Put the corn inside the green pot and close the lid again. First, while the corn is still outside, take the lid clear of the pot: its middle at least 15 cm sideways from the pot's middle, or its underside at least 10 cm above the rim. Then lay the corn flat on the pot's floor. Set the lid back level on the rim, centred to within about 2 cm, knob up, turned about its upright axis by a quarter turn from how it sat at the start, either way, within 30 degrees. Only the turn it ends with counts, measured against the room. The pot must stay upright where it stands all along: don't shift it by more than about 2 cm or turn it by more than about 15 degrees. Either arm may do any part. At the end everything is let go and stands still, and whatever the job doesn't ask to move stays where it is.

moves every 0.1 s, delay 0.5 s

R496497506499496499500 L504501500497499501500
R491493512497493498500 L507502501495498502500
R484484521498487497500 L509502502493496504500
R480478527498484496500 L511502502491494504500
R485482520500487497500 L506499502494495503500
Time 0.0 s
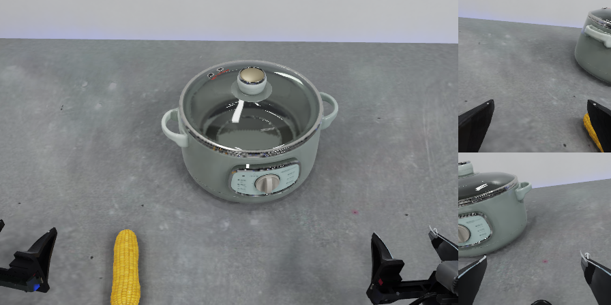C546 R558622326480519596597519516088 L430625330529524593595483475088

R485483520500487496500 L505499503494494503500
R482486524497485495500 L511501502491494503500
R485487520498487496500 L509500502493495502500
R484488519498486496500 L508500503493494502500
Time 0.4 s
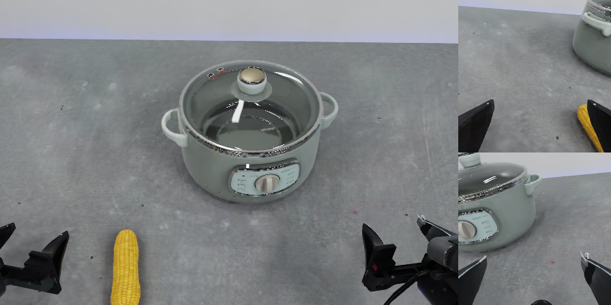C546 R554621332471527592595518525088 L434627330528533590596485476088

R481487523496484495500 L512503502490494503500
R485490519497487496500 L510502501492495503500
R484492518497487495500 L509502501492494503500
R481490522495484494500 L512503501490493503500
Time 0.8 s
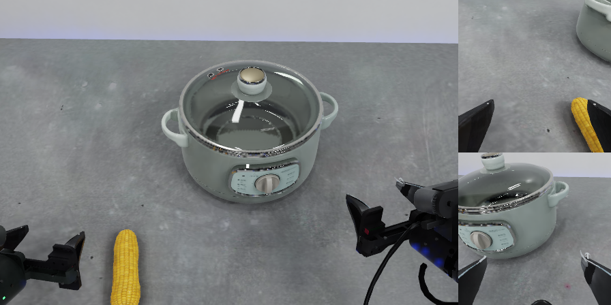C546 R549615340458532585591514540088 L439628330522544587598488482088

R484491518496487495500 L509503501492494502500
R485494516496486495500 L508504501491494502500
R482492521496484494500 L512504501489494503500
R484493517497487495500 L510502500492495502500
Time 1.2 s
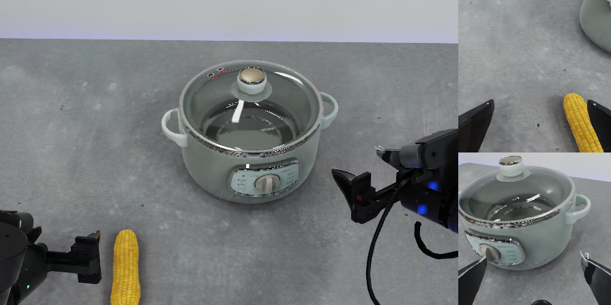C546 R543609350445538575583511555088 L444629331514556582599491489088

R484494516497486494500 L509503500491494502500
R482492521496484493500 L511504500489493503500
R485495517496487495500 L509504500491495502500
R484496515496486495500 L508505499491495502500
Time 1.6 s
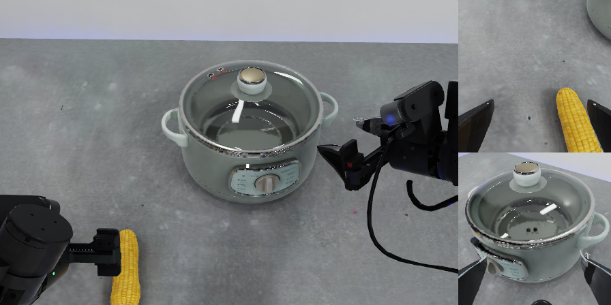C546 R537604360436546562572507569088 L449630331508567574600493495088

R482493519496485494500 L511504499490495502500
R484495516497486495500 L510504499491495501500
R487499512496488496500 L506504498492496501500
R488499511497489496500 L505504498493497502500
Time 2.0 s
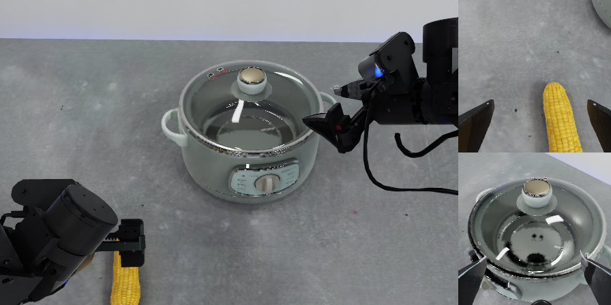C546 R532600367432552552562504578088 L453631332502574567600496502088

R489499510497491496500 L505503498494497502500
R491500507497492497500 L504503498495498502500
R494503506496494498500 L502502499496498501500
R496505503496496499500 L501502499498499501500
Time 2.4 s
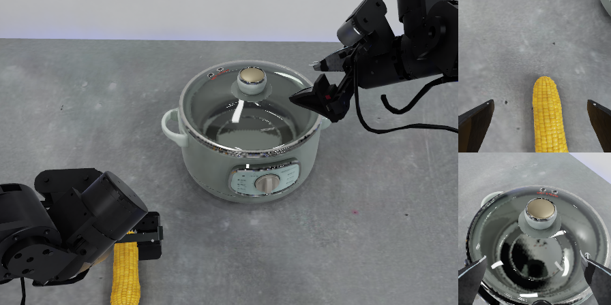C546 R527596375429558540549501587088 L458632332498581559600497508088

R495505502497496499500 L501502499498499501500
R495504503498496499500 L501502499497498501500
R495504504497496499500 L502502499497498501500
R495505504497496499500 L501502499497498502500
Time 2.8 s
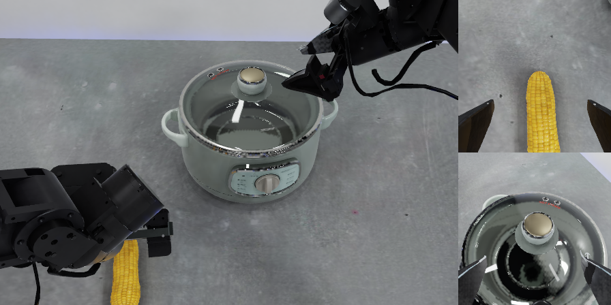C546 R523593380428562532540498592088 L460633331495585553599499511088

R495505504497496499500 L501502499497499502500
R497506502497497500500
R499507500496499500500 L499501499
R499507499497499500500 L498501499
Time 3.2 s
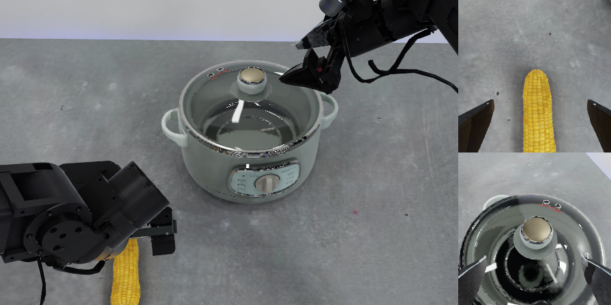C546 R522592382428563529536498593088 L461633332495586551599499512088

R499507500 L498501499
R499507500
R499507500
R499505500
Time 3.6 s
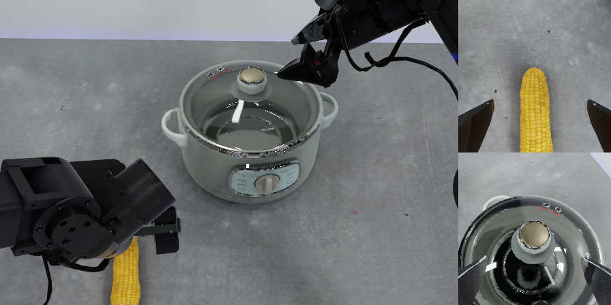C546 R521591383428565526532498595088 L462634331494587549599500513088

R499502500
hold
hold
hold
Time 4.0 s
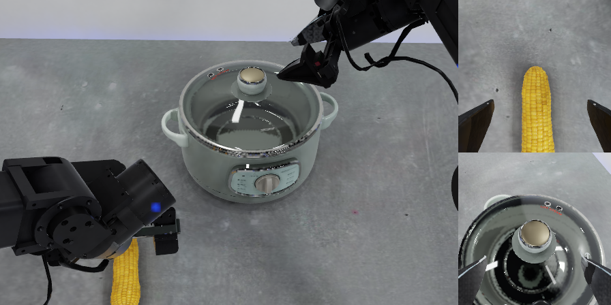C546 R521592383428565525532499595088 L461634331493587548599501513088

hold
hold
R493506503 L501508499502499500495
R487511506 L502516497503499501495
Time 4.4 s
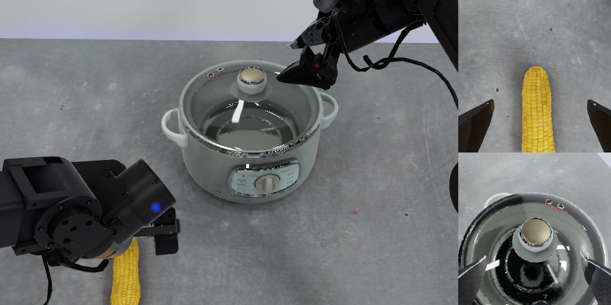C546 R521593383428565524532500595088 L461634331493587548599501513088

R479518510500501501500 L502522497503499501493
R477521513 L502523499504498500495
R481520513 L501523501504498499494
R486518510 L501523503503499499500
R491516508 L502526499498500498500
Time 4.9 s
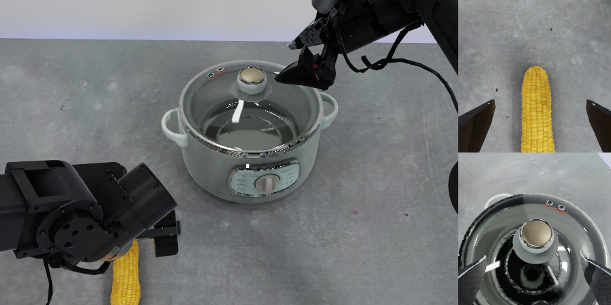C546 R519594383428565524531500595088 L461636331492587549599501514085

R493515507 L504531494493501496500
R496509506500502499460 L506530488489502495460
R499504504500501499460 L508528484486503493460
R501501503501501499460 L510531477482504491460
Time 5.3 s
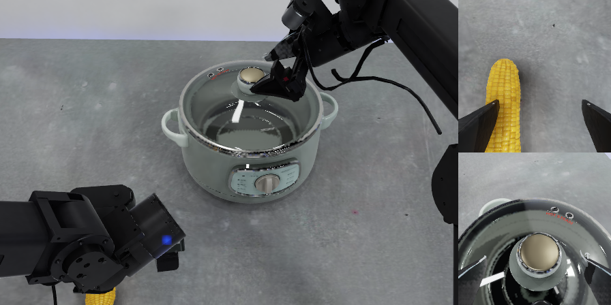C546 R510602386426564523531501595088 L461642333488580559599503517077

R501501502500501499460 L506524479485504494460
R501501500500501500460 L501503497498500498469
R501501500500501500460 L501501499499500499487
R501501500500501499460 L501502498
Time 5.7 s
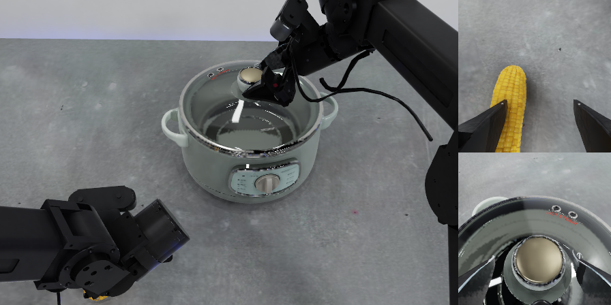C546 R508606388427564523531501595064 L460643337484574565598505519053

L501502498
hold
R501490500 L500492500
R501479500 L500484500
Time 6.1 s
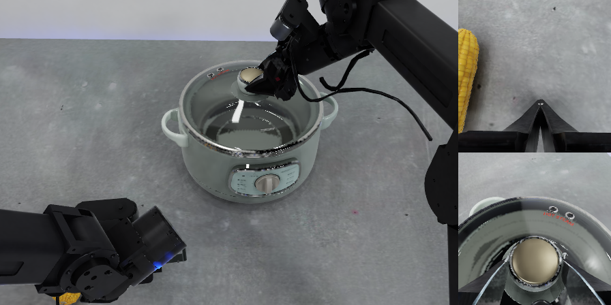C546 R508606388427563524532501595047 L462650331490584554599501515000

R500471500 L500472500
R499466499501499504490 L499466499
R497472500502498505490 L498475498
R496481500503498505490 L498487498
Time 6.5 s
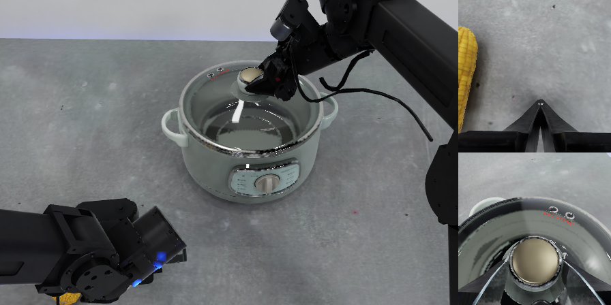C546 R508606388427564524532501595047 L462650331491584553599501515000

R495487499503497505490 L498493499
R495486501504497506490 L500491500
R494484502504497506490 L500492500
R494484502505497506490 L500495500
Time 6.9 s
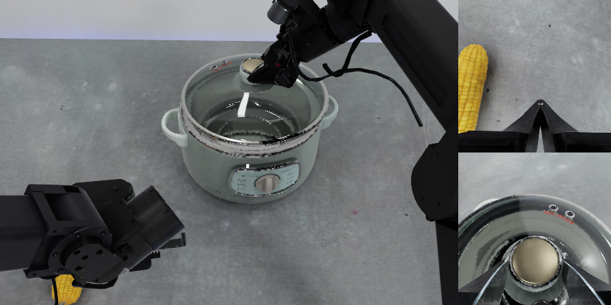C546 R509600388431568524534502594047 L462639331492584553599500515000

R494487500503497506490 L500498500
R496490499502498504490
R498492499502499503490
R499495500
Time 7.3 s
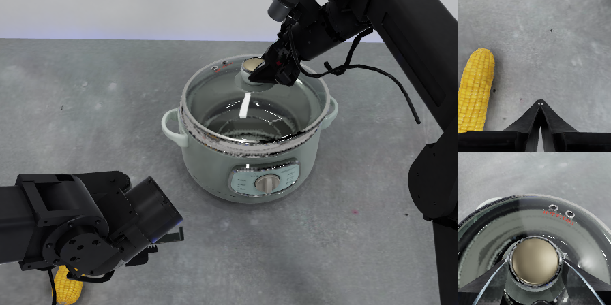C546 R510600388431569523534502594047 L462636331491584553599501516000

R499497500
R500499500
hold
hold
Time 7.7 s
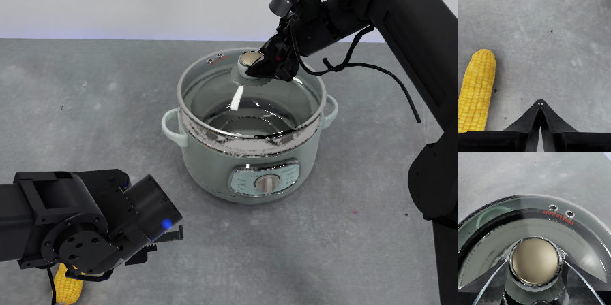C546 R508598388428566523532502595047 L462635331491585553599501516000

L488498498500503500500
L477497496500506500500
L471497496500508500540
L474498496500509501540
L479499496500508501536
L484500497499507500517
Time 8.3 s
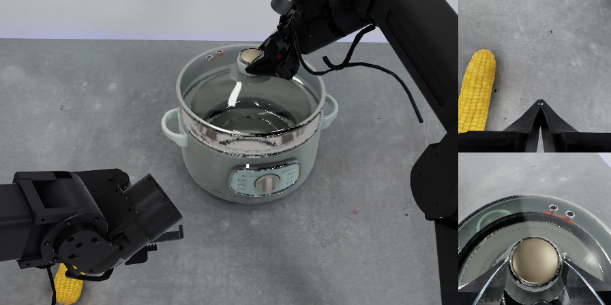C546 R508597388427564523532501595047 L461635331491584553599501515000

L487500498499506500505
L493500499499504500500
L495500499500504500540
L494501498500504500540
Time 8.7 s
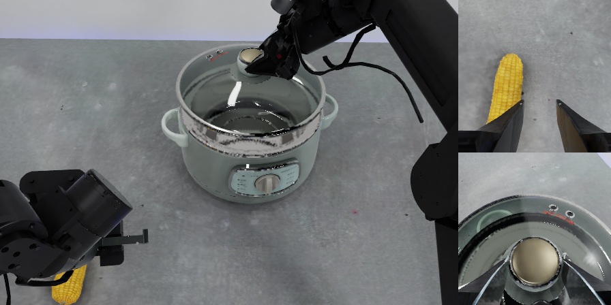C546 R508597388427564523532501595047 L450633329496584554600500507042

L493500498500503500527
L494500499500503500507
L494500499499503500500
L494501499499504500500
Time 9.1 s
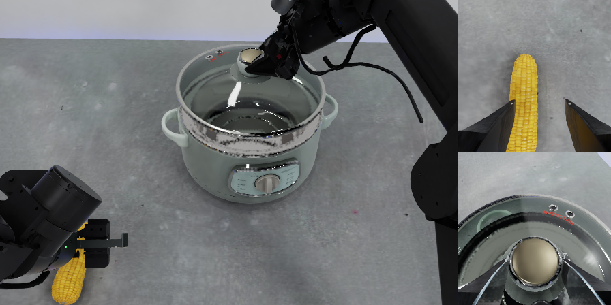C546 R508597388427564523532501595047 L446633329498584554600500503054

L496501498499503500500
L499502499
hold
hold
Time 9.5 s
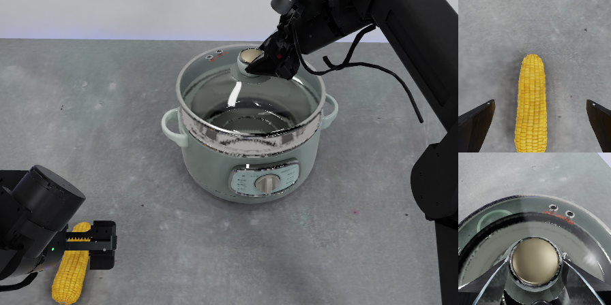C546 R508597388427564523532502595047 L443632328499584554600500501087

hold
hold
hold
hold
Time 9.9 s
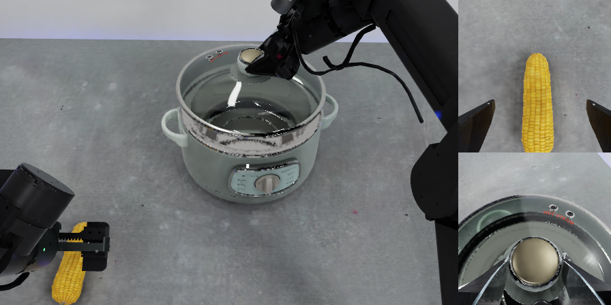C546 R508597388427564523532502595047 L441632328500584554600501499087

L501507504
L502514507
L503522511500500499492
L503526514501500498492
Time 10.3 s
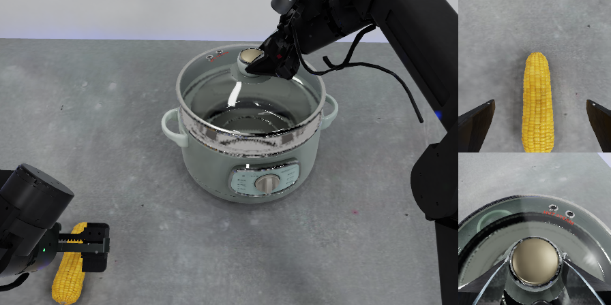C546 R508597388427564523532502595047 L442632328501585553600500498087

L503526512502500498492
L503524510
L503520508
L502516507
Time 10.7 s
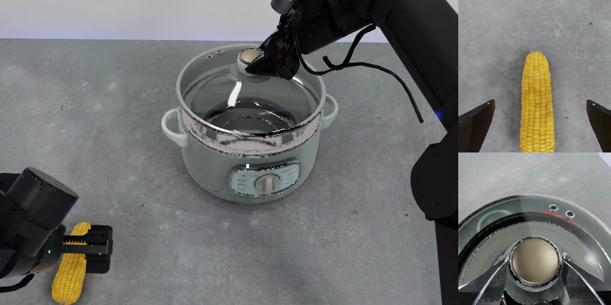C546 R508597388427564523532502595047 L442637329500585553600501498085

L502507505501500499460
L502501503501500499460
L501500501500500500460
L500500501500500500460
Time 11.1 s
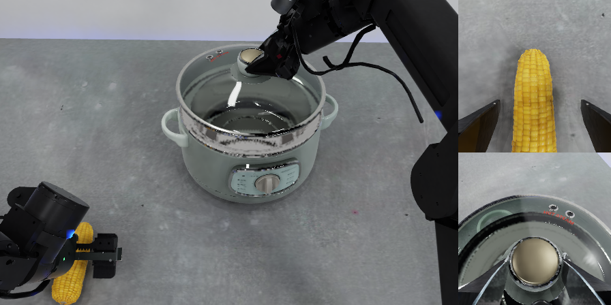C546 R508597388427564523532502595047 L442647332501585553600500499077

L500500500500500500463
L500500500500500500464
L500500500500500500464
L500491500
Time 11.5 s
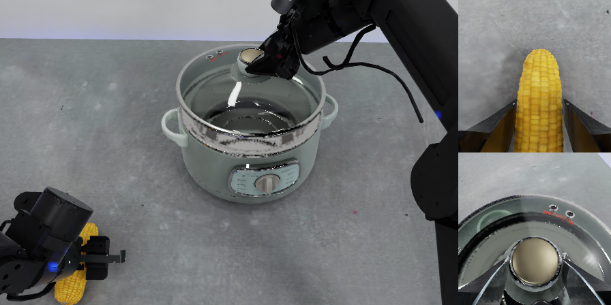C546 R508597388427564523532502595047 L443650334502584554600499499037

L500483500
L500472500
L499467498
L499472498
L498480497
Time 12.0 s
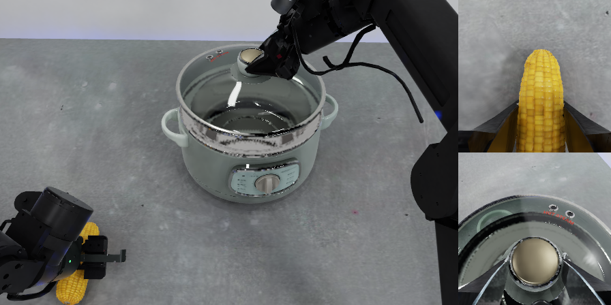C546 R508597388427564523532502595047 L443650334502584554600499499036

L498491497
L499496498
hold
hold
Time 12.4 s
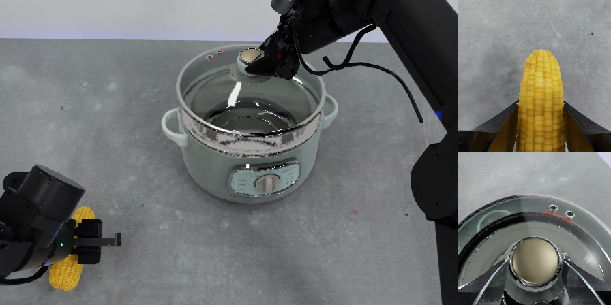C546 R508597388427564523532502595047 L443639335502584555600498499036

hold
hold
R510500496500504500490 L507491507500502500490
R520499492500508500490 L513484513500503500490
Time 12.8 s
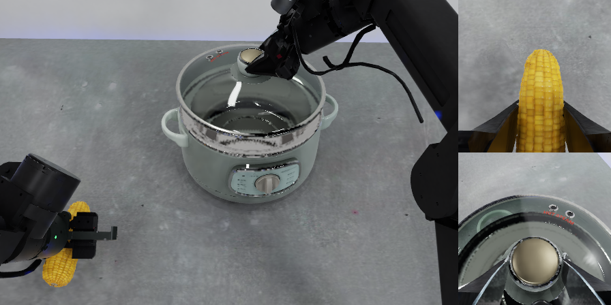C546 R508597388427564523532502595047 L442636334501585553600499499036

R530496491501511499490 L519479517500505500490
R534496493503513499490 L521478516500506501490
R536499492502514498490 L522477517500506501490
R523500497502510498490 L513487509499504501490
R523499497502510498490 L513487509499504500490
R528500493501512499490 L517483513498505501490
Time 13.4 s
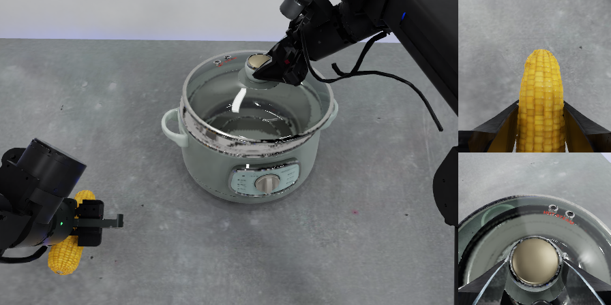C546 R513597384428564526537504593047 L446631337503584554600499497036

R536499490500514498490 L523476518500507500490
R528498497502511498490 L515485511499505501490
R526500497502511498490 L515487510499505501490
R530501493501512498490 L519484514499506501490
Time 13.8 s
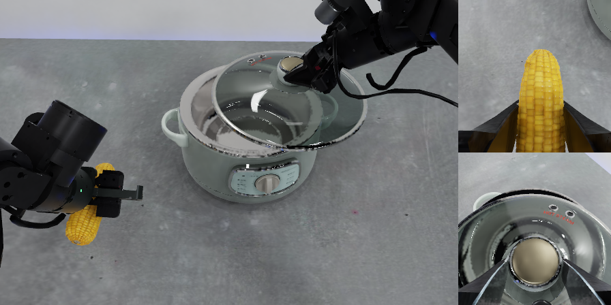C546 R524595380433564537550502587047 L453623343506584554600499491036

R536499490501514498490 L524479518499507500490
R528498497502511497490 L516487511499505500490
R527499496501511497490 L517493512499506501490
R531500493501512498490 L523494517500507501490
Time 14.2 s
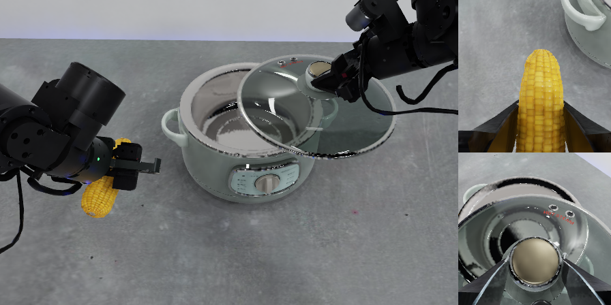C546 R534595376438564546561502579047 L460616349509584554599499485036

R538500490501515498490 L530491522501509500490
R528499496501511497490 L520495513500507500490
R526499496501510497490 L520499514500507500490
R529500493501512498490 L526502518501509500490
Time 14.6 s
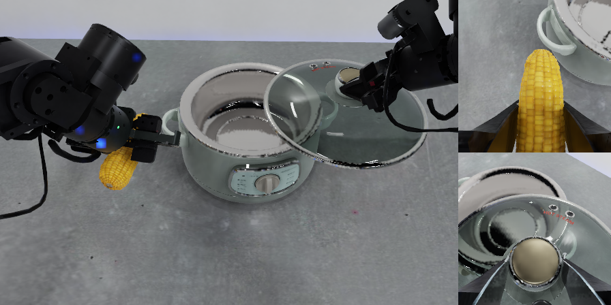C546 R544594371445564553571502571047 L467609355512584553598499479036

R536499491501514498490 L532503523501511500490
R526499496501510497490 L523502516501508500490
R519500499501508497490 L523502515501507499490
R516501498500507497490 L528502519502509499490
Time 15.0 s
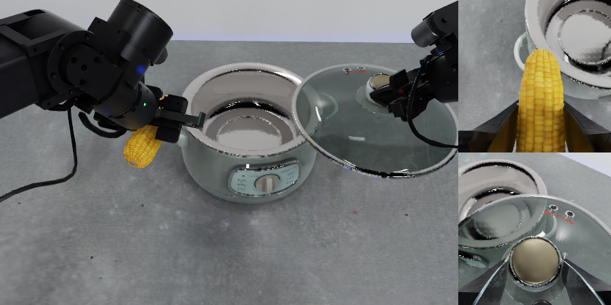C546 R555594367453564561580502560047 L476605363517583553595500470036

R519500497500507497490 L533504523502511499490
R516500499500506497490 L523504515501508500490
R510502501500504497490 L522503515501508499490
R505502502500502498490 L527503519501509499490
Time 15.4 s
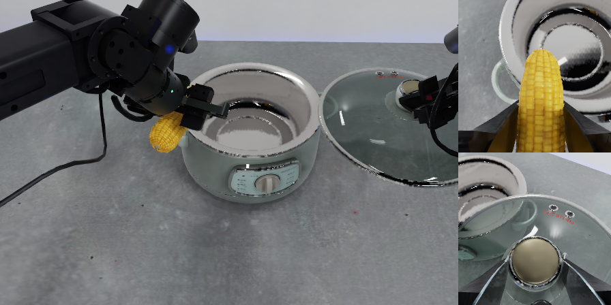C546 R563593363460564566586502551047 L485606369522582552592500461036

R505501502500502498490 L532505523501511499490
R505500502500502498490 L522507514500508500490
R505501502500502498490 L519515512499506501490
R505501502500502498490 L522521516499506501490
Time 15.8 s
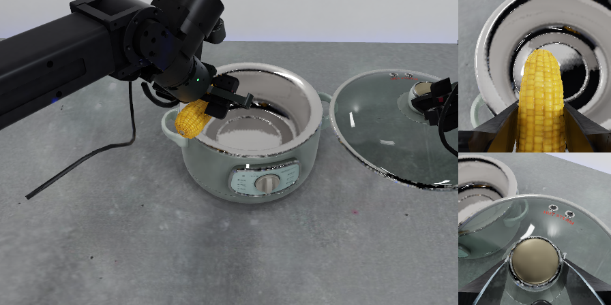C546 R567593361463564568589502546047 L495606376528581552588500452036

R504500502 L526528519498507501490
R502500502 L516521510498505501490
L510525506498503501490
L510530508498502501490
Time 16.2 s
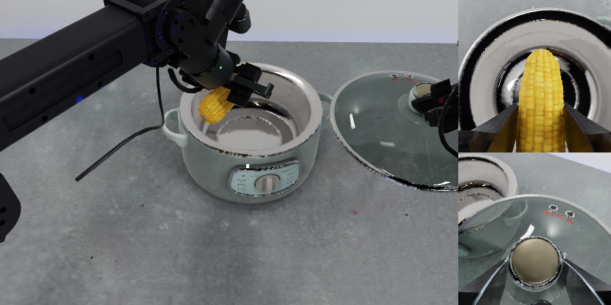C546 R567593361464564568589502546047 L504606384534579551583500444036

L511538510497502501490
L507528506497501501490
L505520504498501501490
L504519503
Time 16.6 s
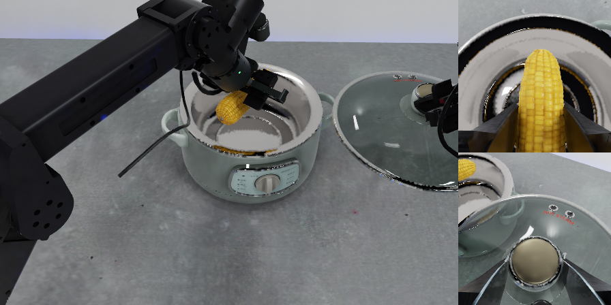C546 R568593362466565568589501545047 L510614389536580548580501440036

L503524502497501501490
L503522502
L503513501
L502512500499501501490
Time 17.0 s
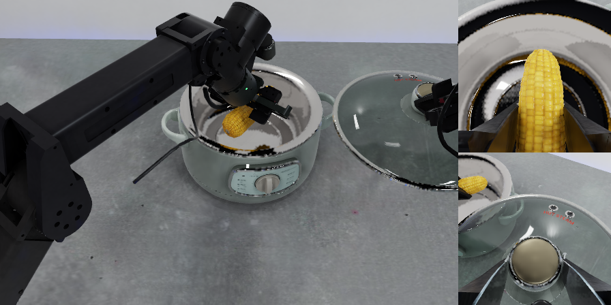C546 R568593362466564568590500545047 L513624392535582546579500439036

L502513500
L501515500498500501490
L502515501
L501515501
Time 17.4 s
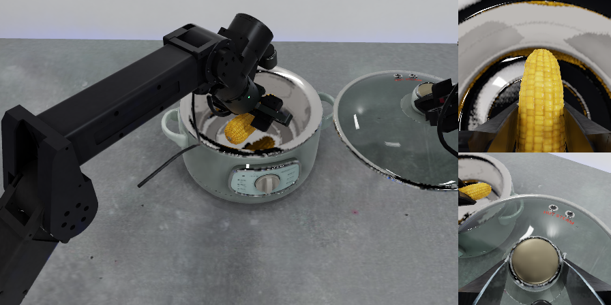C546 R568593362466564568590500544047 L514629392534583544579500439036

L501514501498500501490
L502510500
L501507499
L501507499
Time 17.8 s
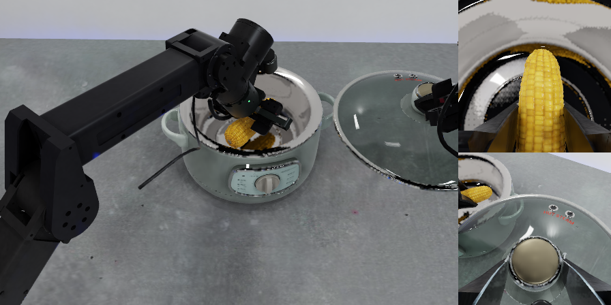C546 R568593362466564568590500544047 L514632392533584543579500438036

L501506500
L501506500
L500507499
L500506499
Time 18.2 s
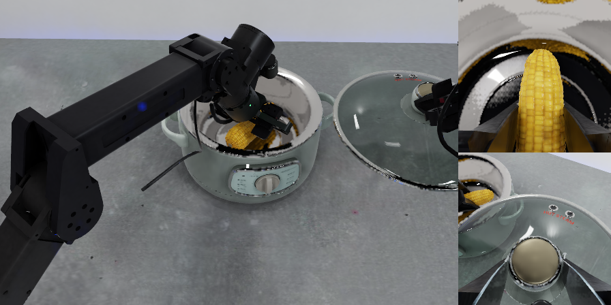C546 R568593362466564568590500544047 L514634392533584542579500438036

L501502500
hold
hold
hold
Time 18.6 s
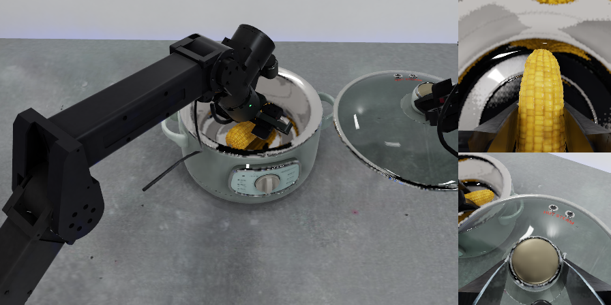C546 R568593362466564568590500544047 L514635392532585542579500438036

L500500500500500500519
L500500500500500500519
L500500500500500500516
hold
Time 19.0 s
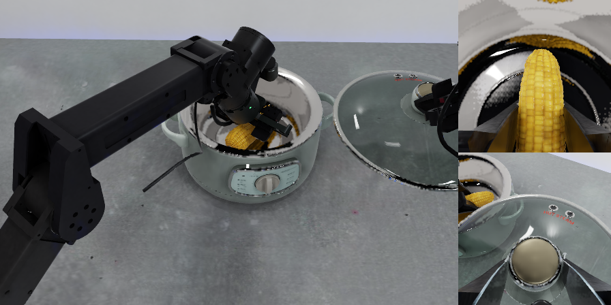C546 R568593362466564568590500544047 L514636392532585542579500438036

hold
hold
hold
L500491500501501499500
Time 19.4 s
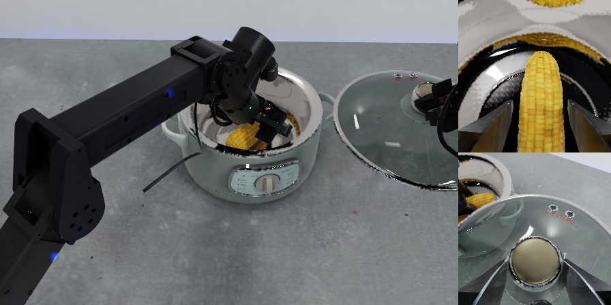C546 R568593362466564568590500544047 L514636392532585542579500438053

L500481500503501497500
L496465494503501497510
L494452490504500497510
L488452483502500498522
L483459478499500500518
L485471481498500501516
L489480485498500501508
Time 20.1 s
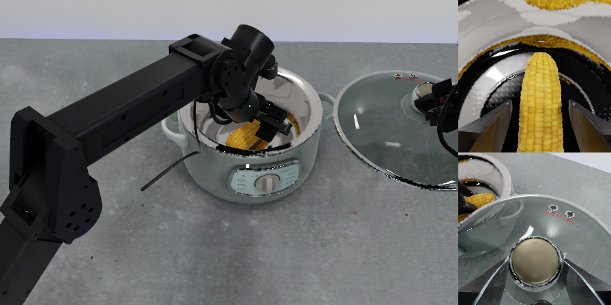C546 R568593362466564568590500544047 L514633392533584543579500438056

L494492491
L497498495
L498499497
L499498498
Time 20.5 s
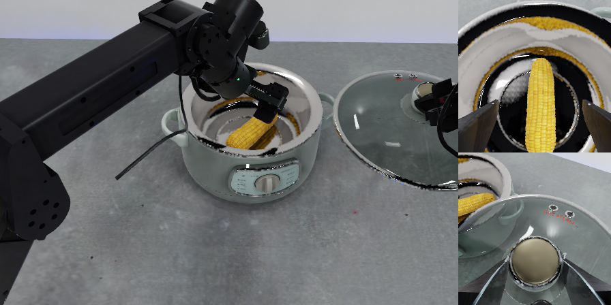C546 R568593362466564568590500544047 L509615387536582545579500438081

L499497498
L499497498
L500498499
hold
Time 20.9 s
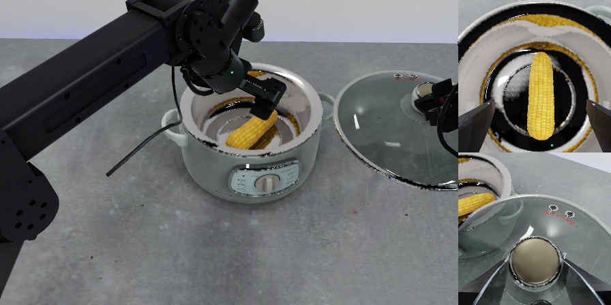C546 R568593362466564568590500544047 L507612384535583544579500438087

hold
hold
R490500504500504500490 L490500495501499500500
R480501509500508500490 L479499490501497500500
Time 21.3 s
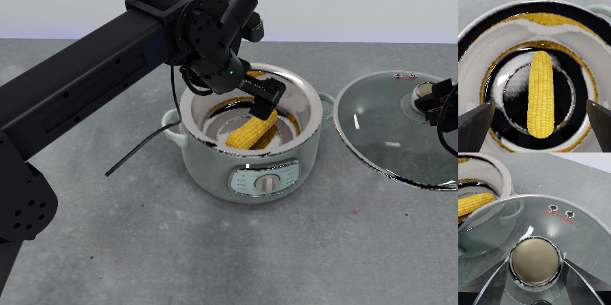C546 R568593362466564568590500544047 L507612384535583544579500438087

R471501513501511500490 L472494489503496499500
R470501515501514500490 L468492490504495498500
R472501516500516500490 L467494490503494498500
R473501518500516500490 L467495489503494498500
R473501518501517500490 L466496488503494498500
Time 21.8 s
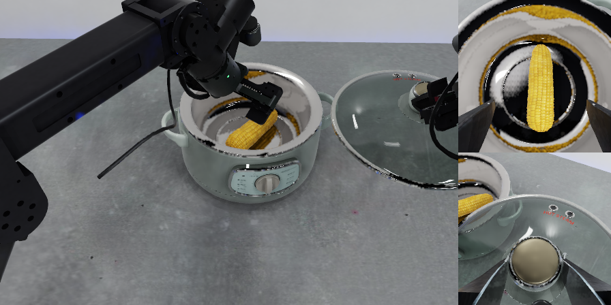C546 R565593363469565570591500541047 L504613381534584543579500438087

R473498518502518499490 L465495488503494498500
R486496514502513499490 L478496494503495499500
R487497514502513499490 L478496493503496499500
R483498516502516498490 L472497489503495499500
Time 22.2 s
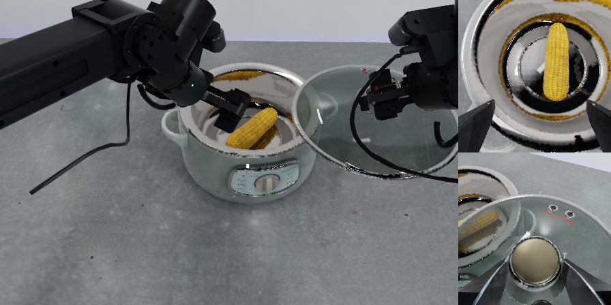C546 R552595368477565572595500530047 L492611376533582546582499442087

R474500517502518498490 L465495487503494499500
R485500510501513499490 L478495493502496499500
R489500511501514498490 L479497493502496500500
R487499515501518496490 L473498489502496500500
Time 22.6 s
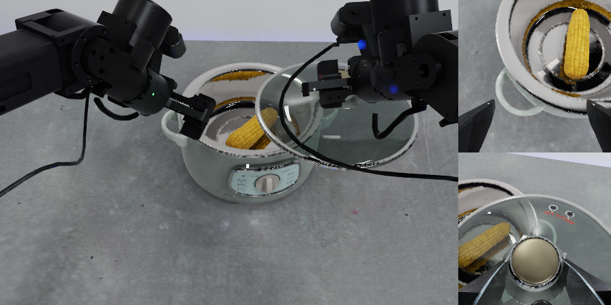C546 R540595374488566574599501515047 L480610371531581550585499448087

R478500517502519496490 L468496487502495499500
R487502508501513497490 L479496493502497499500
R494503507501513496490 L488498496502498500500
R497501510501515495490 L491499497
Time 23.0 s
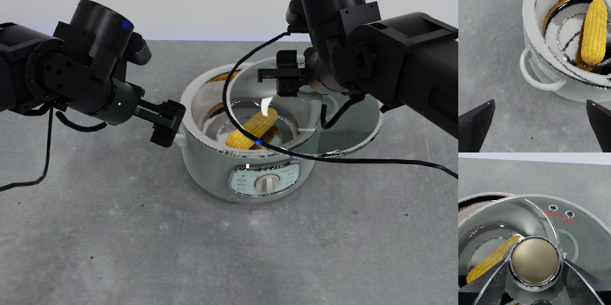C546 R529596379496566575600503503047 L470609367529579553588500453087

R495501511502515495490 L491497497502499500500
R494503506501512495490 L491497498
R499502505501511494490 L493498498501499499500
R507500504502510493490 L496499499
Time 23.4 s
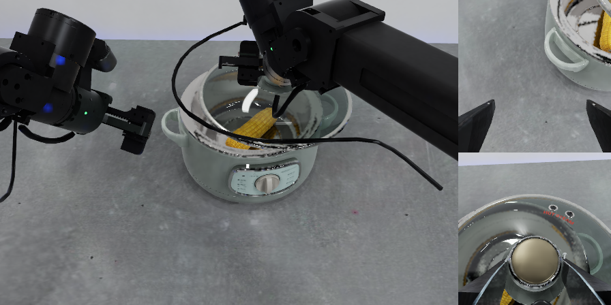C546 R518597383505567574599503491047 L460608363526579556591500459087

R510500503502509493490 L498499500
R510500503502509493490 L500498500
R507500504503509493490 L500498500
R507501503502508493490 L500498501
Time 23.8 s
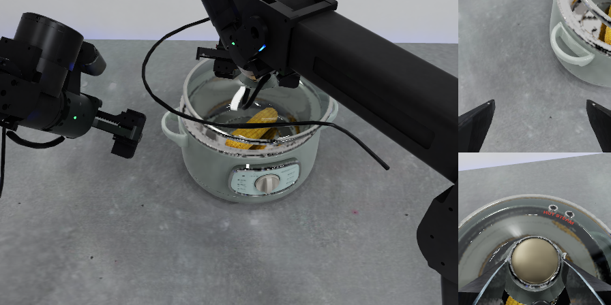C546 R510598387511567573598504481047 L457608362525578557592500460087

R507501503502508493490
R508500503502508493490
R511499502503507492490
R514499500502506492490
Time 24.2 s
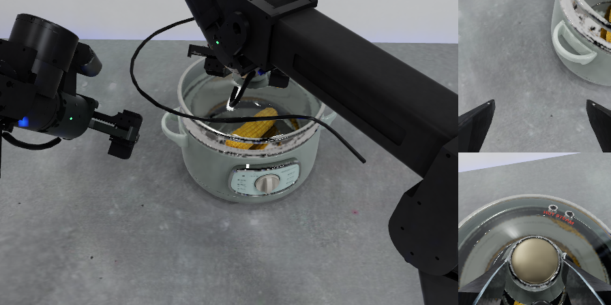C546 R509599388515567572597504476047 L456608362525578557592499460087

R515497501503506492490
R515497501503506492490
R514497501503505493490
R514497501503505493490
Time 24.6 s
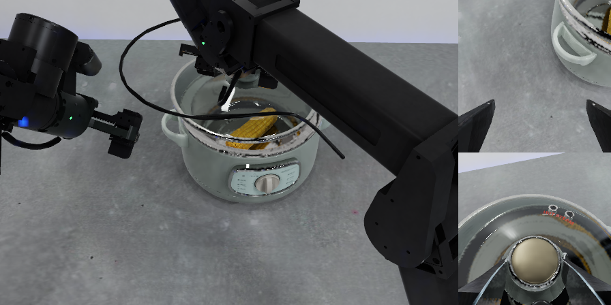C546 R506600389517568572596505473047 L456608362525578558592499460087

R512498501502504494490
R509496501502503495490
R506498501501502497490
R504499501
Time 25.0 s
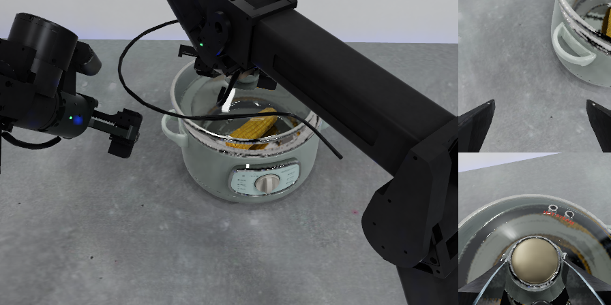C546 R507600389518567572596504472047 L456608362526578558592499460087

hold
hold
hold
R499506498
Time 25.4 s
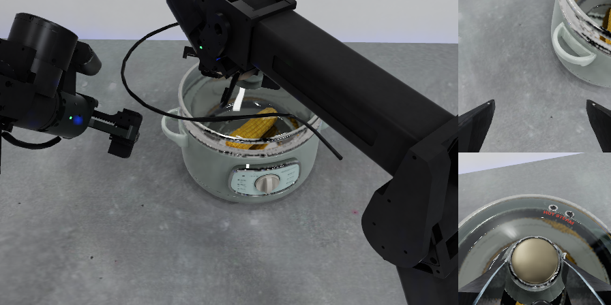C546 R509600389523565572595500469047 L456608362526578558592499460087

R498512495
R497511496
R496503498
R497501500502500503490
R498503500
R498505499
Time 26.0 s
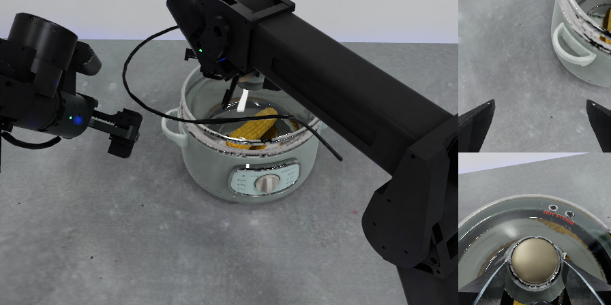C546 R510602389525565571595497469047 L456608362525578558592500460087

R498508498
R498508498498499501519
R497507498498499501519
R496507497497499501516
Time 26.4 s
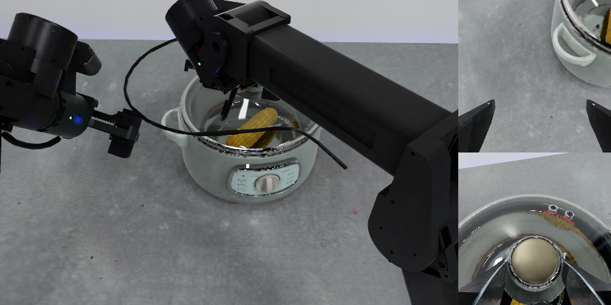C546 R510604388526564572595498469047 L456608362525578558592500460087

R495511496495498502500
R495513495494497502500
R495515494494497501500
R495512495495497501500
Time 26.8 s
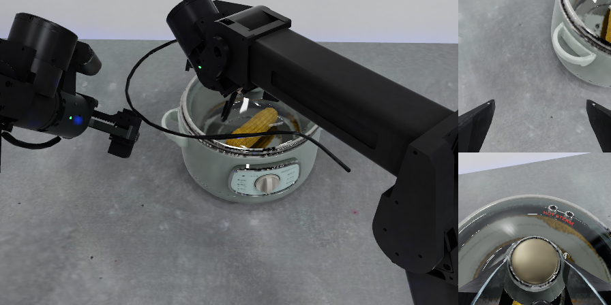C546 R510604389527562574594499467056 L456608362525578558592500460087

R495497492497498501520
R494485488498499501520
R492471480499500500512
R492465474
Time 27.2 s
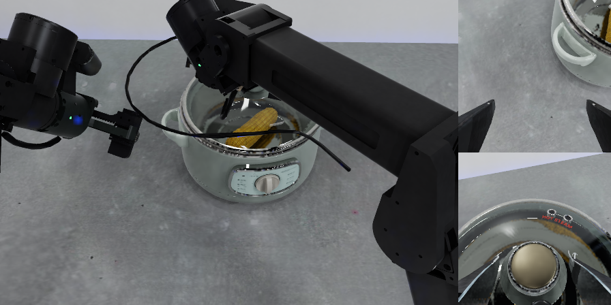C546 R510604389527562574594499467065 L456608362525578558592500460087

R496472476
R499482481
R501494490
R503500496
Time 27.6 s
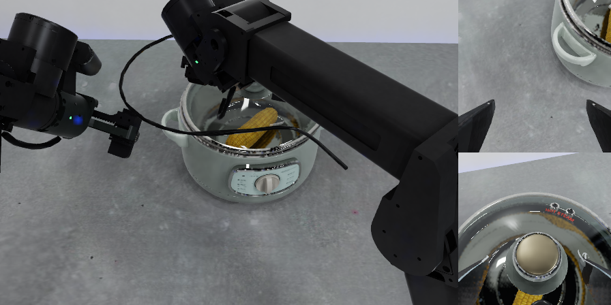C546 R508600386524564573595500469085 L456608362525578558592500460087

R502502499
hold
hold
hold
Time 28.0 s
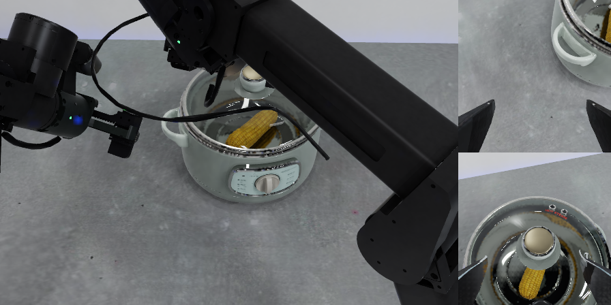C546 R505589378523564573595500469087 L456608362525578558592500460087

hold
hold
hold
hold
R504506508501500499500
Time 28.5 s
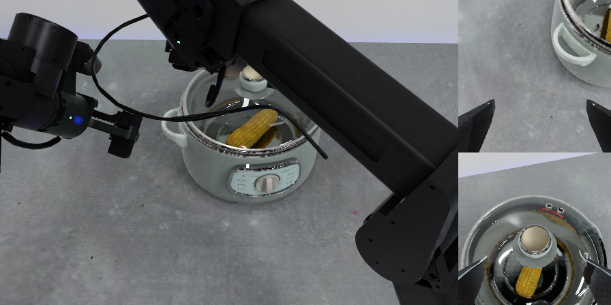C546 R505589377525565572595499468087 L456608362525578558592500460087

R507512515
R510516522503499498500
R512516525504499498500
R506507517503499500500
R503506512
R502511509502499501500
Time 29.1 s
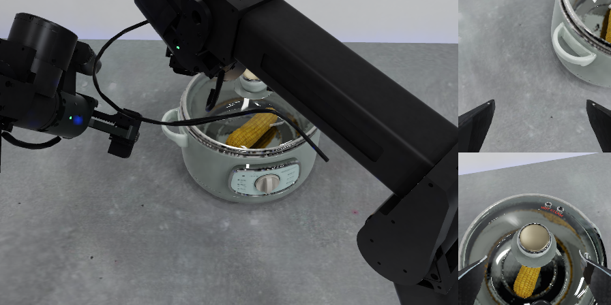C546 R506592378526564572595497468087 L456608362525578558592500460087

R500509506
R500507506
R500507506
R500507505
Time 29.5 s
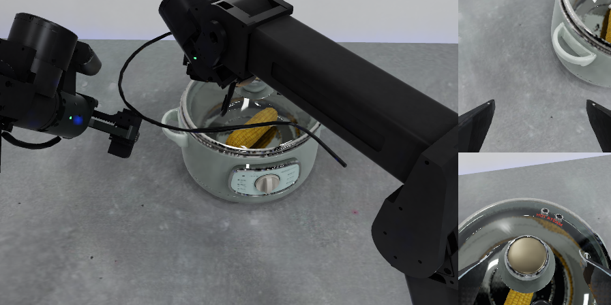C546 R510599385528562573594495468087 L456608362525578558592500460087

R499501504501499501460
R498497502501499502460
R499497502500499502460
R499497501500499501460
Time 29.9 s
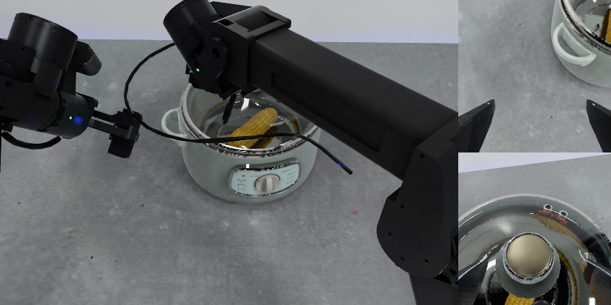C546 R511604387529561574595494468087 L456608362525578558592500460087

R499497501500499501460
R499497501500499501460
R499497501500499501460
R499492501500500502490
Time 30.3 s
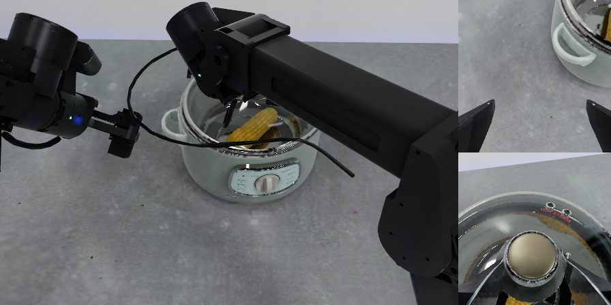C546 R511606388528561574595495468050 L456608362525578558592500460087

R499487500499500503490
R500484500500501503490
R502480502501502503490
R503483504503503502490
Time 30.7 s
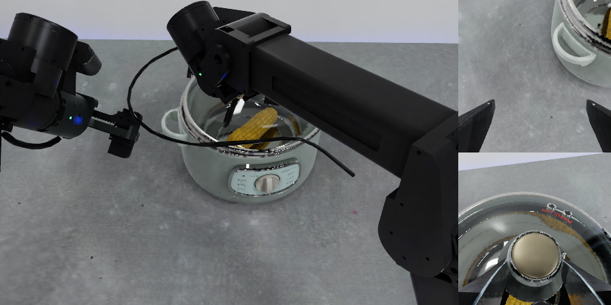C546 R511606388528562574595495469047 L456608362525578558592500460087

R503488503504503501490
R503492503504503500490
R503491504504503500490
R503490504505502500490
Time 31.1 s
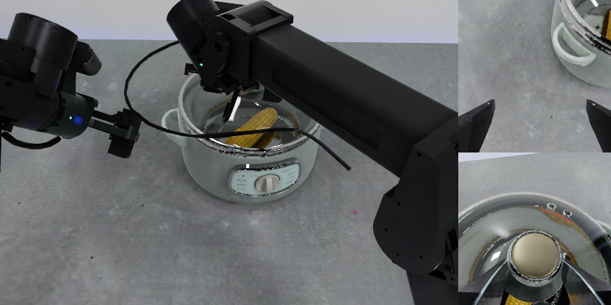C546 R509604387524567571596496471047 L456608362525578558592500460087

R503489504505502501490
R503489504505502501490
R503490503504502500490
R502493502503502500490
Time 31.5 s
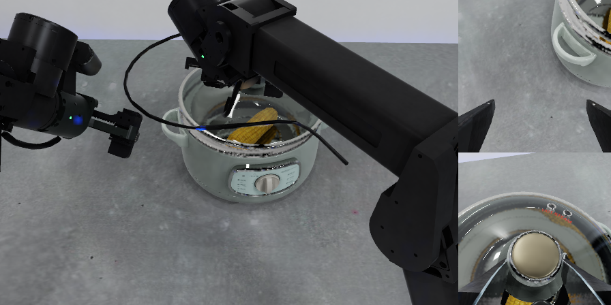C546 R510603387524568570596497471047 L456608362525578558592500460087

R501496501
hold
hold
hold
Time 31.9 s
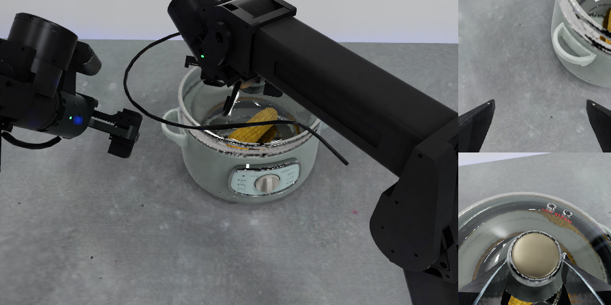C546 R510602387524566571595498470047 L456608362525578558592500460087

hold
R499502499500500498490
R497505497500500496490
R497505498500500496490
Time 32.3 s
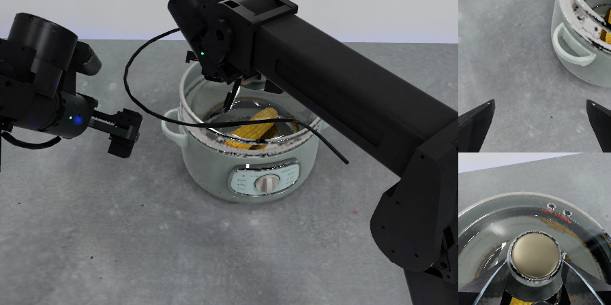C546 R510601388525565572595499469047 L456608362525578558592500460087

R495508497499499496490
R495510497499499496490
R497508497499500496490
R498506499
R500505500
R501503499
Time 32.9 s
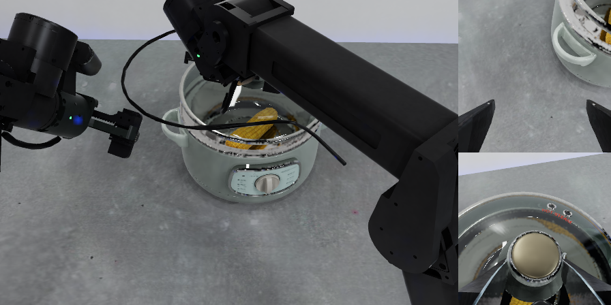C546 R510600387527563573595497468047 L456608362525578558592500460087

R501503499
R501504499
R500503500
R500503500
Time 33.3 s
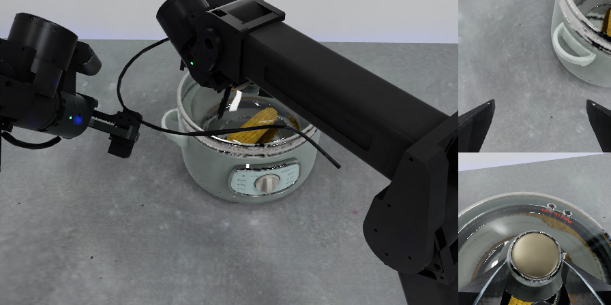C546 R509602387528563573595494469047 L456608362525578558592500460087

hold
hold
hold
R500503499
R499506499
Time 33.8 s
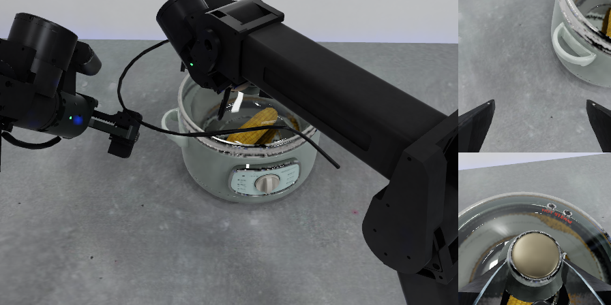C546 R509602387529563572595493468047 L456608362525578558592500460087

R499504500
R498501501
R498502501
hold
R498504499
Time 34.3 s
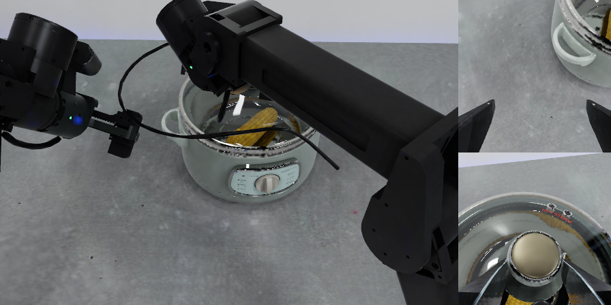C546 R509604386530563572594492468047 L456608362525578558592500460087

R498506498
R498506498
R498506498
R498505497498498501490
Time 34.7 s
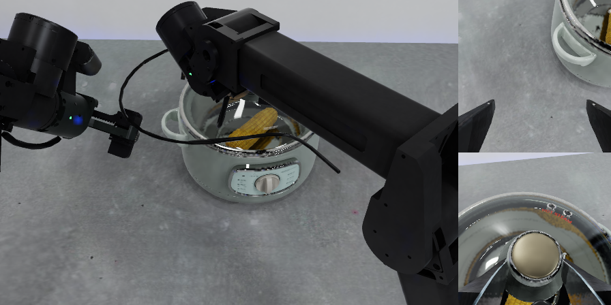C546 R509605387530562572594492468047 L456608362525578558592500460087

R498505497498498501490
R498505497497498500490
R498505497497498500490
R498505497497498500490
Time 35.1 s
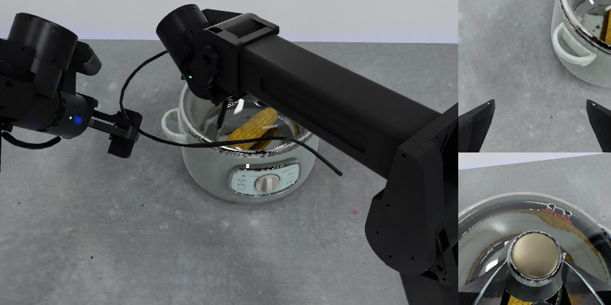C546 R509606387530561573594493467047 L456608362525578558592500460087

R498505498497498500490
R498505498497498500490
R498505498497499500490
R498504497
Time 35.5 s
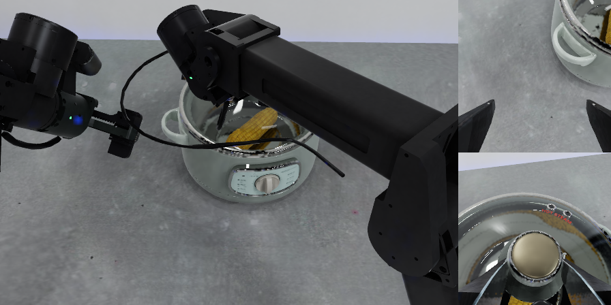C546 R509606387530561574594494467047 L456608362525578558592500460087

R499504498
R499504498
R499504498
R499503498
R499503498
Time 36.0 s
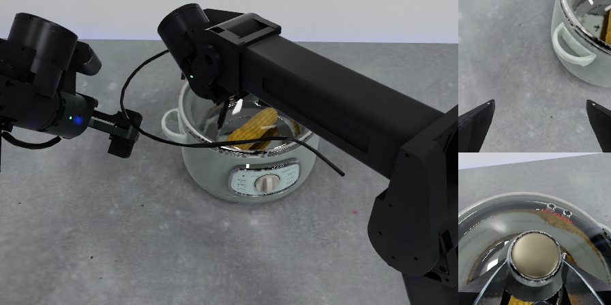C546 R509606387529562573595494468047 L456608362525578558592500460087

R499503499
R499503499
R499503499
R499503499
R499503499
R499503499
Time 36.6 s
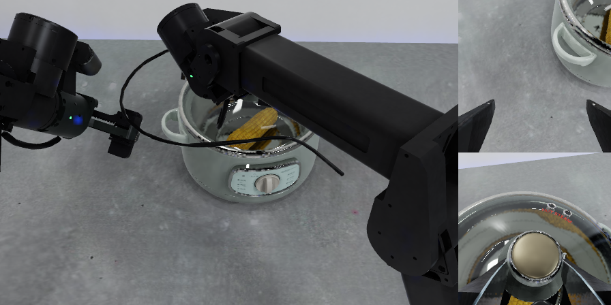C546 R509606387529562573594494468047 L456608362525578558592500460087

R499502499
R499502499
R500502499
hold
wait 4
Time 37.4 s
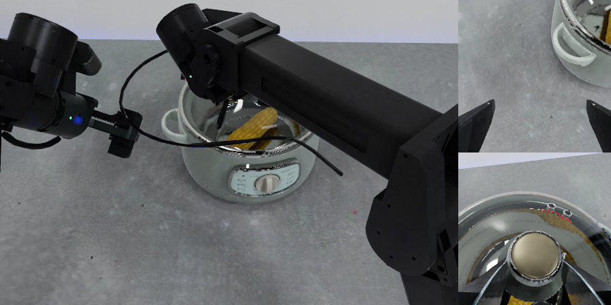C546 R509606387530561573594493467047 L456608362525578558592500460087

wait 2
R500502498499499501490
R500503496498499501490
R499503497
R499503498
R499503500
R500503503
R500503503
R499503502
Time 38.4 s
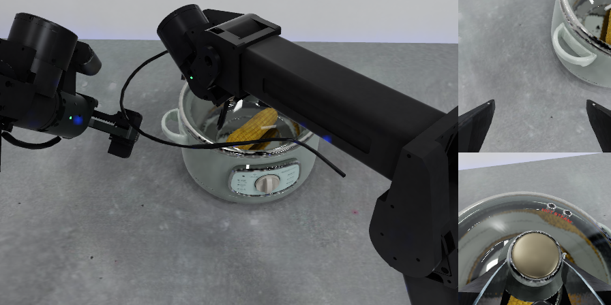C546 R509606386529561573594494467047 L456608362525578558592500460087

R498503502
R498503502
R499503501
R499503500
R499502500
R499503499
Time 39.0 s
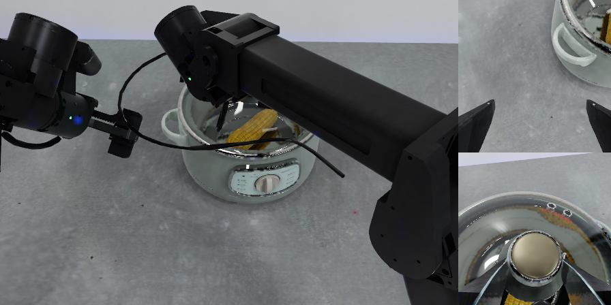C546 R509606385529562573594493468047 L456608362525578558592500460087

R500502499
R500502499
R500502499
R500502499
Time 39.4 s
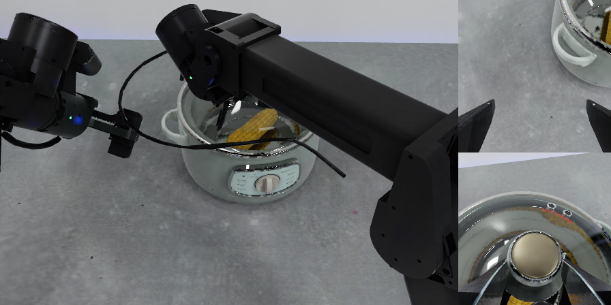C546 R508606386528562573595494468047 L456608362525578558592500460087

R500502499
R500502499
R500503500
R501503501
R501503501
R501504501
R501504501499500499519
R501504500499500499519
R502502500499501499516
R504496501
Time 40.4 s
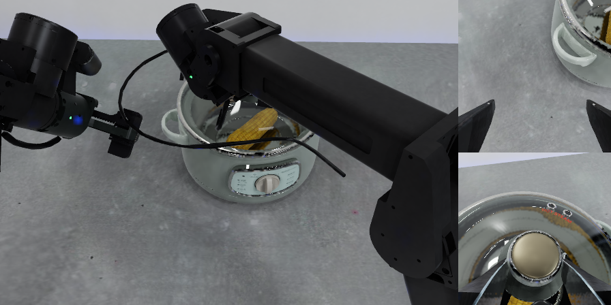C546 R508606386528562573595495468047 L456608362525578558592500460087

R503495501
R503495501
R503496501
R503496501
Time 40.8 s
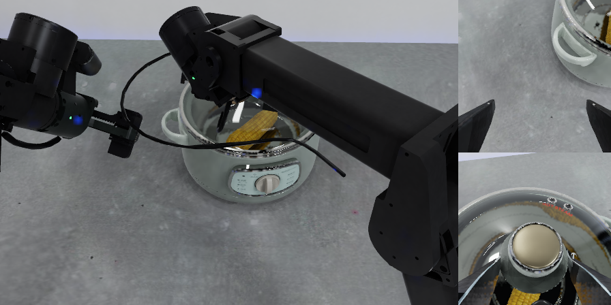C546 R508608386527564572595495469064 L456608362525578558592500460087

R502497501
R502497501
R502497501
R502497501
R502497501
R501497501
R501497501
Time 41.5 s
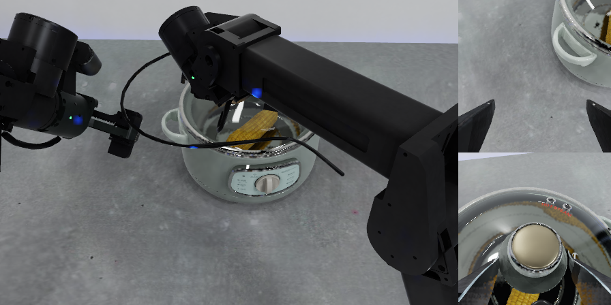C546 R508608386527564571595494469065 L456608362525578558592500460087

R501498501
R500498501
R500498500
hold
hold
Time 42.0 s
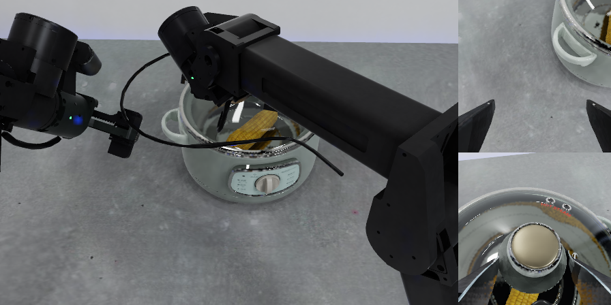C546 R509608386528564571595493469065 L456608362525578558592500460087

R499488496501500501519
R498478492502500501519
R494464483503500501513
R490454475503500502500
R492461476
R496473481
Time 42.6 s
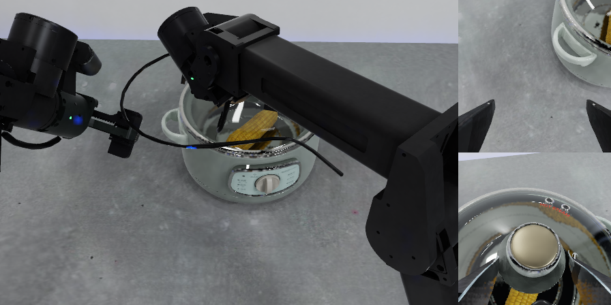C546 R509607386529564571595492468075 L456608362525578558592500460087

R499488490
R500496497
hold
R498499500
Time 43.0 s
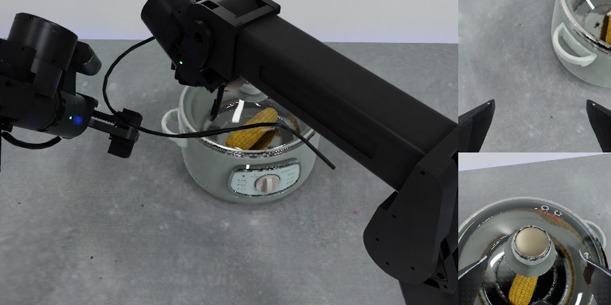C546 R506595379528563573595494469087 L456608362525578558592500460087

R498498500
R498497501
R499497501
R499498501
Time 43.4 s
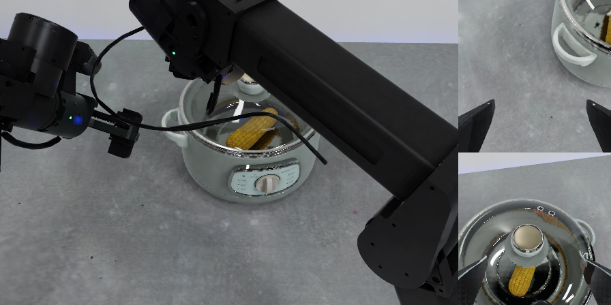C546 R506591376528563572595494468087 L456608362525578558592500460087

hold
hold
hold
hold
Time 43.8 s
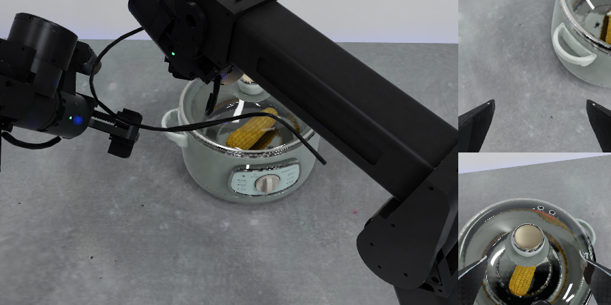C546 R506591376528563572595494468087 L456608362525578558592500460087

hold
hold
hold
hold
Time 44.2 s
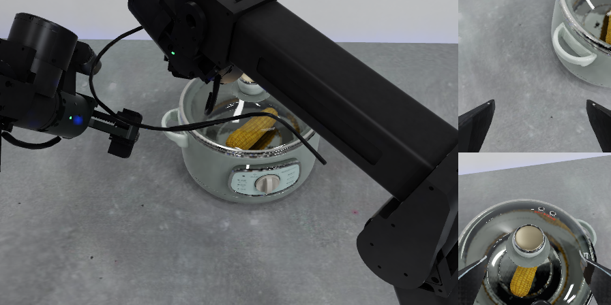C546 R505590376528563573595495468087 L456608362525578558592500460087

hold
hold
hold
hold
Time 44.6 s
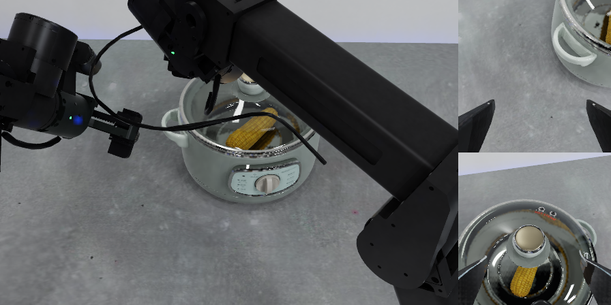C546 R505590376528563573595495468087 L456608362525578558592500460087

hold
hold
hold
hold
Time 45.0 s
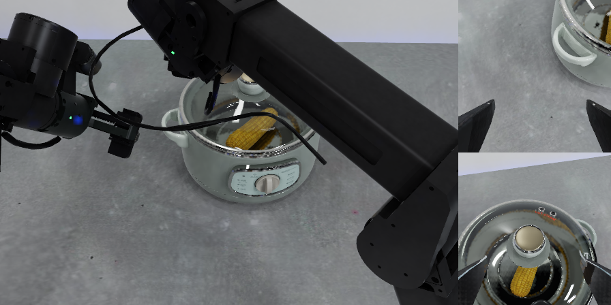C546 R505590376528563573595495468087 L456608362525578558592500460087

done
